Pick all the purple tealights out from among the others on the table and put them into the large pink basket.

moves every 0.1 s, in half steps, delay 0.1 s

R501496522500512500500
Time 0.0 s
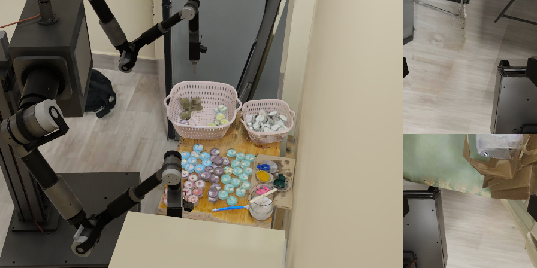C542 R476856538500600500502500400082e413843527 L488855751500600499504499400082e420837755

R501490542500524500500
R518488575500552500500 L502496500
R533486599500580500500
R545488603502586498500
R551490596502590498500
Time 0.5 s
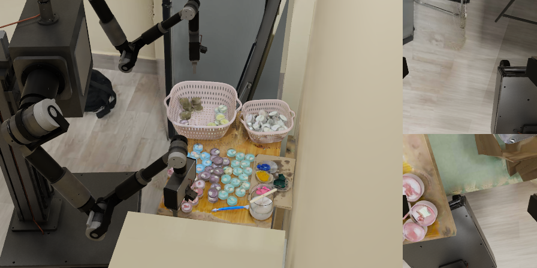C542 R481855555499600499454499411082e418842546 L488855751500600499504499400082e420837755

R557492590502592500500
R561494588502592500500
R566494582502582500500
R568496578502570500500e536454561
R548496555502544500500e531472521
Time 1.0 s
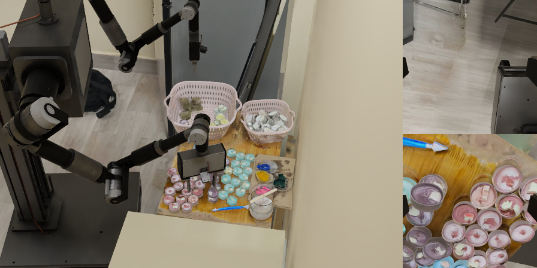C542 R498855578499600500403499476082e426833574 L488855751500600499504499400082e420837755

R529494529500518500500
R514496508500510498500
R502496500
R500496498
R500496498
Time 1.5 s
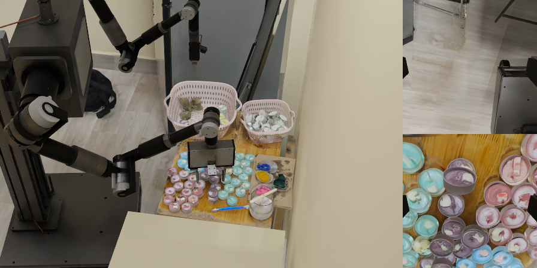C542 R503855584499600501400500490082e430829577 L488855751500600499504499400082e420837755

R500496496
R500498496
hold
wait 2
R506522500510506500474
R510544500520512501474
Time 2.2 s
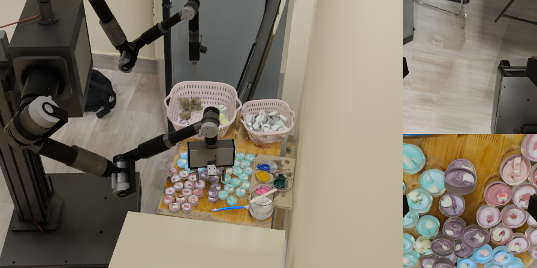C542 R504855584500600502400500492073e430829577 L488855751500600499504499400082e420837755

R508548500520512503492
R508544500518512503500e493518468
R502534500510506502500e495520462
R498526494
R500524500
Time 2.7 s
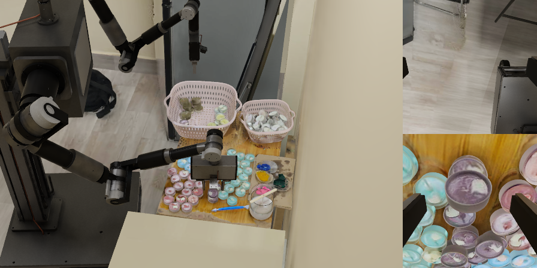C542 R506865584500599517400500501057e427832572 L488855751500600499504499400082e420837755

R500524502
R498524500e493514476
R498524500e493514470
R500516496498500500460
R498506498500500500460
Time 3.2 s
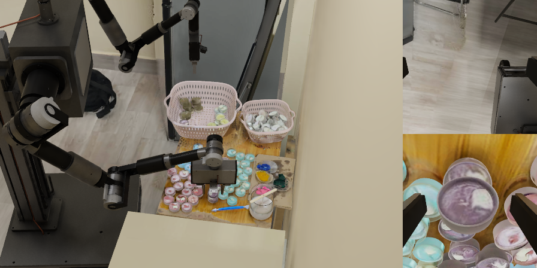C542 R506871585500599517400499501046e426835569 L488855751500600499504499400082e420837755

R500502500500500500467
R500502500500500500467
R500500500500500500467e500502490
hold
hold
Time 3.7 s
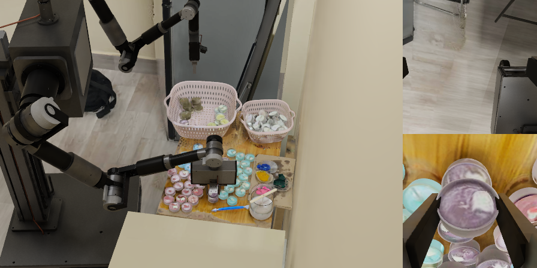C542 R506872585500599517400500501034e426835568 L488855751500600499504499400082e420837755

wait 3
R500480500
R500460500
R499440532500492496490
R498426562500486492490
R495428592500480488490e515484522
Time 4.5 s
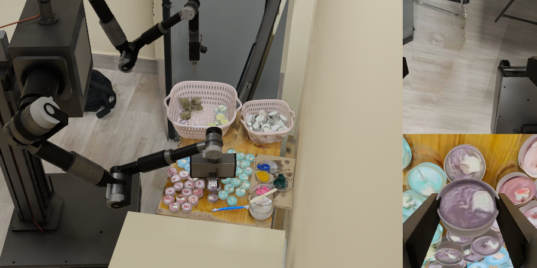C542 R505863588500599516400500497034e428833570 L488855751500600499504499400082e420837755

R495438610500474486490e513484524
R493448616498470484490
R490452622499468482490
R490458624499466482490
R490464626497464482490e517480523
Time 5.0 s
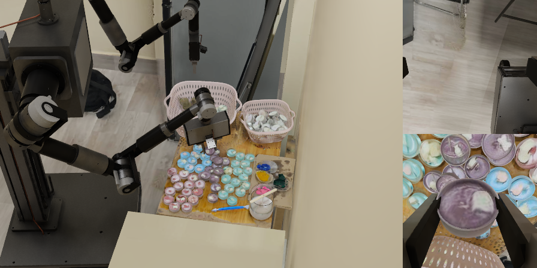C542 R503848618510598517405514471034e430828580 L488855751500600499504499400082e420837755

R488472628495464482490e522478515
R490480624493464480490
R490490626493464482490
R488496630493464482490e517470529
R488514626493466482490e519472521
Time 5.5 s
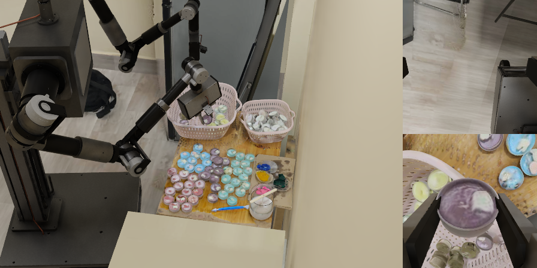C542 R500843653521596518425528440034e433822589 L488855751500600499504499400082e420837755

R492530620491468482490
R489558608492470484490
R487582594492472486490
R494594556490478488490
R499602526492484490490
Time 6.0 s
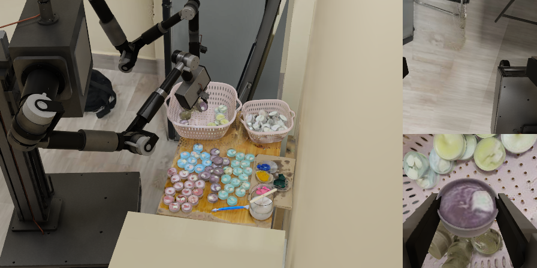C542 R498856683531593520450534420034e436816593 L488855751500600499504499400082e420837755

R498576510496490496490
R496552502
R498530500
R498516498e510498490
R500508500498500498514e514494490
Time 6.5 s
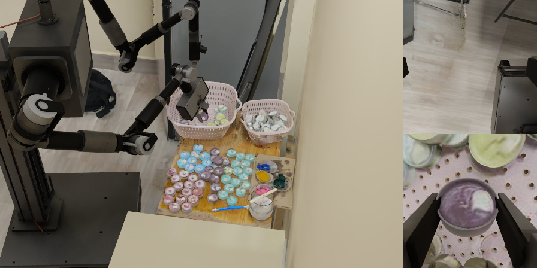C542 R497872686533592519456533416034e435818592 L488855751500600499504499400082e420837755

R504504498498500498509
hold
hold
hold
hold
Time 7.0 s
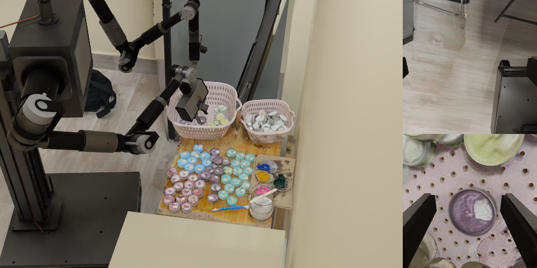C542 R498873686533592519456533416044e436817591 L488855751500600499504499400082e420837755

R500480498
R500460498
R504424490498498504500
R507396478496498508500
R518394448494498510500
R522408421492498514500
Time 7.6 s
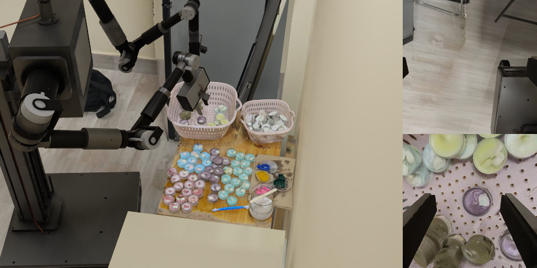C542 R498855681528594516456528415044e442812590 L488855751500600499504499400082e420837755

R531434399492498514539
R535460385490496516539
R534480377489498518513
R534496375492498516500e520508445
R536508373492498516500e514514444
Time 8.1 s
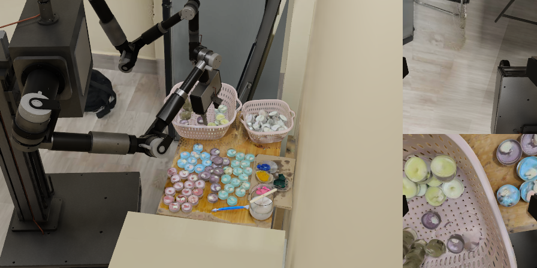C542 R506842652513599508456513411083e453807578 L488855751500600499504499400082e420837755

R532518375492498516500
R529522383492498514500
R529526387494498512500
R522522419496500508500
R514516446e490516484
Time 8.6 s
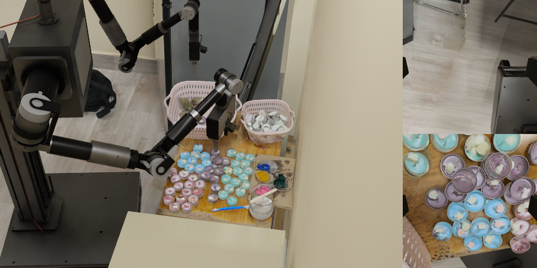C542 R514847621500600501458501409083e457809563 L488855751500600499504499400082e420837755

R505508474e488514500
R498504496
hold
hold
R495502478500516500500
R487506456500534500500
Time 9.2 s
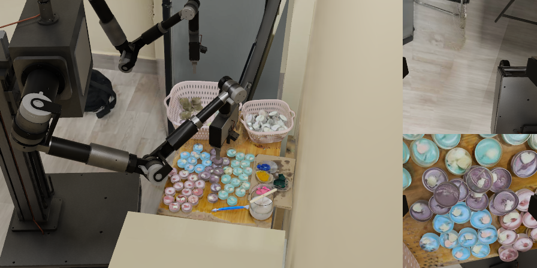C542 R514849615499600500455500411083e455813560 L488855751500600499504499400082e420837755

R482512435500564500500
R478518421500590500500
R478524423502596500465e448554492
R478526429502596500465e446552502
R476534435502594502490
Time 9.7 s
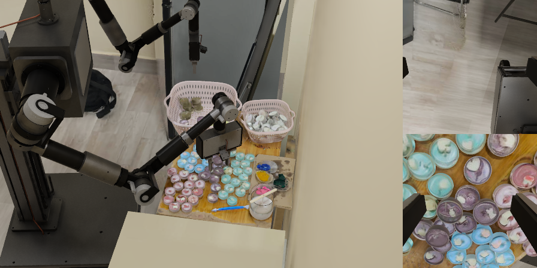C542 R510853596500600500406500465055e446823555 L488855751500600499504499400082e420837755

R478542433502594502500
R481560449502578500500
R485576466500562500500
R490558484500532502500
R496536496
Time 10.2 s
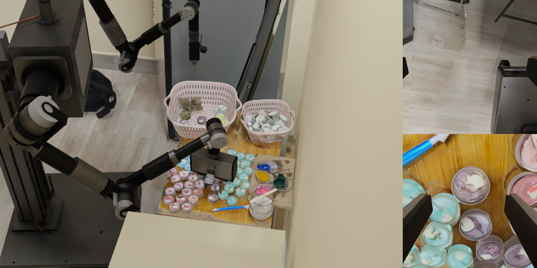C542 R506867583500600501407500536049e433834555 L488855751500600499504499400082e420837755

R498520500
R498512500
R500506500
hold
hold
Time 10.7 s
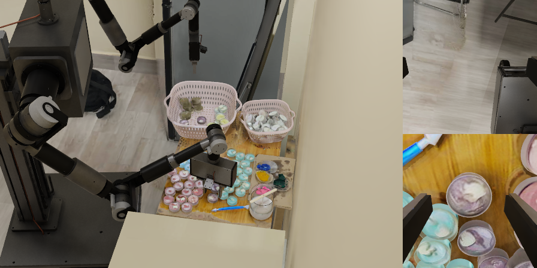C542 R506871582500600501407500538049e431835555 L488855751500600499504499400082e420837755

hold
R500506500500510500500
R500512500500522500500
R498514500500520500500
R498514498500516500500
R500514498500510500500
R500514500
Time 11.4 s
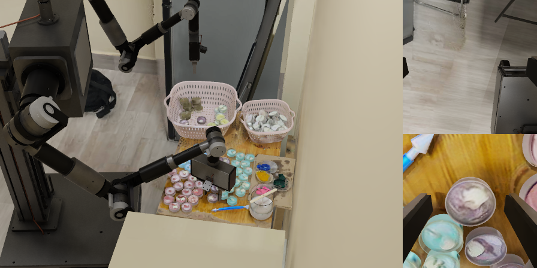C542 R506874582500600501414500551049e429836556 L488855751500600499504499400082e420837755

R498516500
R498516500
R500510498500500502460
R500504500500500502460
R500502500500500500468
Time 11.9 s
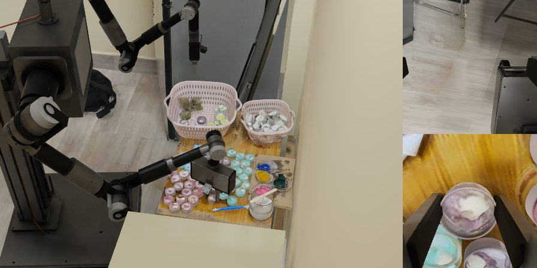C542 R505877582500600501414499551034e428837556 L488855751500600499504499400082e420837755

R500500500500500500468
R500500500500500500468
hold
R500480500
R500458500
R500422508500474500490
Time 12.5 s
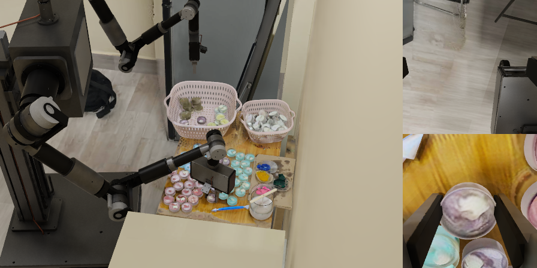C542 R505875582499600501414499551034e430836556 L488855751500600499504499400082e420837755

R500392516502448500490
R497384536504430500490
R492388556504418502490
R490404572504414500490
R488420582504412500490
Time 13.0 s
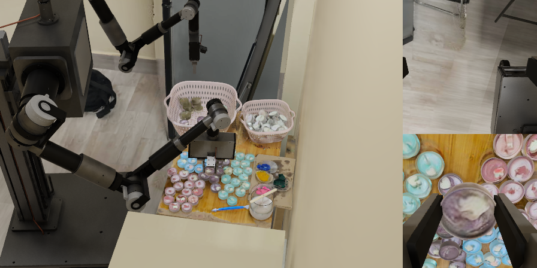C542 R503847592496600503400496492033e443826557 L488855751500600499504499400082e420837755

R483440588504410502490e535456541
R481452589506410500490e527458547
R479464593508410500490
R481474591508412500490
R479484591508412500490
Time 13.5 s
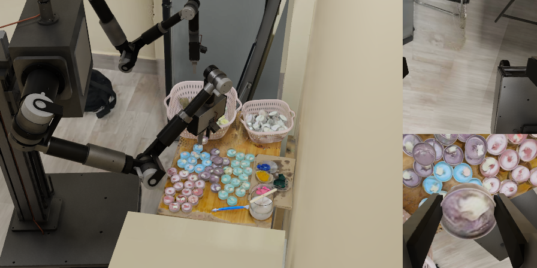C542 R497834616491600504443498418033e452815567 L488855751500600499504499400082e420837755

R479492593508410500490
R479502593510410500490
R479510591510412500490
R477522591510412498490e495478550
R477530591512412498490e490480552
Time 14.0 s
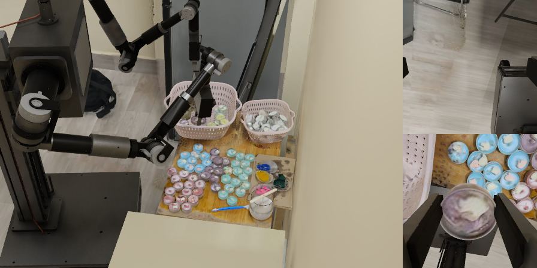C542 R492835642488599505527508404033e455806577 L488855751500600499504499400082e420837755

R475546591512412500490
R477560587512412498490
R480582577512414498490
R482598569514414498490
R487606546512428498490
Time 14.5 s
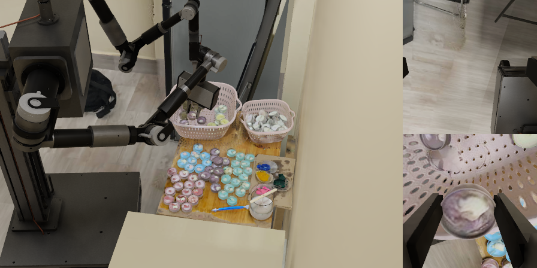C542 R486852665485599507590517461033e451803588 L488855751500600499504499400082e420837755

R489608526508442498490e469518525
R494578510504468500490e475516519
R492548504502488502490
R498528502
R500516500
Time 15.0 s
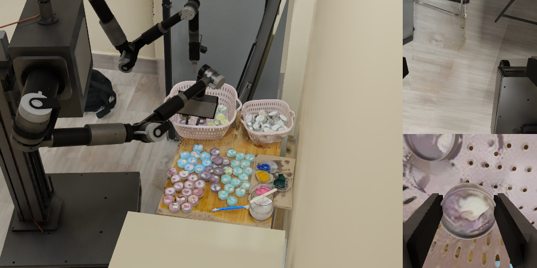C542 R485872670483598507598518497033e446805593 L488855751500600499504499400082e420837755

R502506498500500500514
R500502500500500500510
hold
hold
hold
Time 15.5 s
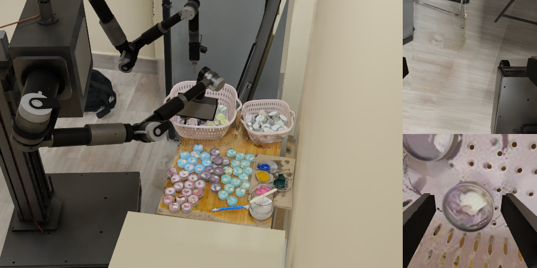C542 R484874670482598507598518498045e447805592 L488855751500600499504499400082e420837755

hold
R500478500
R500458498
R506422490500498496500
R513390482498498494500
R531390459498496492500
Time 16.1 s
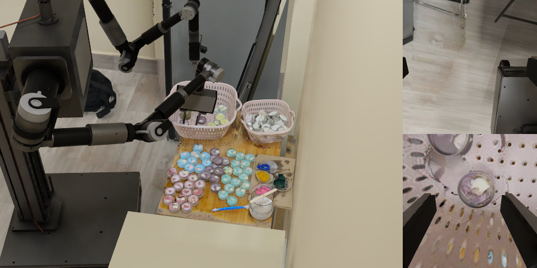C542 R484862669484598506599516499044e449803590 L488855751500600499504499400082e420837755

R544400433498494490500
R557438408496494490509e526504447
R565470392496494490509e520518437
R563508390498496490500
R565534388496496490500
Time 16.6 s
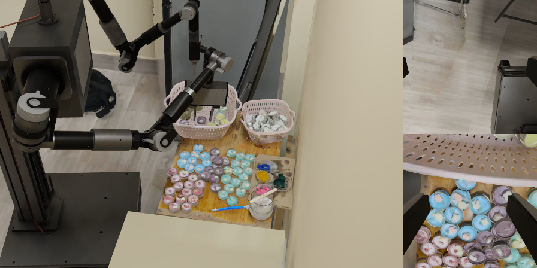C542 R498843647493600503600507504053e457802578 L488855751500600499504499400082e420837755

R557564398496496492500
R553584408496496492500e482550441
R530586441496496496500e473548471
R509580474
R502556490
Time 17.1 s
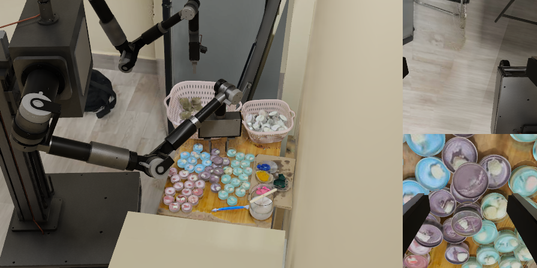C542 R511862626500600500600500508053e455812562 L488855751500600499504499400082e420837755

R498532498
R498518500
R500512498e488512510
R500506500e488510510
hold
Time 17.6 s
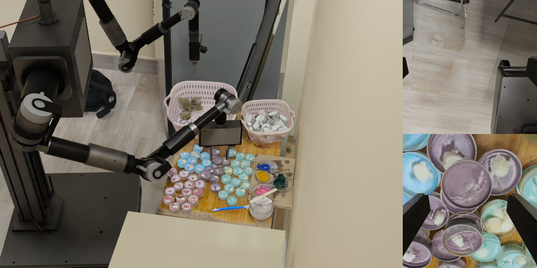C542 R512869624500600499600500508053e453816562 L488855751500600499504499400082e420837755

hold
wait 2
R500502504
R502504508
R502504508500500498500
R500506506
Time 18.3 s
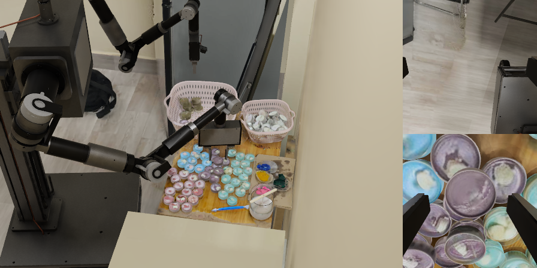C542 R511870625499600500600501508053e452816563 L488855751500600499504499400082e420837755

R500510504
R500514500
R500516500e488510510
R500514500e488510512
R498510502500500500460
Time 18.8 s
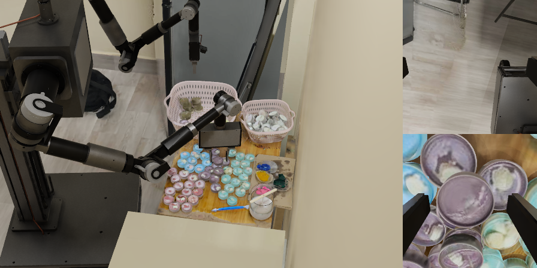C542 R512873626500600499600500508053e451817564 L488855751500600499504499400082e420837755

R498506500500500500460
R498502500500500500468
R500500500500500500468
R500500500500500500468
hold
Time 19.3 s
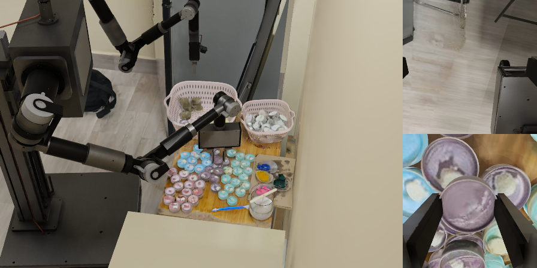C542 R511873626500600500600500508034e450817565 L488855751500600499504499400082e420837755

hold
R500480500
R500458500
R494426512500498502490
R487398526
R472396553504498502490
R460402575
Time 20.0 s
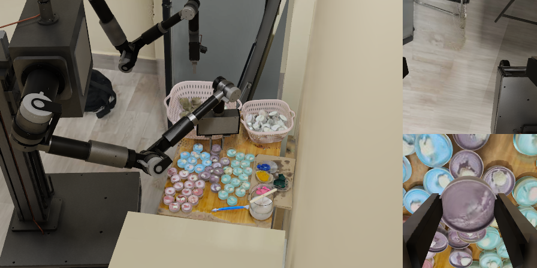C542 R508857630498600499600502509034e453812569 L488855751500600499504499400082e420837755

R447424590504496504490e492466576
R441442602504496504490e482468583
R435478608504496504490
R431506610504494506490
R441548590504496506490
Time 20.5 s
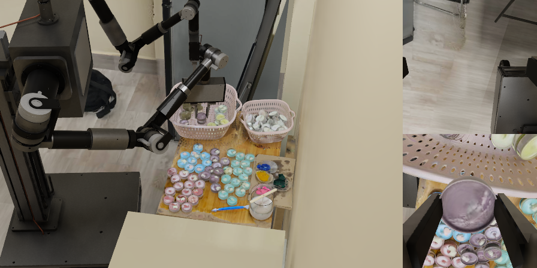C542 R493842655494600503599505512034e450805587 L488855751500600499504499400082e420837755

R452584575502496504490
R469602543502498504490
R485608518
R490578508
R494548500500500502490
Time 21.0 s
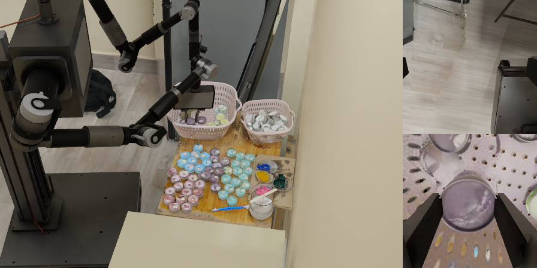C542 R484865669491599505599508514034e443808593 L488855751500600499504499400082e420837755

R500526500
R500516500
R500508500500498500514
R498502498500498500510
hold
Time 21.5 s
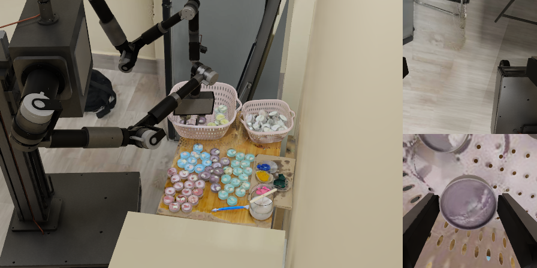C542 R484871670491599505599508515043e442810593 L488855751500600499504499400082e420837755

hold
hold
hold
R502480500500502500500
R502462500
R502428492498512500500
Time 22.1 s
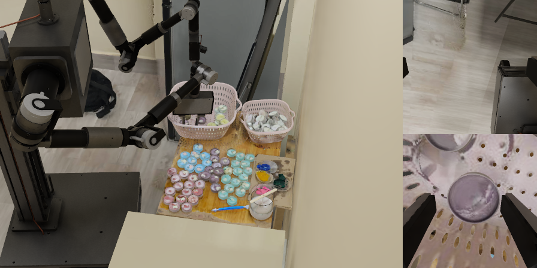C542 R484869670490599505599509514044e442810593 L488855751500600499504499400082e420837755

R505400482496522500500
R515402452496528498500
R522410425496534496500
R529444403496540496509
R531474387496542496509
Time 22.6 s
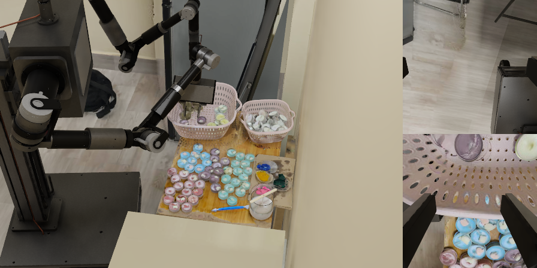C542 R487845657493600503599508488047e447808587 L488855751500600499504499400082e420837755

R532502379496544496500
R530520379496544496500
R527538383496542498500
R527550385496542498500
R525564393496538496500
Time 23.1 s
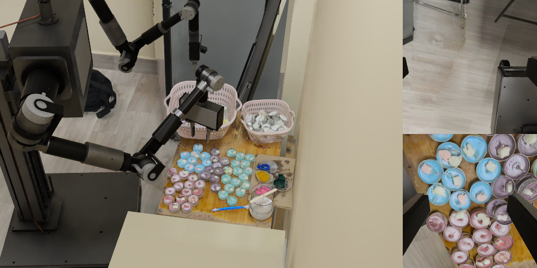C542 R495848625497600501586503449053e447819568 L488855751500600499504499400082e420837755

R521576403496532498500
R512574436498520500500
R505564470500510500500
R498544488
R498526498
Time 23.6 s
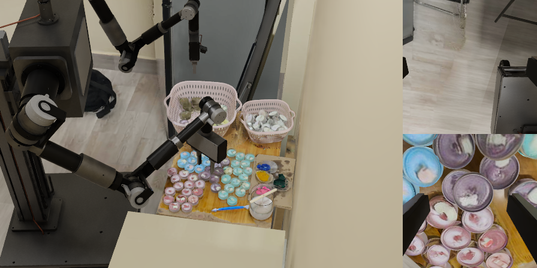C542 R499865608499600500574501432053e440829555 L488855751500600499504499400082e420837755

R500516498
R498510500
R500504500
hold
hold
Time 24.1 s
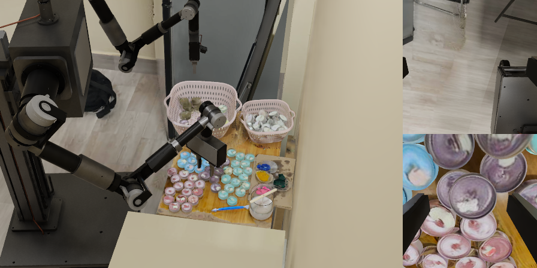C542 R499869608499600500573501432053e439830555 L488855751500600499504499400082e420837755

hold
R500506496
R502512492
R502514494
R500516498
R500516500
R500514498
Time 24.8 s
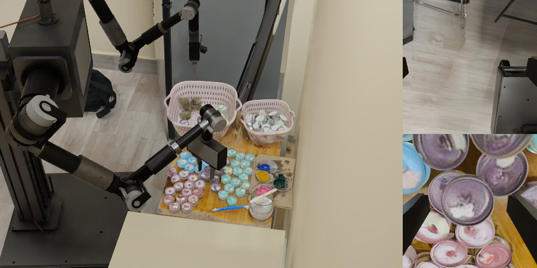C542 R500872607499600500573501432053e438831554 L488855751500600499504499400082e420837755

R498510498500500500460
R498506500500500500460
R500502500500500500467
R500500500500500500468
R500500500500500500468
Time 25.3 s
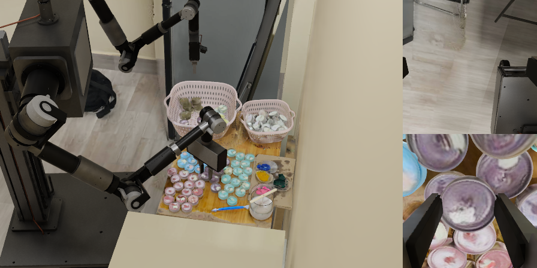C542 R500873607499600500573501432034e437831554 L488855751500600499504499400082e420837755

hold
R500478500
R500458500
R499428524502512498490
R501400548504522498490
R500406584508528498490
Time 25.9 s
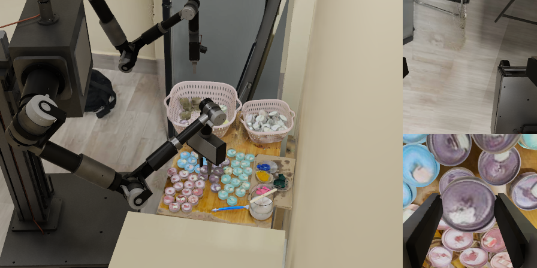C542 R499863609499600500569501427034e440829558 L488855751500600499504499400082e420837755

R499420610510534498490
R494436628512538500490
R494452632514540500490
R492466636514542502490
R490478638514544504490e494458576
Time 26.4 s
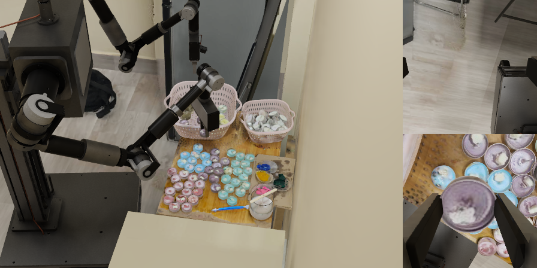C542 R498846640501600510537509408034e442818581 L488855751500600499504499400082e420837755

R490496638512542504490e492460564
R494510632512542504490
R490536628512538506490
R492556618510536504490
R498584578506530504490
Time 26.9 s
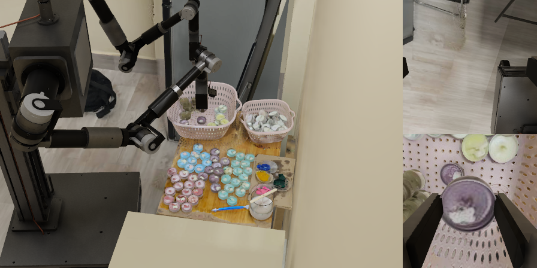C542 R496849677502597522496523403034e442808594 L488855751500600499504499400082e420837755

R503602544504522502490
R501580520502514502490
R500554500500506502490
R500528500
R498516498
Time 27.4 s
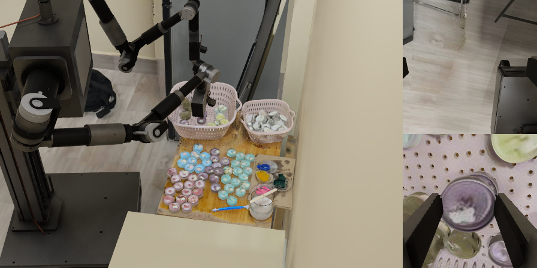C542 R496868687504597526481526405034e446806593 L488855751500600499504499400082e420837755

R500508500500500500514
R500504500500500500510
hold
hold
hold
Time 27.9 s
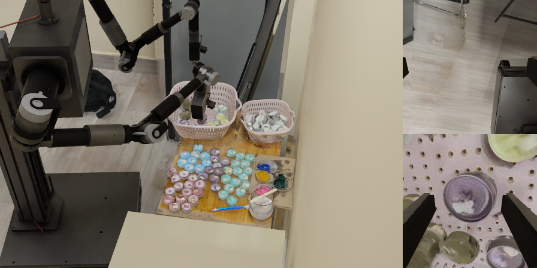C542 R496870686504597526480526405045e445807593 L488855751500600499504499400082e420837755

hold
R500476500
R500456500
R505424482496500500500
R509396464494500500500
R518402431492500500500
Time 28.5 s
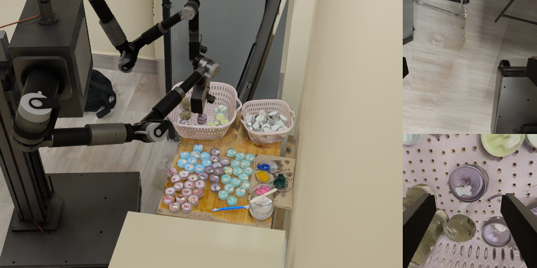C542 R496858683503597523481523405044e448805591 L488855751500600499504499400082e420837755

R523424399490498502500
R527452383490500502508
R530476371490500502508e514526438
R528498369488500502500e506534438
R524512373488500502500
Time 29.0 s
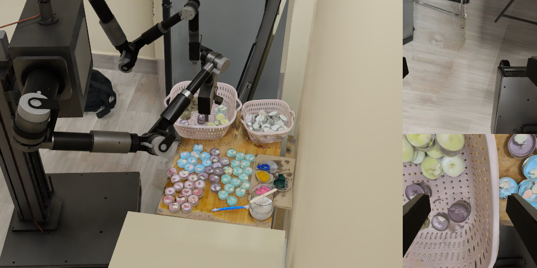C542 R502843654501599513482513402052e455805577 L488855751500600499504499400082e420837755

R526526373490500502500
R528540369490502504500
R524558379490500502500e484542439
R521572389490500502500e474548447
R510578428494500504500
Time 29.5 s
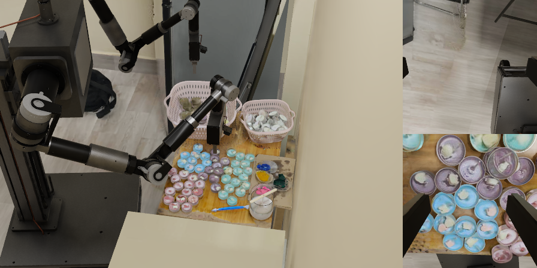C542 R509854620500600502483502402052e455814559 L488855751500600499504499400082e420837755

R505576462
R500552484
R498534494
R500518498e488512514
R498510500e488510516
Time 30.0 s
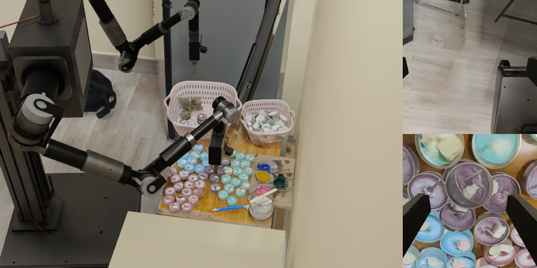C542 R511868612499600501483500402052e450820553 L488855751500600499504499400082e420837755

R498504504
hold
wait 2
R500508502498500500500
R500514504
R500514502
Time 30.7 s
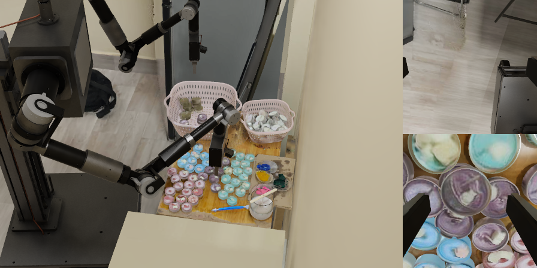C542 R510870613499600500482500402052e449821555 L488855751500600499504499400082e420837755

R500514500
R500514500
R500514500
R500510500500500500460e490508510
R500506500500500500460e492506510
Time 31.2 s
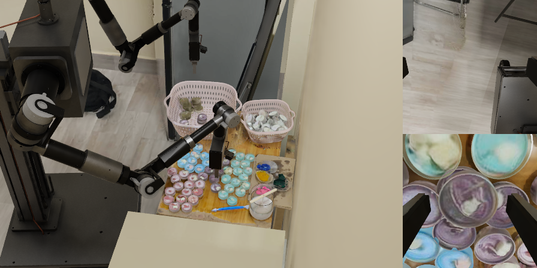C542 R511873613499600500483499402043e448822555 L488855751500600499504499400082e420837755

R498502502500500500468
R498500500500500500468
R500500500500502500468
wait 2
R500478500
R500456500500498500490
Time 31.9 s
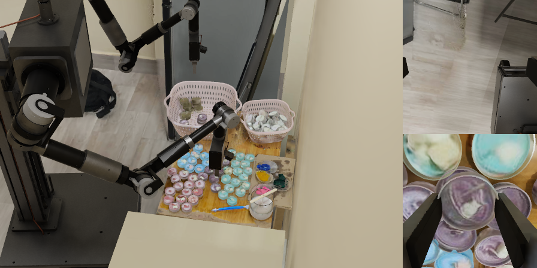C542 R510873613499600499482499402034e447822557 L488855751500600499504499400082e420837755

R487430528500478500490
R476410555500458500490
R468412581502438498490
R461418597502426498490e516460567
R455434607500418500490e510458578
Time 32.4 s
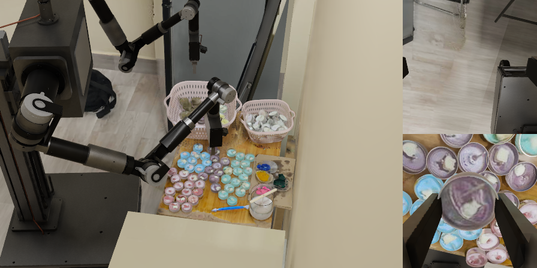C542 R504854626499600500521500402034e452815564 L488855751500600499504499400082e420837755

R449444617500412500490
R446462618500410498490
R446480620500410498490
R451518609500420498490
R455552597500428500490e466494567
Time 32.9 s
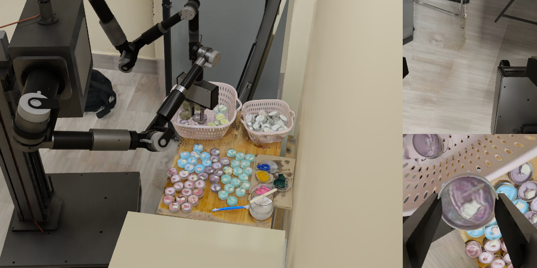C542 R490844657500600500587500451034e453804583 L488855751500600499504499400082e420837755

R468584563498438500490e461516545
R477604537498448500490
R488582514498470502490
R498554498500492502490
R498530500
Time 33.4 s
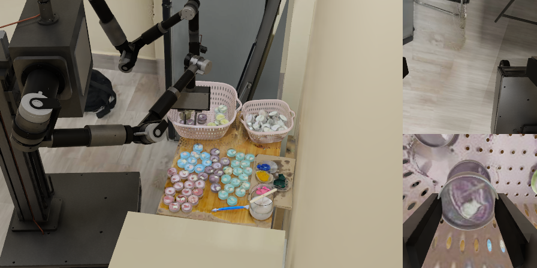C542 R484865669500600499600500495034e446807591 L488855751500600499504499400082e420837755

R500516500
R500508500498500500514
R500502500498500500510e490506508
Re492506504
hold
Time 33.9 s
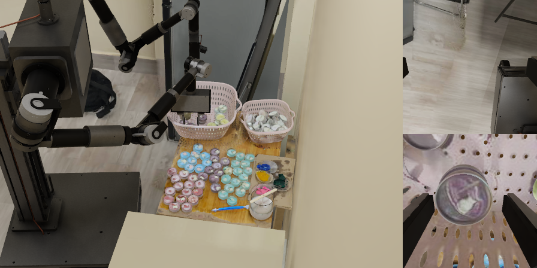C542 R485868669500600499600500496046e445808592 L488855751500600499504499400082e420837755

hold
hold
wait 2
R500480500
R500460500500504500500
R506424488502526498500
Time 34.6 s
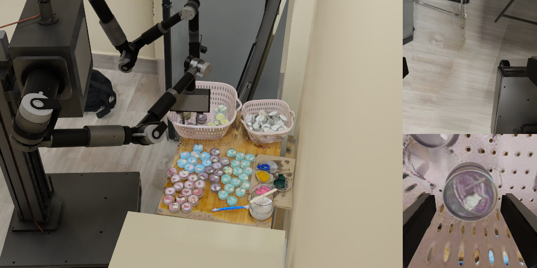C542 R484866668499600498600501495044e445808591 L488855751500600499504499400082e420837755

R509396474502544498500
R522404445502560500500
R530416417500574500500
R537446399500582500500e507524456
R541472387502588498500e499538450
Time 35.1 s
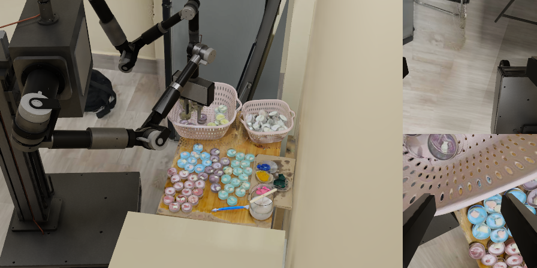C542 R489842655500600499583500444044e450807585 L488855751500600499504499400082e420837755

R537498385502588500504
R537512389500588500500
R535524389500590502500
R535532389502588500500
R535546389500586500500
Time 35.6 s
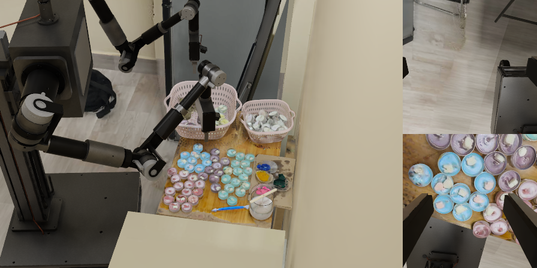C542 R499843624500600500510500401048e448817572 L488855751500600499504499400082e420837755

R535556389500584502500
R531572397500576500500
R527584407500566500500
R516580440500544502500
R505572470500526502500
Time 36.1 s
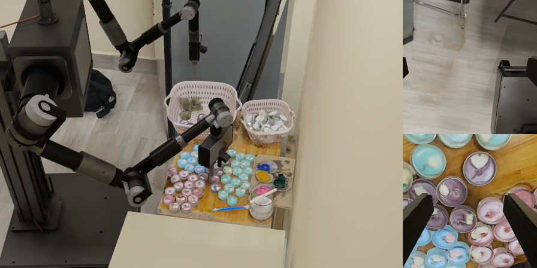C542 R508861598500600500443500418048e440828561 L488855751500600499504499400082e420837755

R500550490500512500500
R498530498
R498518500
R498510498
R500504498
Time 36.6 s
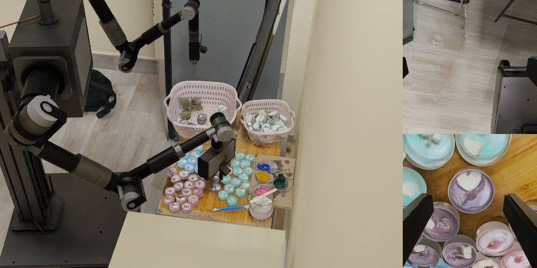C542 R509871596499600500436500423048e436831559 L488855751500600499504499400082e420837755

hold
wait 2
R500506496
R500514492
R500518494
R500520498
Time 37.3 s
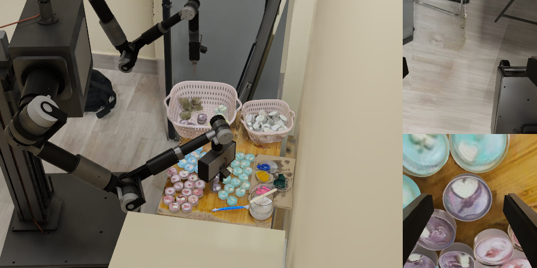C542 R509873595500600500435500424048e435832558 L488855751500600499504499400082e420837755

R498520500
R498520500
R500514500502500502460
R500506500502500502460
R500502500500498500468
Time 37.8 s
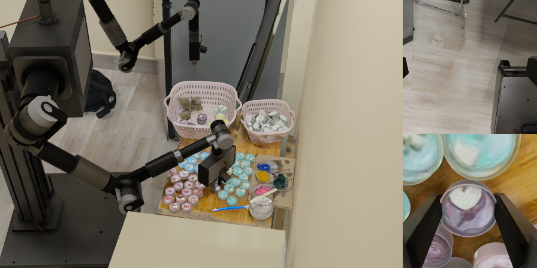C542 R509877595499600501436500424034e434833558 L488855751500600499504499400082e420837755

R500500500500498500468
R500500500500500500468
hold
R500480500
R498458500
R493430528502488500490
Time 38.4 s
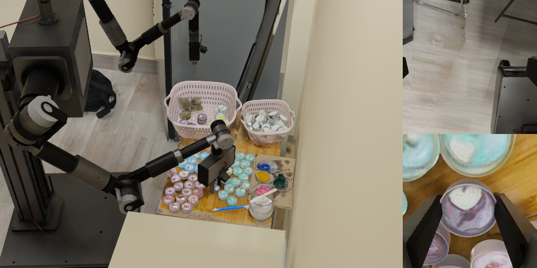C542 R508876594498600501436499423034e435832559 L488855751500600499504499400082e420837755

R490408554504476500490
R486410584504466498490
R479418605506460498490
R475432615506454500490
R474440619506450498490
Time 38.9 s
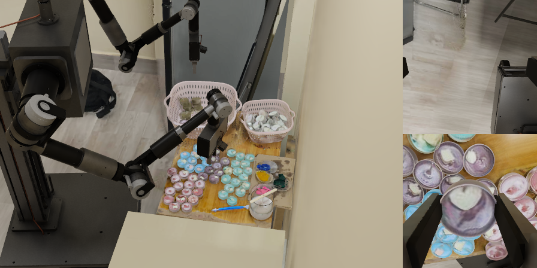C542 R504854613497600504461503408034e442824568 L488855751500600499504499400082e420837755

R472452625508448498490
R472460625508446498490
R470472627508444496490
R468484631510444496490e508458552
R468504629508448496490e503462550
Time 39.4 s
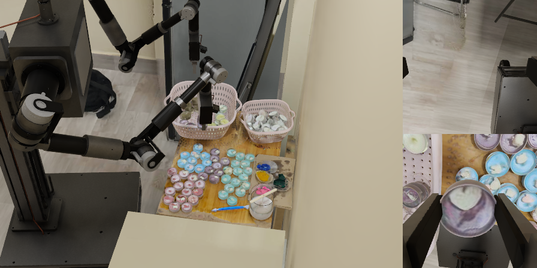C542 R496844647495599510512511401034e445813584 L488855751500600499504499400082e420837755

R468520627508450494490
R471552611508452496490
R473580595506456496490
R482598561504466496490
R495606526502472494490
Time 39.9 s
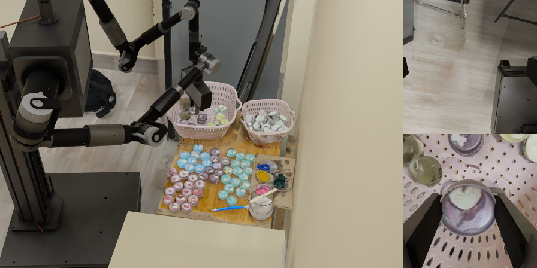C542 R488857678493598517554518418034e445806593 L488855751500600499504499400082e420837755

R498582510502484498490
R498552500500494500490
R500530500
R498516500
R500506498498500500514
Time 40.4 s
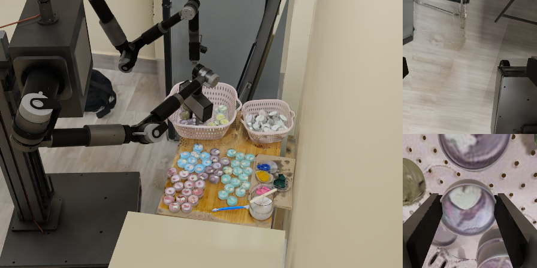C542 R488873681493598518563518425034e445807593 L488855751500600499504499400082e420837755

R500502500500500500510
hold
hold
hold
hold
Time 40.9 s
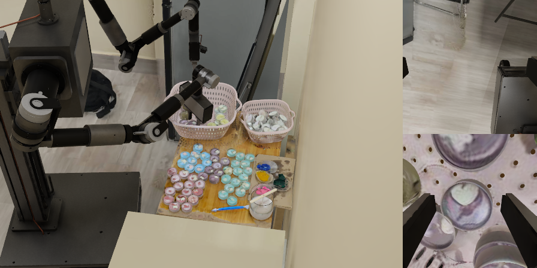C542 R488874681493598517564518425044e446807592 L488855751500600499504499400082e420837755

R500478500500504500500
R500456498498508500500
R511422482496540506500
R519394467496572510500
R529404451496584510500
R534420439496590512500
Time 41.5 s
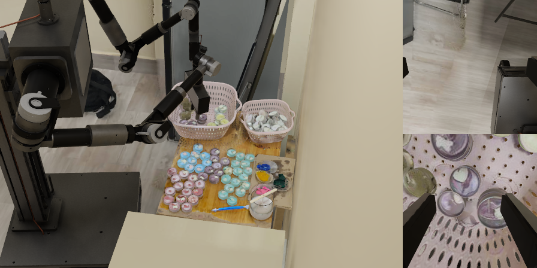C542 R490856675494599516528517406044e449805590 L488855751500600499504499400082e420837755

R536438433496592512504e503508482
R538452431496592512500e498512484
R536468429498594512500
R540484421498594510500
R540514425498592510500
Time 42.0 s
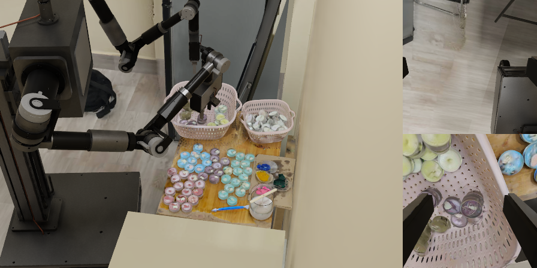C542 R500842656497599515440510420048e450807584 L488855751500600499504499400082e420837755

R540538427498592510500
R530574445498592510500
R521604467500592510500
R506606486500570510500
R500596500500548508500
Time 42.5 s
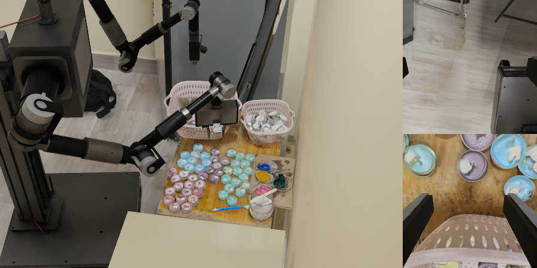C542 R509859641501599513400502496048e445816579 L488855751500600499504499400082e420837755

R498564502500524504500
R494536502
R498520500
R500510500e508502486
R500504500e508500486
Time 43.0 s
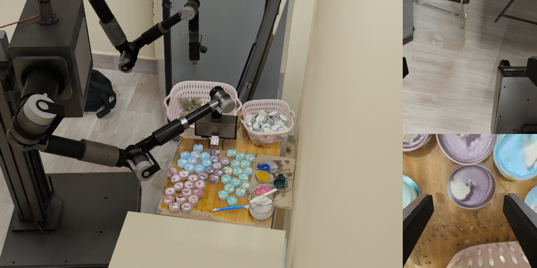C542 R509872642500599514401499512048e441820579 L488855751500600499504499400082e420837755

R502502496
hold
hold
R500502508500496500500
R499504518500494500500
R502506514500494500500
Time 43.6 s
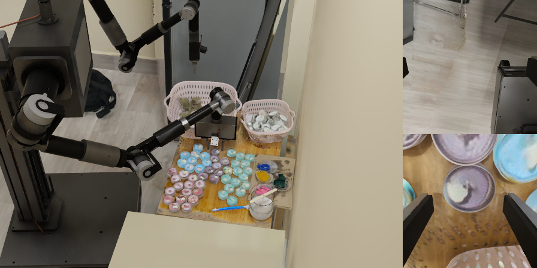C542 R509873643500599513401499511048e442820578 L488855751500600499504499400082e420837755

R502506512500494500500
R500516502
R498526498e502508484
R496520486e503510476
R497512474
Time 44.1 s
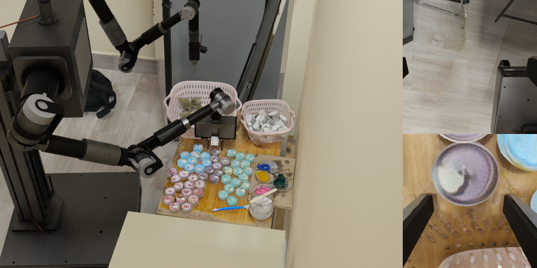C542 R509877645500599514400499507048e442819578 L488855751500600499504499400082e420837755

R500506486500500500460
R502502498500500500460
R502500500500498500468
R500500500500498500468
R498500500500500500468
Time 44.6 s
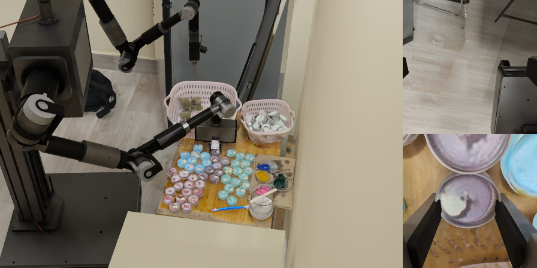C542 R509878642500599513400499507033e443820576 L488855751500600499504499400082e420837755

hold
R500480500
R500458500
R500424494502494498490
R500392488504486496490
R498384506504480494490
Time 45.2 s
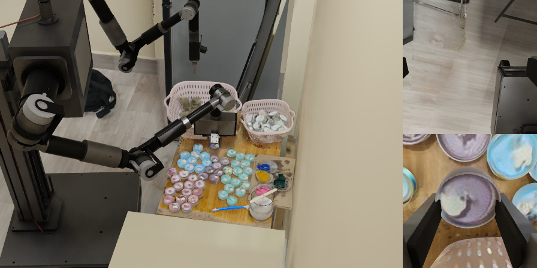C542 R508866641499599514400499503033e445818576 L488855751500600499504499400082e420837755

R491386528506478492490
R482418561506476492490
R475448591506474492490
R469486611506472492490
R466516621506470492490
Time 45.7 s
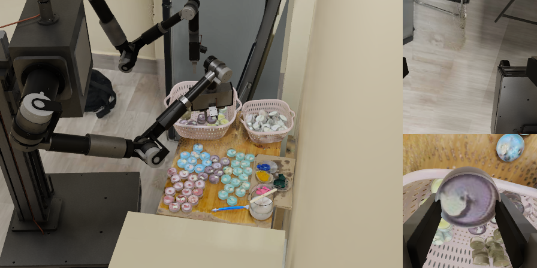C542 R504844656502598520402506481033e448810582 L488855751500600499504499400082e420837755

R467542617506472492490
R469558611506474492490
R471572591504478494490
R478580573502484494490
R491564534500492496490
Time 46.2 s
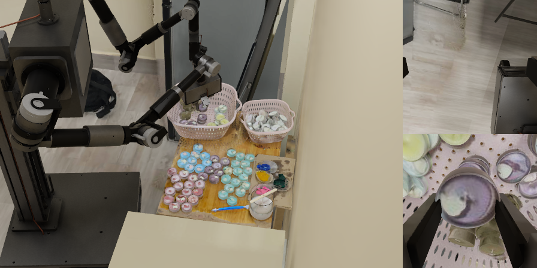C542 R496858686503596527410515458033e444807594 L488855751500600499504499400082e420837755

R500542504
R498528500
R498516500
R500508500500498500514
R500504500500498500510
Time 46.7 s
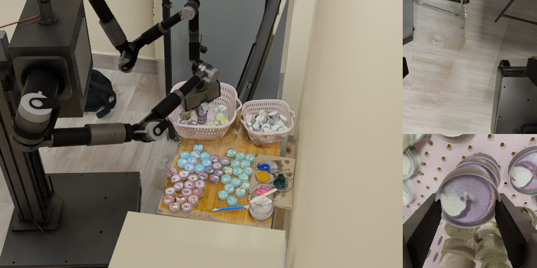C542 R496867688505596527411516457036e446806593 L488855751500600499504499400082e420837755

hold
hold
hold
hold
R498478498
R500456498
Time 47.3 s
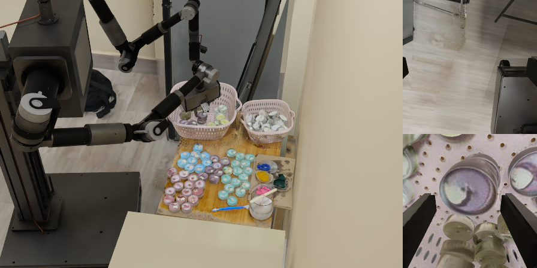C542 R496867688504596527412516456044e447805592 L488855751500600499504499400082e420837755

R509430472496500500500
R514408442492502502500
R525418413490502502500
R529434391488502502500e523502455
R534458377486504502500e517512450
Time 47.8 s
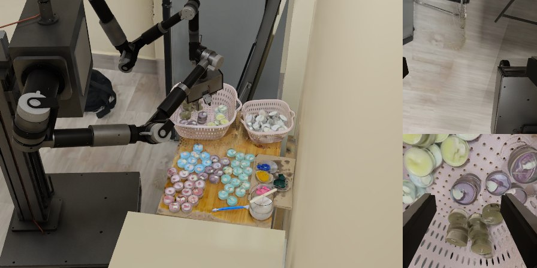C542 R499848673503598519411512455044e453802585 L488855751500600499504499400082e420837755

R532476375488502504500
R532506375486502504500
R532532373486504504500
R523570397488502502500e483546455
R520600419488502502500e471554471
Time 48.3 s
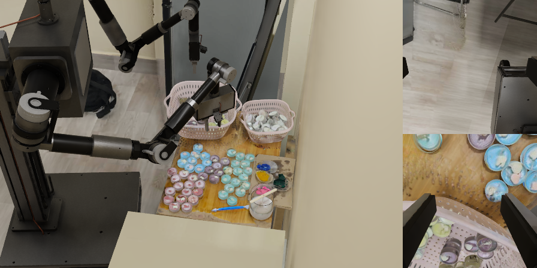C542 R507848640501600506410503456044e457806570 L488855751500600499504499400082e420837755

R503600458492502504500
R500586484494502502500
R498560494
R496534498
R498518500e486512510
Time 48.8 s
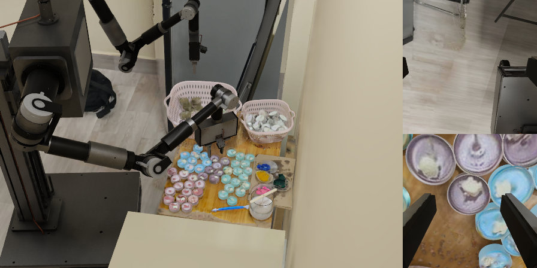C542 R509870631499600500410499457044e452815566 L488855751500600499504499400082e420837755

R500510500e488510510
R496506504
R498502500
hold
hold
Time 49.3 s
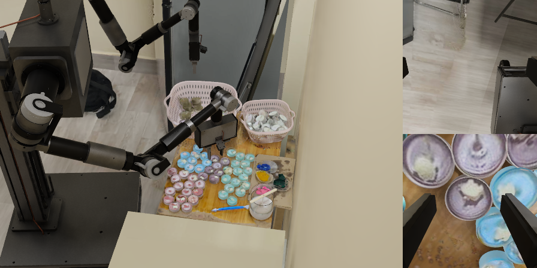C542 R509872631499600500410499457044e450817567 L488855751500600499504499400082e420837755

hold
R500504502500500500464
R498508504500500500464
R498512504500500500491
R498516500
R498516500
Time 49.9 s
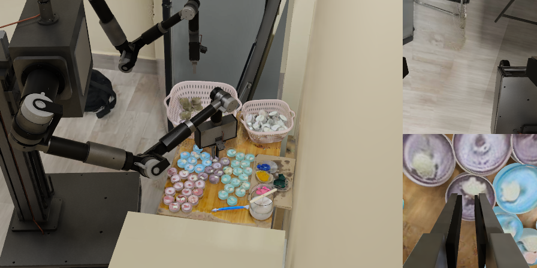C542 R509873632499600501410500457008e450817568 L488855751500600499504499400082e420837755

R500514500
R508504504
R514494508
R514496512
R514498516
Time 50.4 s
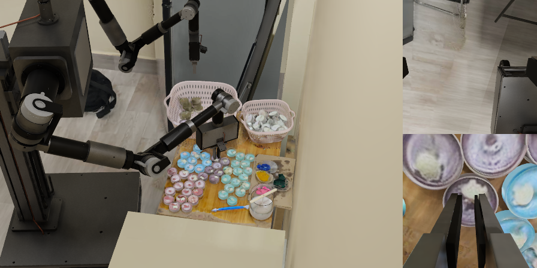C542 R510875633499600501410499457008e450816569 L488855751500600499504499400082e420837755

R513500518
R515498518
R508480508500498500505
R500462502500498500505e500494510
R502476488500500500533e494506500
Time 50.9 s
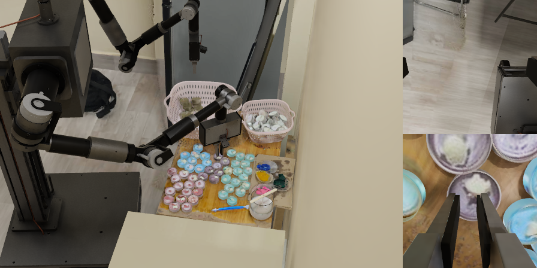C542 R513873636499600500410499456012e452812573 L488855751500600499504499400082e420837755

R501498476502500500532
R498506486502500500506
R500508496
hold
hold
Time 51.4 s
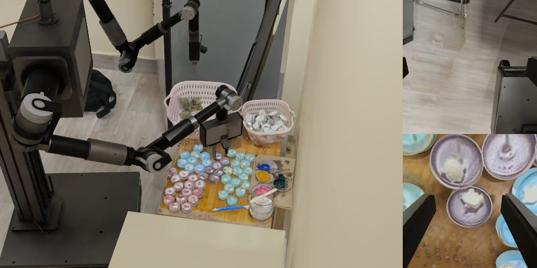C542 R513872633499600501410500456045e451814572 L488855751500600499504499400082e420837755

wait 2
R498510500498496500500
R496522500498494500500
R496524500
R498524500
R498518506
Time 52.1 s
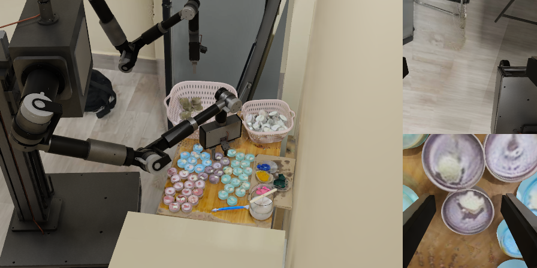C542 R513876633499600500411499454045e450815572 L488855751500600499504499400082e420837755

R496510510
R498504506500500500460
R500502502500500500460
R500502500500500500468
R500500500500500500468
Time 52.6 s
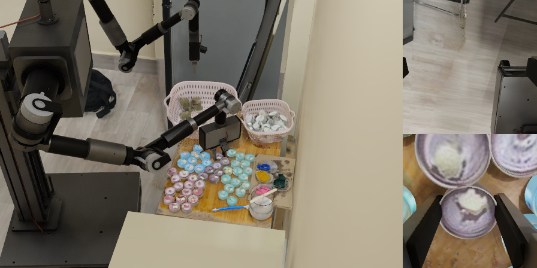C542 R512878635499600500411500454034e450814573 L488855751500600499504499400082e420837755

R500500500500500500468
hold
R500480500
R500460500
R500424504502482500490
R498394508504464500490
R493382524506448498490
R487380538508438500490
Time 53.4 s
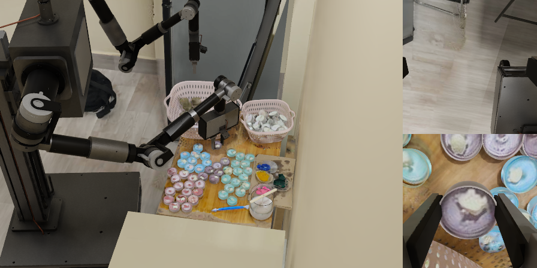C542 R510860636498600502422499437034e453810574 L488855751500600499504499400082e420837755

R474392559510430498490e513456538
R466406577510424496490e502460552
R449444601510422496490
R445476608510420494490
R443514606510420494490
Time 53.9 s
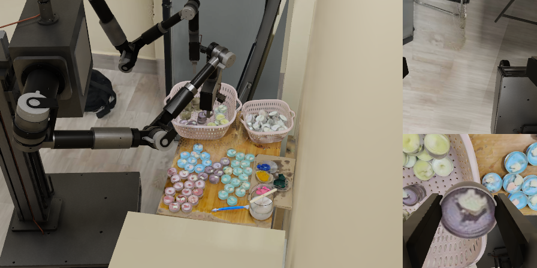C542 R501837656496599509483509402034e456800583 L488855751500600499504499400082e420837755

R447546600510422492490
R454578583510428492490
R462600567508434494490e463528527
R475606539506448494490e469530517
R485602520506460496490
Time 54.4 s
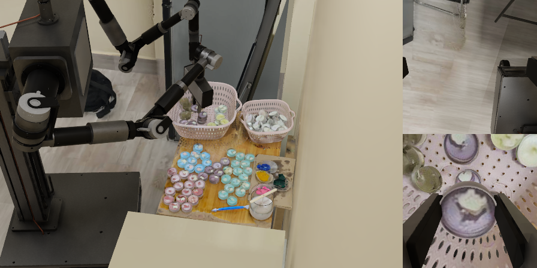C542 R490855679495599516551517416034e449801592 L488855751500600499504499400082e420837755

R490574510502478498490
R494546500500494500490
R498526500
R500516500
R500508500500498500514
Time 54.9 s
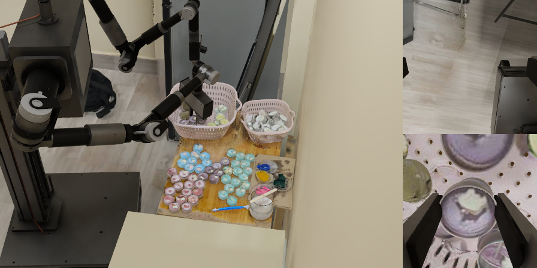C542 R488870681494598518563518424034e446806592 L488855751500600499504499400082e420837755

R500502498500500500510
hold
hold
hold
hold
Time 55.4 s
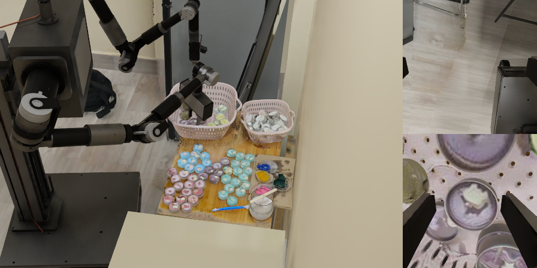C542 R488871681493598518563518425044e446806592 L488855751500600499504499400082e420837755

R500478500
R500458500498498500500
R504424486496494498500
R509394470496492496500
R518402441494490496500e525486475
R525418409492488498500e525496461
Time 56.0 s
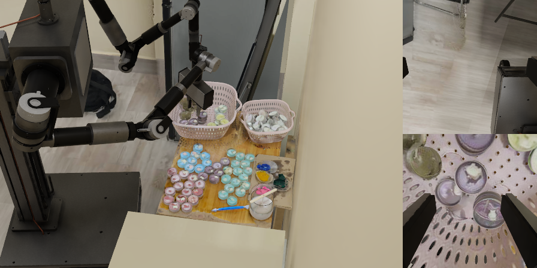C542 R488853675494599514568514428044e451802589 L488855751500600499504499400082e420837755

R525444391492486500500
R532470375490484498500
R532492371490484498500
R532506371488484498500e508530428
R530520371488484500500e498536432
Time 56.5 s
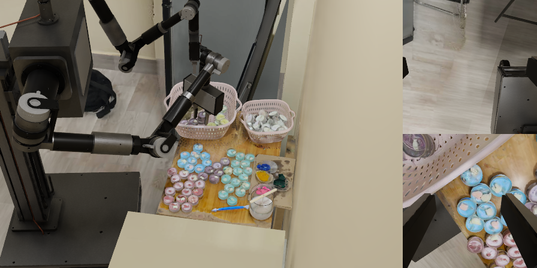C542 R496843644494600503578507438044e458804572 L488855751500600499504499400082e420837755

R526532373490486502500
R526542375490486500500
R526550377490486500500
R525566385490488502500e478540433
R523576393492490502500e468544443
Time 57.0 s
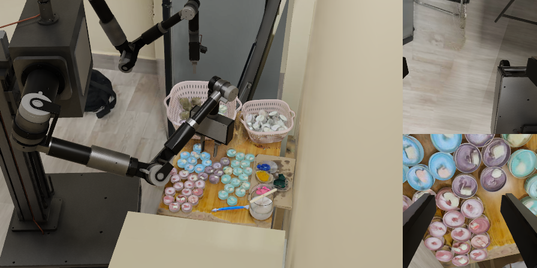C542 R503853610494600492587501450044e457812552 L488855751500600499504499400082e420837755

R510578432496494502500
R503576464496496500500
R498552486
R498530498
R498518500e488514512
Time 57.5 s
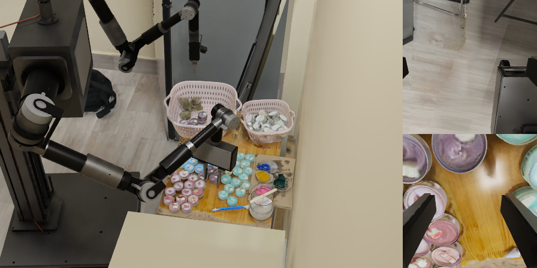C542 R505870598494599489589500455044e451820544 L488855751500600499504499400082e420837755

R498510500e488512514
R498506502
hold
hold
hold
R500502498500498500475
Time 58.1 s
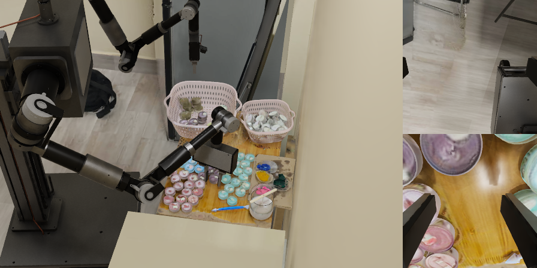C542 R506872597495599489589500455044e450822545 L488855751500600499504499400082e420837755

R500504496500498500475
R500504496500498502492
R502504496
R502508498
R500514502
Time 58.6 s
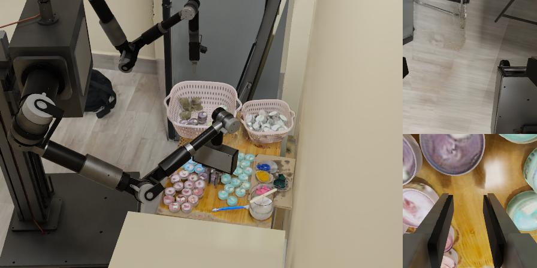C542 R505873597494599489590501456020e449822545 L488855751500600499504499400082e420837755

R500516502e488512510
R498516500e486514510
R500510512500498500509
R505504520500498500509
R505500526500500500509
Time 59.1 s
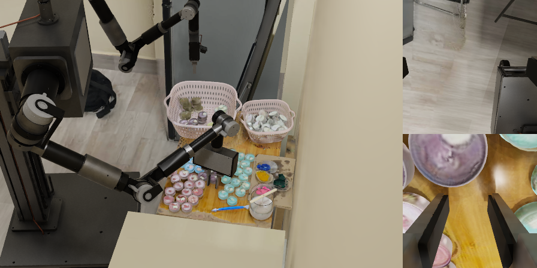C542 R506877598494599488590501456027e448823547 L488855751500600499504499400082e420837755

R505496524500500500507
R503498524500498500509
R503502524500500500508
R500504514500500500460e491504520
R496504504500500500460e488510512
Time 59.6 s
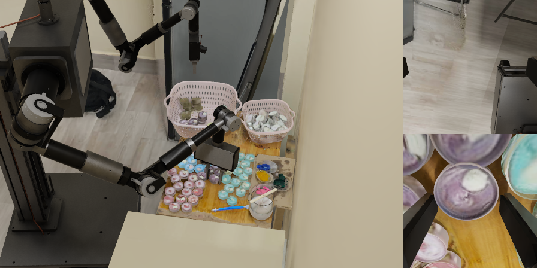C542 R507877604494599488590500456038e449822552 L488855751500600499504499400082e420837755

R498502504502500500468
R500502500500498500468
R500502500500500500468
hold
R500476500
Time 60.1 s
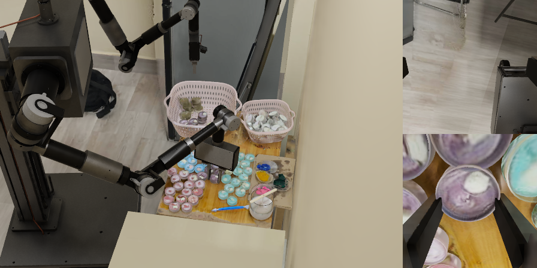C542 R507877605494599488590500457033e448822554 L488855751500600499504499400082e420837755

R500454500
R491424526502496498490
R484398552504492498490
R476402583506490498490
R467414603506490498490e504470582
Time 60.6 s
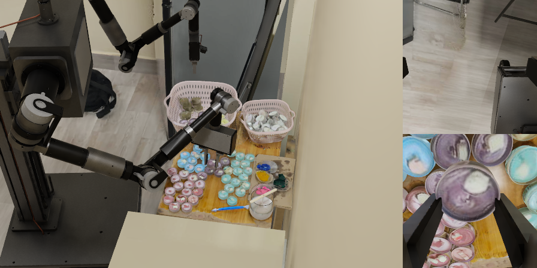C542 R504860612494599490592501460033e451817559 L488855751500600499504499400082e420837755

R461430615506488496490e493472592
R456442623508486496490
R454456627506486498490
R454470629506488498490
R454502625506488498490
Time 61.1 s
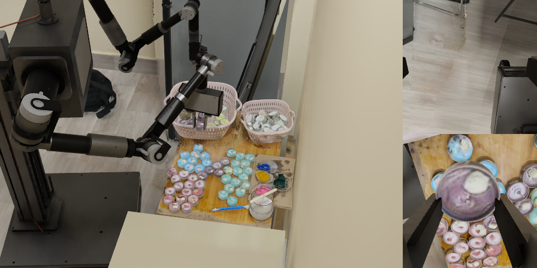C542 R492844644497600495596501471033e450810581 L488855751500600499504499400082e420837755

R454530621506488498490
R463568587504490498490
R476594557502492498490
R487580524
R496556502
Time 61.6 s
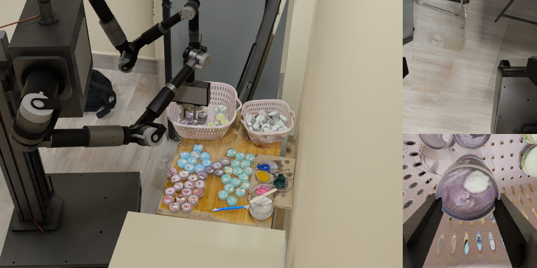C542 R484858668499600499598500479033e443808593 L488855751500600499504499400082e420837755

R498534500
R500518498
R500508500502500500514
R500504500502500500510
hold
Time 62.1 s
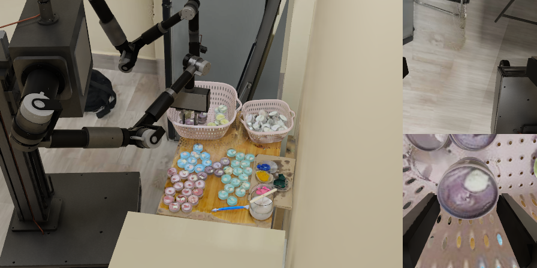C542 R484864668500600499598500479042e442810592 L488855751500600499504499400082e420837755

hold
hold
hold
R500478500
R500456500
R504424486500512500500
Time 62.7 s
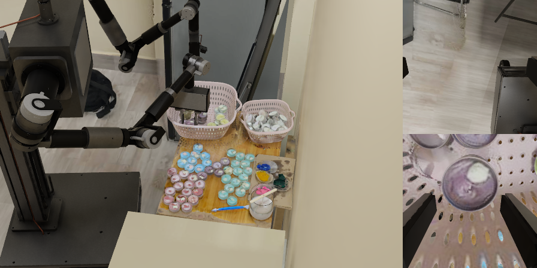C542 R483862667499600499598500479044e443810592 L488855751500600499504499400082e420837755

R509398470500522500500
R518418435500528498500
R523446403500534498500
R527486383500540500500
R530516375502544500500
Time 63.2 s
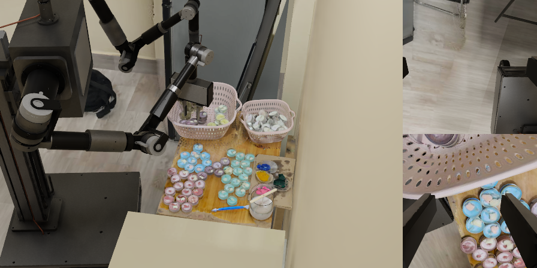C542 R487842651500600499590500456044e448810584 L488855751500600499504499400082e420837755

R528540375500544500500
R528554377500542500500
R523570387500538500500
R521584391500536502500
R512584424500526502500
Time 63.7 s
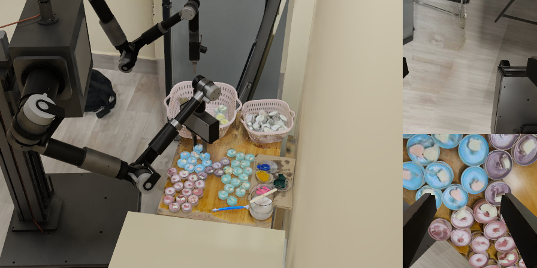C542 R494856619500600500566500425044e444824563 L488855751500600499504499400082e420837755

R507580454500516500500
R501554482500506500500
R498534494
R500518498
R498510500
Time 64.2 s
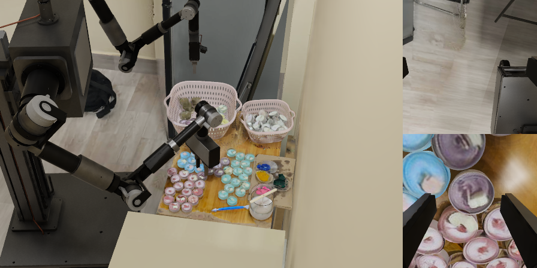C542 R496871610499600500557500418044e437831554 L488855751500600499504499400082e420837755

R500506500
hold
hold
hold
R500504498500496500465
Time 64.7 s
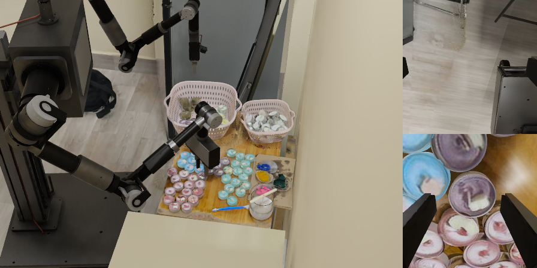C542 R496871611500600500557500418044e437832554 L488855751500600499504499400082e420837755

R500508494500492500465
R500514496500494500490
R500518498500496500500
R500516498
R500514498
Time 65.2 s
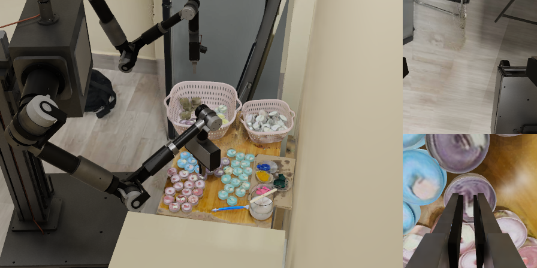C542 R496874610500600500561500421007e437832553 L488855751500600499504499400082e420837755

R508504496
R518494495
R520496493
R520498491
R520498491
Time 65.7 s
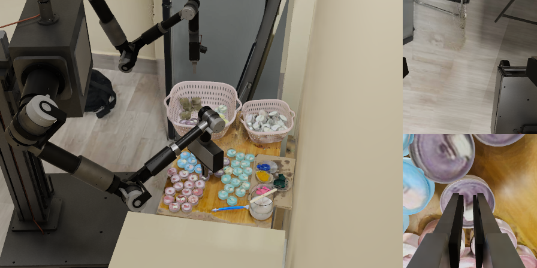C542 R499875609499600500562500421006e438831553 L488855751500600499504499400082e420837755

R522498491
R512484494500500500507
R502468500500500500507
R492482500500500500533
R482498495500500500532
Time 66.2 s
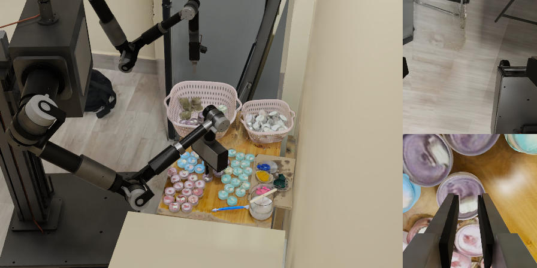C542 R502872607499600500562500421025e440829552 L488855751500600499504499400082e420837755

R488506496500500500506
R498508498
hold
hold
hold
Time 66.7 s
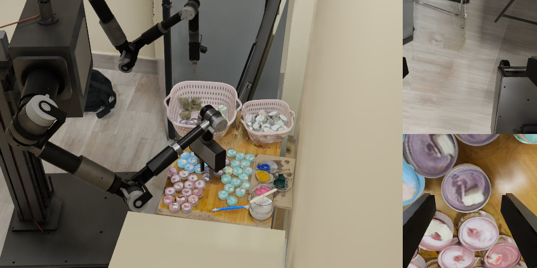C542 R500872607500600500562500422044e439830552 L488855751500600499504499400082e420837755

hold
R500506504500504500500
R500512506500508500500
R498516504
R498518502
R498518500
R498516498
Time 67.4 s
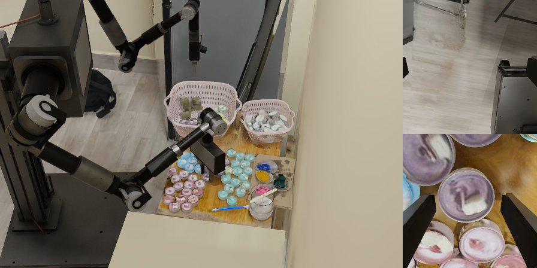C542 R500876607500600500559500419044e438831552 L488855751500600499504499400082e420837755

R500510498500500500460
R502506496500500500460
R500502498500500500468
R500500500500500500468
R500502500500500500468
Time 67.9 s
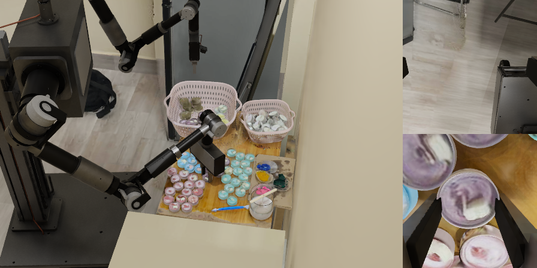C542 R500877607500600500559500419034e438831552 L488855751500600499504499400082e420837755

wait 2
R500478500
R500456500
R502424516502496498490
R503394532506492496490
R504394566512490492490
R505404592512488490490
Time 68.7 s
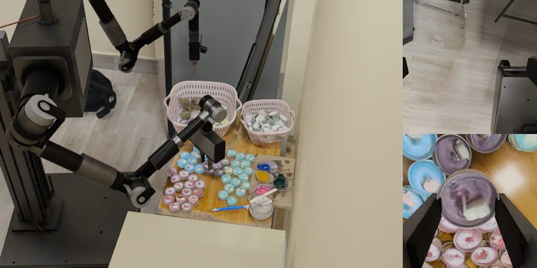C542 R500860612501600503562502422034e442827556 L488855751500600499504499400082e420837755

R503424612512486490490
R502442624516486488490
R500462630516486488490
R500474632514484486490
R498488634514482486490
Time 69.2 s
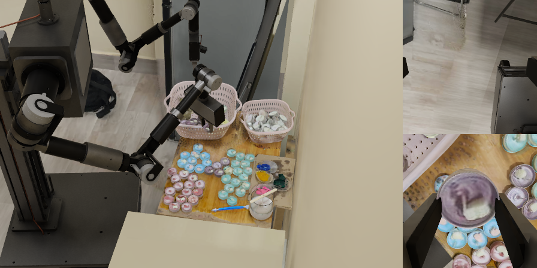C542 R501844644510598518572505431034e446819573 L488855751500600499504499400082e420837755

R498500634514484488490
R498518632512486488490
R498532630512486486490
R496556620510486488490
R495572608508486488490e483496532
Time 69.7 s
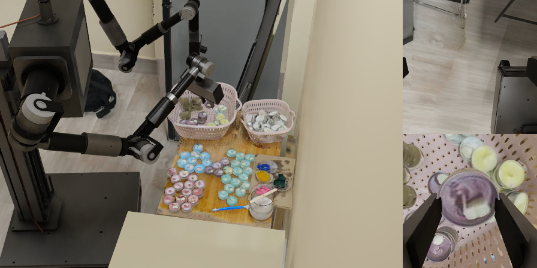C542 R502848679520593532582503442034e441815587 L488855751500600499504499400082e420837755

R494590578508490490490e484508514
R497604548506492492490
R497580522
R498554502
R498530502
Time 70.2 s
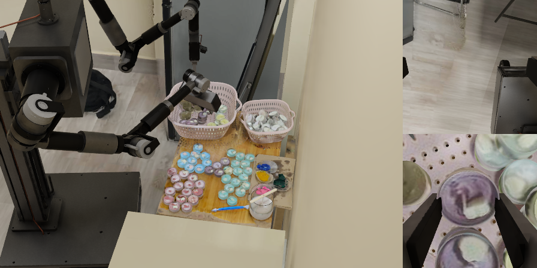C542 R502871695523589539586500448034e436817591 L488855751500600499504499400082e420837755

R498518500
R500508500500500500514e512498488
R500502500500500500510e516496486
hold
hold
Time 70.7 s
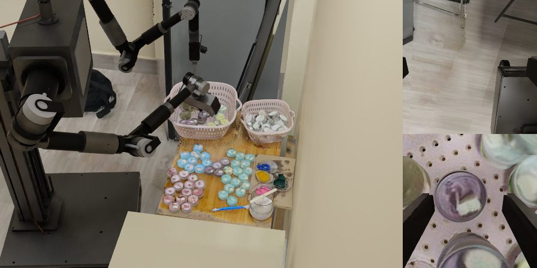C542 R501874695523589539586501449046e437817590 L488855751500600499504499400082e420837755

hold
hold
R500480500
R500460500
R500426486498512506500
R501398470498522514500
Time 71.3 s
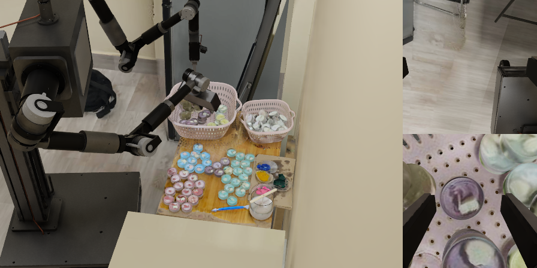C542 R501868694522590538585501447044e439816590 L488855751500600499504499400082e420837755

R506400440498528516500
R507410414495532520500
R507432396493538522500
R506454382491544522500
R506472376491546520500
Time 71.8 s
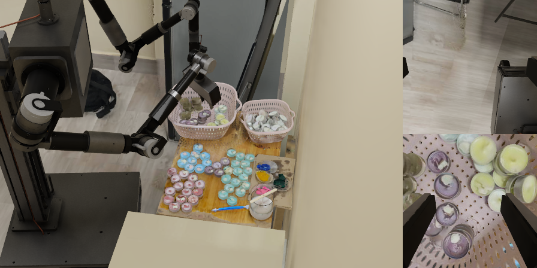C542 R501845673515595527562512423044e446812585 L488855751500600499504499400082e420837755

R508486374489546520500
R506504374489546520500
R504518372487548518500
R504536376488546516500
R504550382488542514500
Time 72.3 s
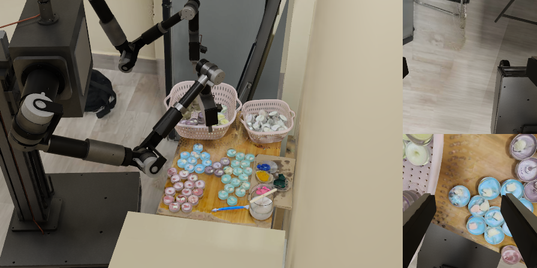C542 R502845639506599511520510402044e448816573 L488855751500600499504499400082e420837755

R503574398488538512500
R502594416490534508500
R497590450492522506500
R497578480494512504500
R496552494498506502500
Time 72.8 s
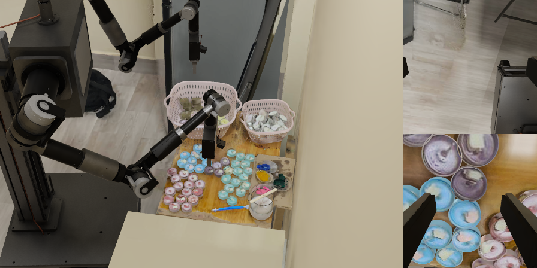C542 R503865617500600501489500401044e442825563 L488855751500600499504499400082e420837755

R498528500
R500516500
R500508500
hold
hold
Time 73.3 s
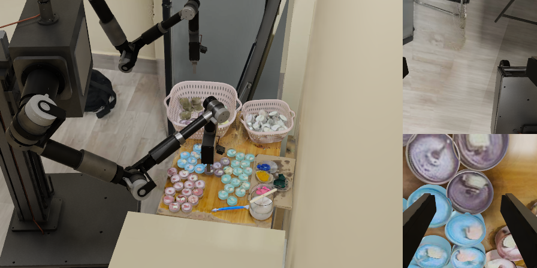C542 R503871618499600500488500401044e440827563 L488855751500600499504499400082e420837755

hold
hold
R500506498500500500464
R500510498500500500464
R500514498500500502490
R498520500
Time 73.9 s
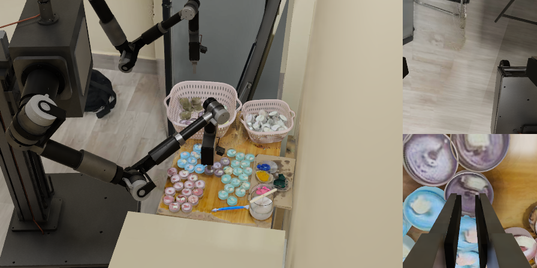C542 R503873617499600500488500401008e440828562 L488855751500600499504499400082e420837755

R498518500
R500514500
R498504494
R496500488
R497502482
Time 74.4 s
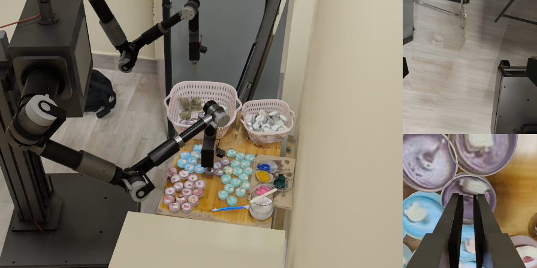C542 R503875617499600501488501401006e439829562 L488855751500600499504499400082e420837755

R497502478
R497500476
R497500476
R500484486498500500507
R504466498500500500507
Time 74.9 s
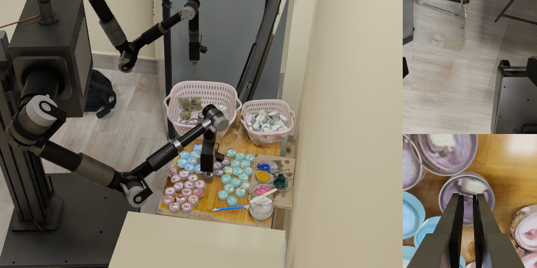C542 R502875612498600500488500401008e438830558 L488855751500600499504499400082e420837755

R504476506500500500533
R502492508500500498531
R500500506500500498506
R500506500
R500504500
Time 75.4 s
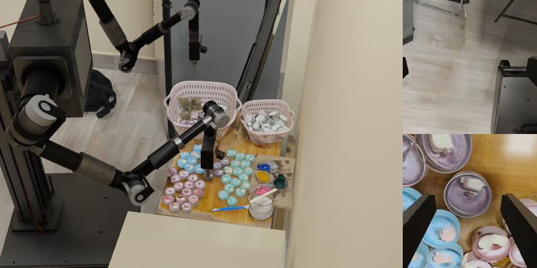C542 R503872611499600500488500401044e439829558 L488855751500600499504499400082e420837755

hold
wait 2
R498512500
R498524498
R498522496
R498516496
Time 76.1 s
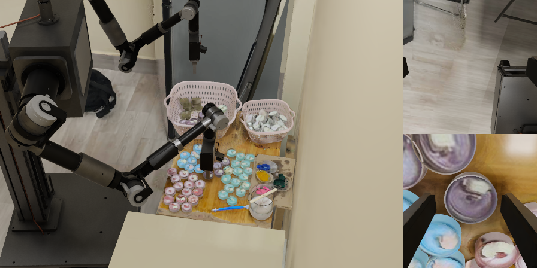C542 R502875612499600500488500401044e438830558 L488855751500600499504499400082e420837755

R500516498
R500516500
R500510500500500502460
R500504498500500502460
R500502500500500500468
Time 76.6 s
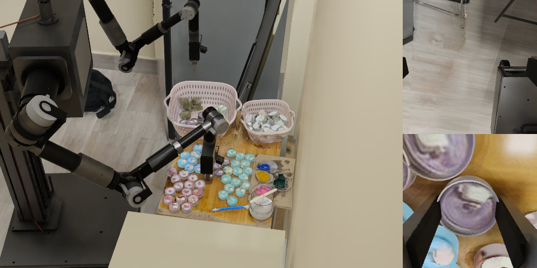C542 R502878612499600500488500401034e438831558 L488855751500600499504499400082e420837755

R500502500500500500468
R500500500500500500468
hold
R500480500
R500458500
R500422510504500498490
R501392522506502498490
R500390552508502498490
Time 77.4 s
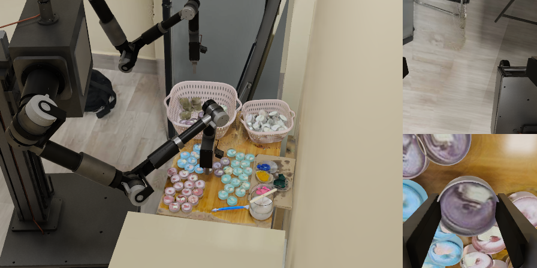C542 R501867612498600501487501401034e440828560 L488855751500600499504499400082e420837755

R498396578510502496490
R495418604512502496490
R492440618512502496490
R490460628512502496490
R488480634512502498490
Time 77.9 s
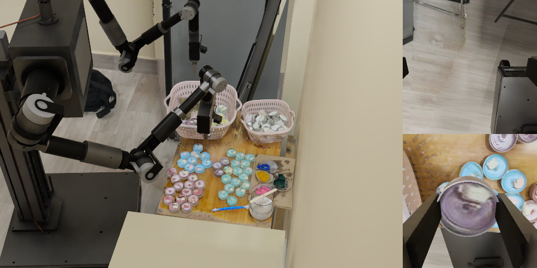C542 R500845637501599511485511402034e445818576 L488855751500600499504499400082e420837755

R486496634512502498490
R486508632512502498490
R486526628510502500490e490468554
R486540626508502500490e511462530
R489560600506502498490
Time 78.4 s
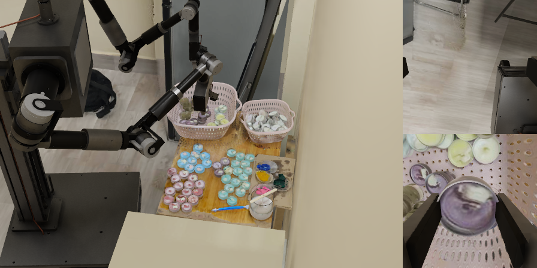C542 R497848673502597522481522404034e443809592 L488855751500600499504499400082e420837755

R496572572504500498490
R499562536
R506546500
R500528500
R500514500
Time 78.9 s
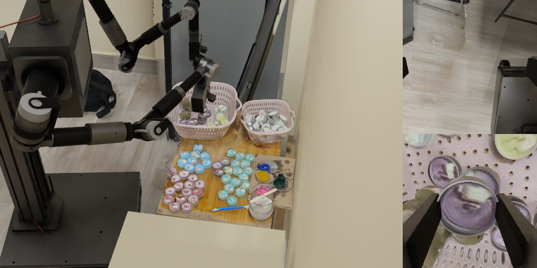C542 R496862687504597525481526405034e447804593 L488855751500600499504499400082e420837755

R500506500500500500514
R500502500500500500510
hold
hold
hold
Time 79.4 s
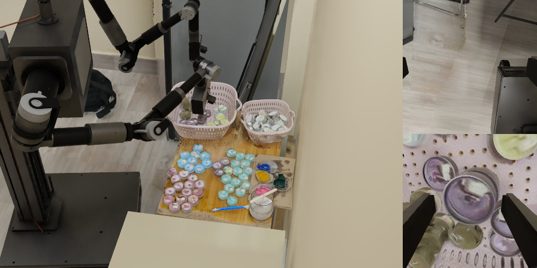C542 R496864687504597525481525405045e447804593 L488855751500600499504499400082e420837755

hold
R500478500
R500454498
R507430466496506500500
R512412432494508502500
R521426403492510504500
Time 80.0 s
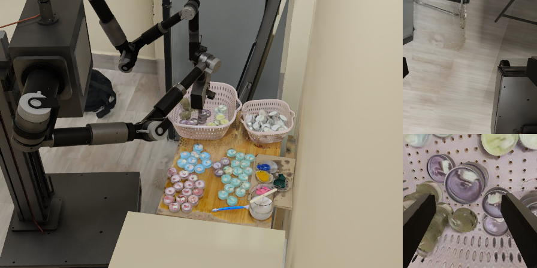C542 R496853681503597523479523405044e450803590 L488855751500600499504499400082e420837755

R526446379490512504500e520514447
R526470369488514504500e512526442
R522490367488516506500
R524516367486514504500
R526538369486514504500
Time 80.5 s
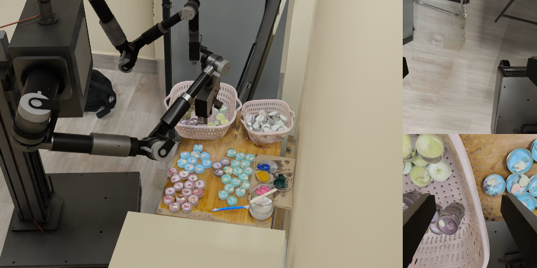C542 R502843648501599511467511406044e455807574 L488855751500600499504499400082e420837755

R519572391488514504500e480550447
R515602408488512504500e465558459
R501604450492508504500
R501596478494506502500
R498566490
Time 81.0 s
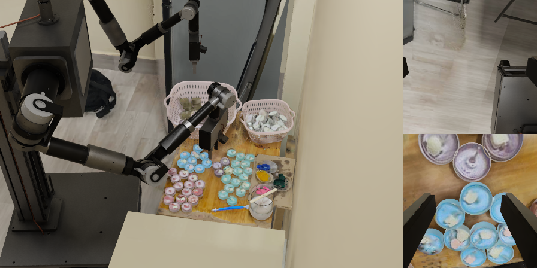C542 R507865625499600501457501410044e451818562 L488855751500600499504499400082e420837755

R496536498
R498520500
R500510500e488510508
Re492506508
hold
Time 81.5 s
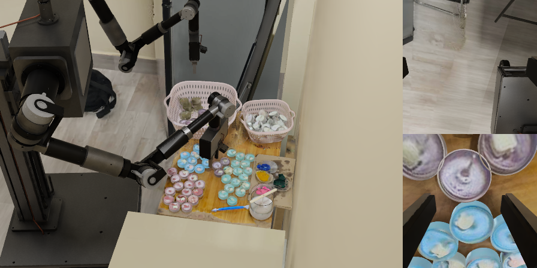C542 R507873624499600500457499410044e448821562 L488855751500600499504499400082e420837755

hold
hold
R500506500
R500512498
R500520498
R498526500
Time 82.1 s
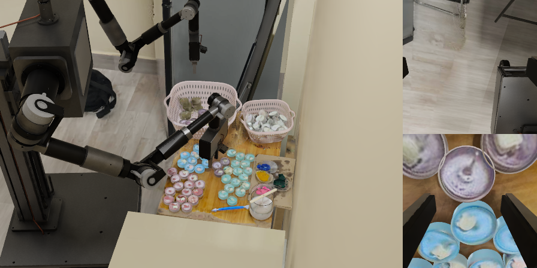C542 R506874625499600500456500410044e447821563 L488855751500600499504499400082e420837755

R506514498
R516500494
R518498495
R516500494
R508502498500500500460
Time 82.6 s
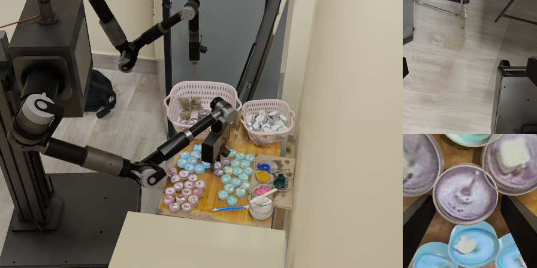C542 R509878623499600500457499410044e447821563 L488855751500600499504499400082e420837755

R500502500500500500460
R500500500500500500468
R500500500500500500468
R500500500500500500468
hold
R500480500
R500458500
R502420512506484496490
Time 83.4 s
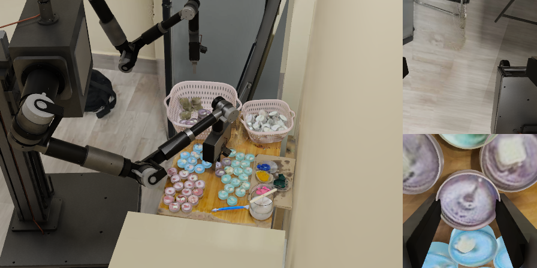C542 R509875623498600500457499410034e449820563 L488855751500600499504499400082e420837755

R499390522510468494490
R499390550514456490490
R494398578516448488490e513470538
R489424600514442486490e504474554
R484444624516438484490
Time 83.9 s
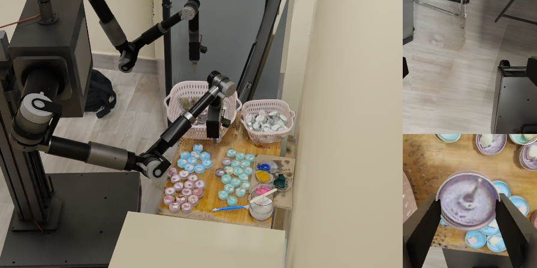C542 R508849637503599512494512401034e453813567 L488855751500600499504499400082e420837755

R482470628517436480490
R482490632515434476490
R480512629513436476490
R480526625513438474490
R482544622511442472490e467510549
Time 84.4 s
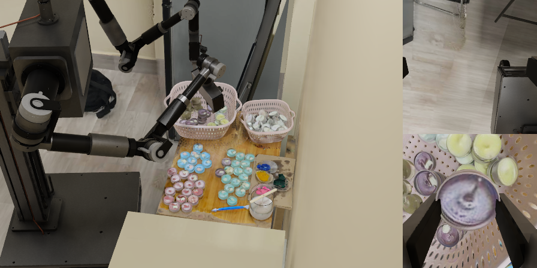C542 R504845672511594531557520420034e451809579 L488855751500600499504499400082e420837755

R483564612509448474490e460514551
R481582587507458480490
R484594564505468482490
R491574532502482490490
R494550506500494498490
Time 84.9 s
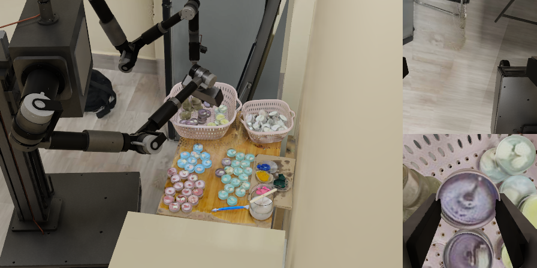C542 R501864695516589544587509451034e443813588 L488855751500600499504499400082e420837755

R498530500
R498516500
R498508500500500500514
R498504500500500500510
hold
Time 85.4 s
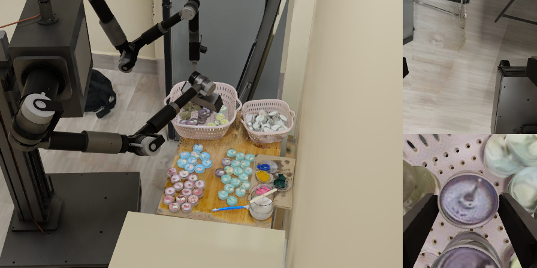C542 R501870696516588544588508452043e441815588 L488855751500600499504499400082e420837755

hold
hold
hold
R500480500
R502460498
R505430480496512508500
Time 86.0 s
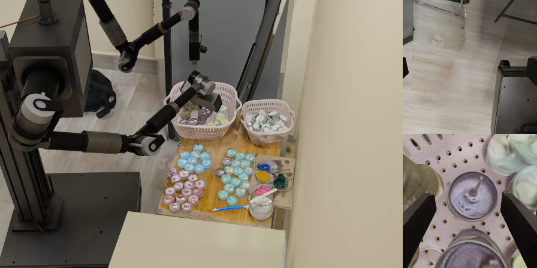C542 R500868696515589544588508453044e442814587 L488855751500600499504499400082e420837755

R505404460494524514500
R512410430494532516500
R517426402493538520500
R519448387491542522500
R520464379487548522500
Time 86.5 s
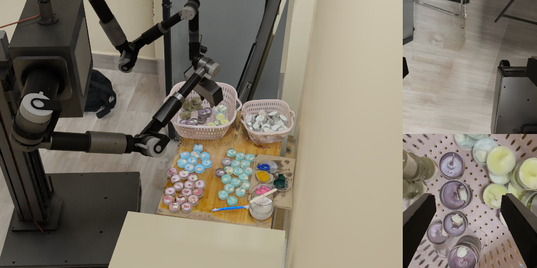C542 R502847678511593534569517430044e449810583 L488855751500600499504499400082e420837755

R518482374485552522504
R518494374487552520500e503516464
R516508372485552518500e497522464
R514518374485552518500
R516536378486550514500
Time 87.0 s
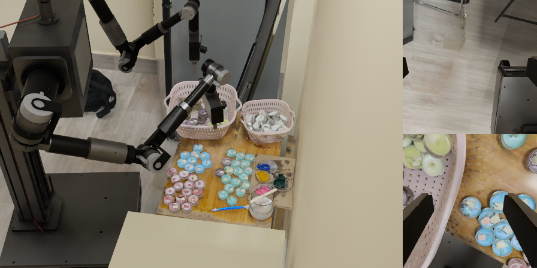C542 R506844644505599516523514404048e451813572 L488855751500600499504499400082e420837755

R515550384484548510500
R511574400486542510500
R510592416488538508500
R504586448492526506500
R499574480496514504500e474526503
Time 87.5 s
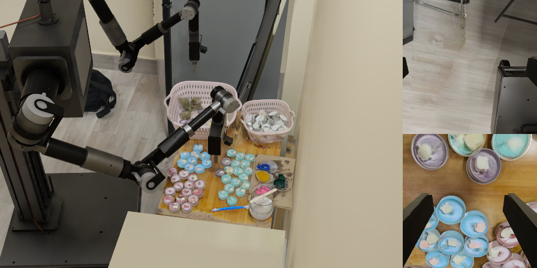C542 R510862617500600502482502402048e448820561 L488855751500600499504499400082e420837755

R498550494498506502500e480518509
R496530502
R498518502
R498508500
hold
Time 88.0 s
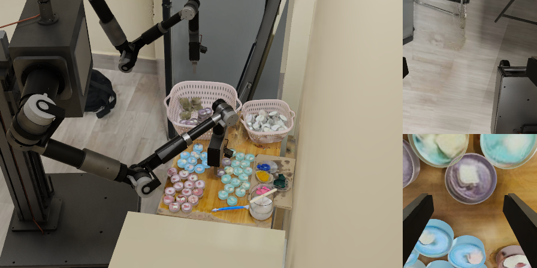C542 R510872615499600501477500403048e444824561 L488855751500600499504499400082e420837755

hold
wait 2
R500508496
R498516492
R498520494
R500524498
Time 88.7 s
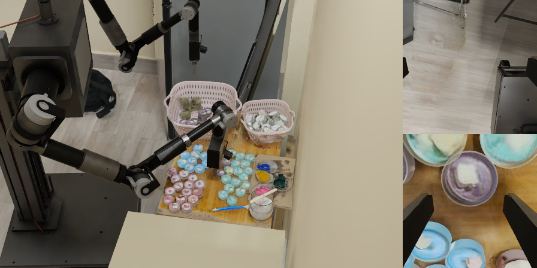C542 R510874615499600501478501403048e444825561 L488855751500600499504499400082e420837755

R512514496
R524504495
R516500498498500500460
R504498500498500500460
R500500500500500500468
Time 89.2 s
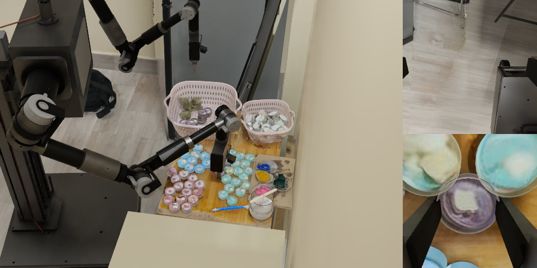C542 R513878614499600500477500403034e445824561 L488855751500600499504499400082e420837755

R500500500500500500468
R500500500500500500468
hold
R500480500
R500460500
R498426514502490498490
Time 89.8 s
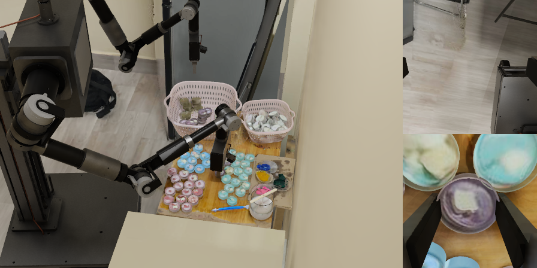C542 R512875613498600499478499403034e446823562 L488855751500600499504499400082e420837755

R491400528504478498490
R482400559506468498490
R474410581506462498490
R465428599506456496490
R461446611508452494490
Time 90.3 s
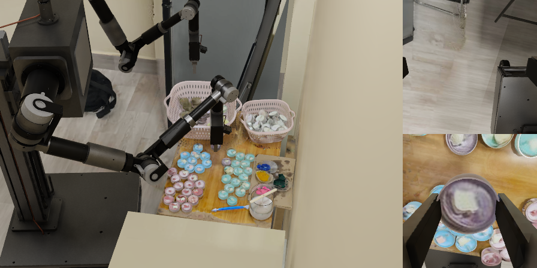C542 R507851628499600504505504400034e451815568 L488855751500600499504499400082e420837755

R457464617508450494490
R454476619506450494490
R452494619506450494490e480480569
R452510619506450494490
R453536613506456494490
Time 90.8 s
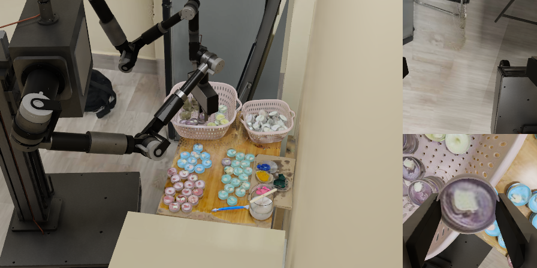C542 R496845659501599511551509414034e449809584 L488855751500600499504499400082e420837755

R457556605504460494490
R470574575502466494490
R479588545502474496490
R490570516500486498490
R496546500
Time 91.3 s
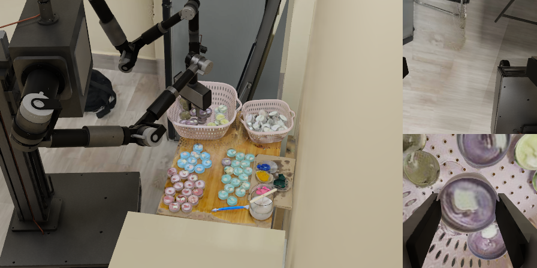C542 R487862680502599515576509435034e443809593 L488855751500600499504499400082e420837755

R498528500
R500516500
R500508500500500500514
R500502500500500500510
hold
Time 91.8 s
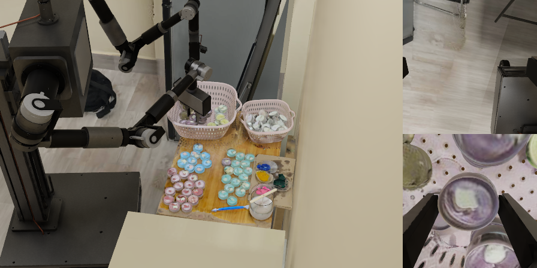C542 R487868680502599515576509436043e442811593 L488855751500600499504499400082e420837755

hold
hold
hold
R500478500
R500454498500504500500
R513420480500524504500
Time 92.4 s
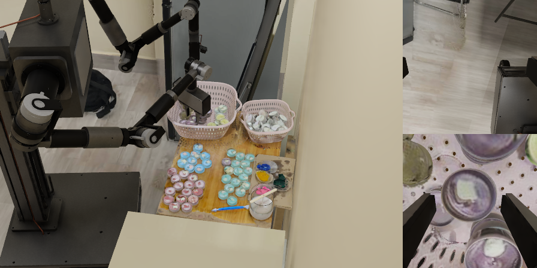C542 R487866680502599515576508435044e443810592 L488855751500600499504499400082e420837755

R523394465498542508500
R544404433496556508500
R557424408494564508500
R565458392494572508500
R567486384494578508500
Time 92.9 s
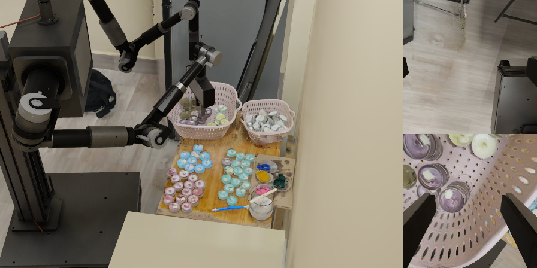C542 R496843663501600510535509407044e450805588 L488855751500600499504499400082e420837755

R568514382492576506500
R563540386492574506500
R555572400492570504500
R544596417494562504500
R524600449496544504500
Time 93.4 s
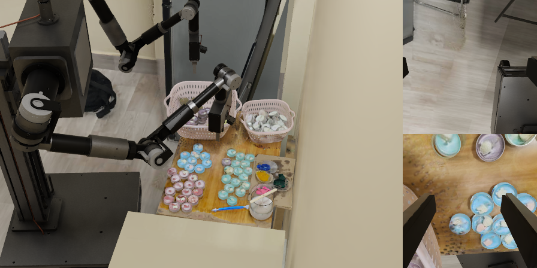C542 R513853634500600502466502406044e452809576 L488855751500600499504499400082e420837755

R509594476496528502500
R500564492498514502500
R496536498
R500520500
R500512500
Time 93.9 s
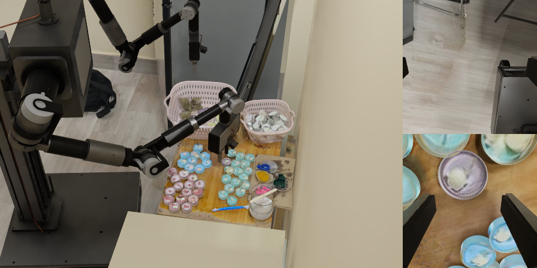C542 R516871629499600500448500414044e449815573 L488855751500600499504499400082e420837755

R500504500
hold
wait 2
R498510502
R498520504
R498524502
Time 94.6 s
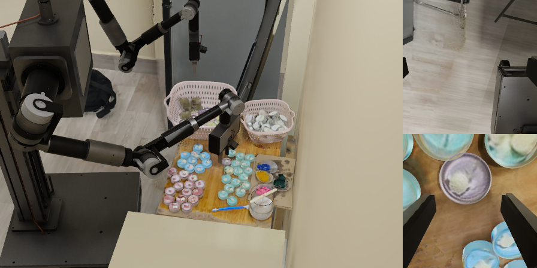C542 R516873629499600501448500415044e449815574 L488855751500600499504499400082e420837755

R500524500
R512514494
R522504487
R514500492500500500460
R504500498500500500460
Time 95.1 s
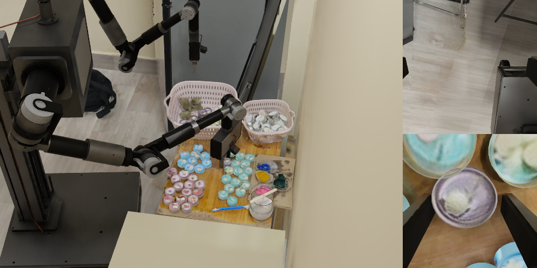C542 R518878628499600500448499414039e449815574 L488855751500600499504499400082e420837755

R500500500500500500468
R500500500500500500468
R500500500500500500468
hold
R500480500
R500456500
R498418508504476502490
R494390516508454502490
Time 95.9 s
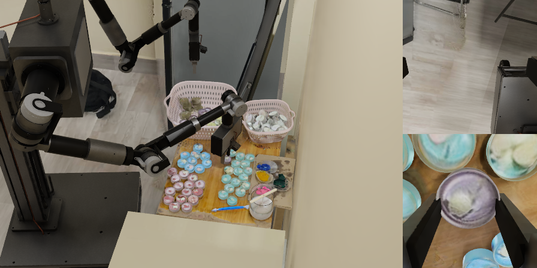C542 R518871628498600501452499412034e450813574 L488855751500600499504499400082e420837755

R479386541512436502490
R466394563516424502490
R452422583518416499490
R443446600520412497490
R435476608522412497490
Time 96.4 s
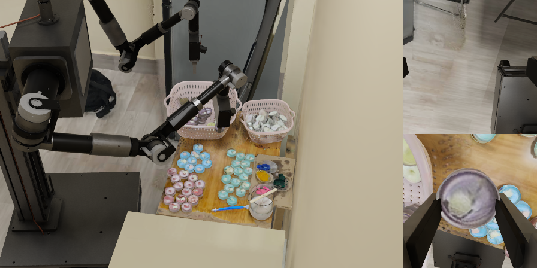C542 R509844644492599512520514403034e455804577 L488855751500600499504499400082e420837755

R433498610522412495490
R433522608522416491490e469506549
R433544606524420491490e463514547
R441568586520436493490
R456584565514450492490
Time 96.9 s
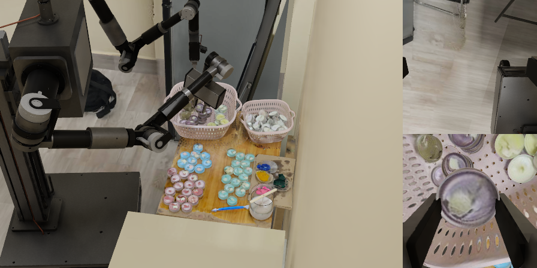C542 R492849673485596525584526452034e449805588 L488855751500600499504499400082e420837755

R473568533508470496490
R490548508504490500490
R496530502
R498518500
R500510500498500500514
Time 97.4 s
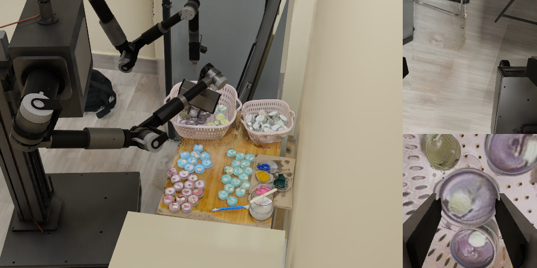C542 R487863680482594528592526471034e445808591 L488855751500600499504499400082e420837755

R500502498498500500510
hold
hold
hold
hold
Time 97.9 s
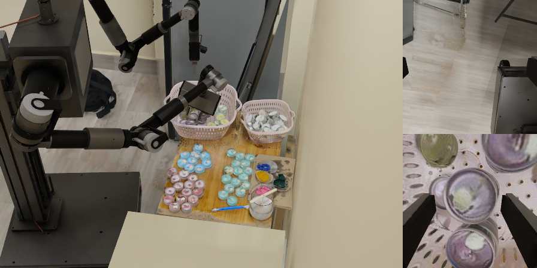C542 R487864679482595527592526471045e445808591 L488855751500600499504499400082e420837755

R500480500
R500460500
R515434478494514500500
R525412459488526502500
R544422429484536500500
R557442406480544499500
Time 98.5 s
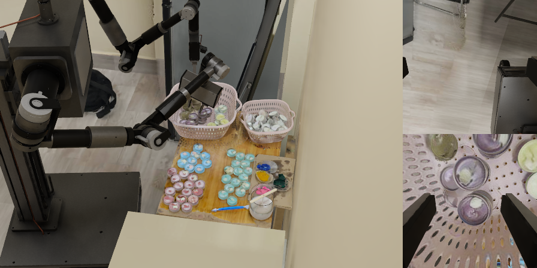C542 R490849673485596523587524457044e449805589 L488855751500600499504499400082e420837755

R565460394478550499500
R567474390478552497500
R565482386480550495500
R565488386482550493500
R563496392484544494500
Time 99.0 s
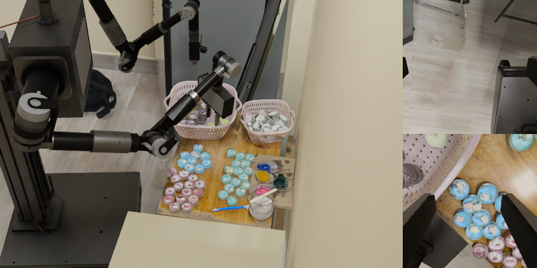C542 R507840643494600508556510418044e456802578 L488855751500600499504499400082e420837755

R559502396488536494500e509506462
R542504423492524496500e503510476
R525504453496512500500
R513500478
R502500494
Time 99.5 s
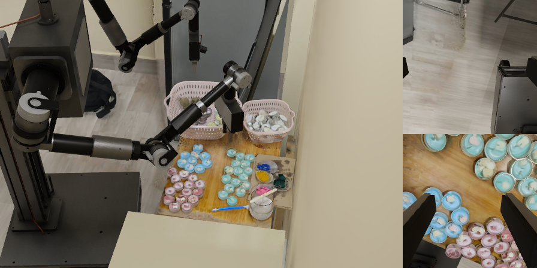C542 R519840623499600500535500406044e459803570 L488855751500600499504499400082e420837755

hold
hold
hold
hold
hold
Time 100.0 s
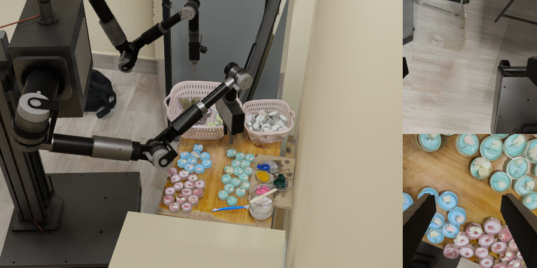C542 R519841622499600499535500406044e459803569 L488855751500600499504499400082e420837755

hold
hold
hold
hold
hold
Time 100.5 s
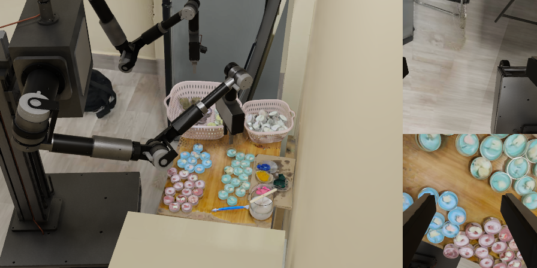C542 R519841622499600499535500406044e459803569 L488855751500600499504499400082e420837755

hold
hold
hold
hold
hold
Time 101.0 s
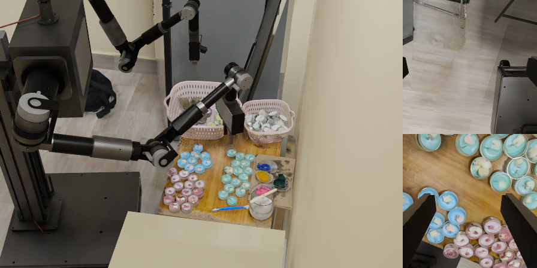C542 R519841622499600499535500406044e459803569 L488855751500600499504499400082e420837755

done
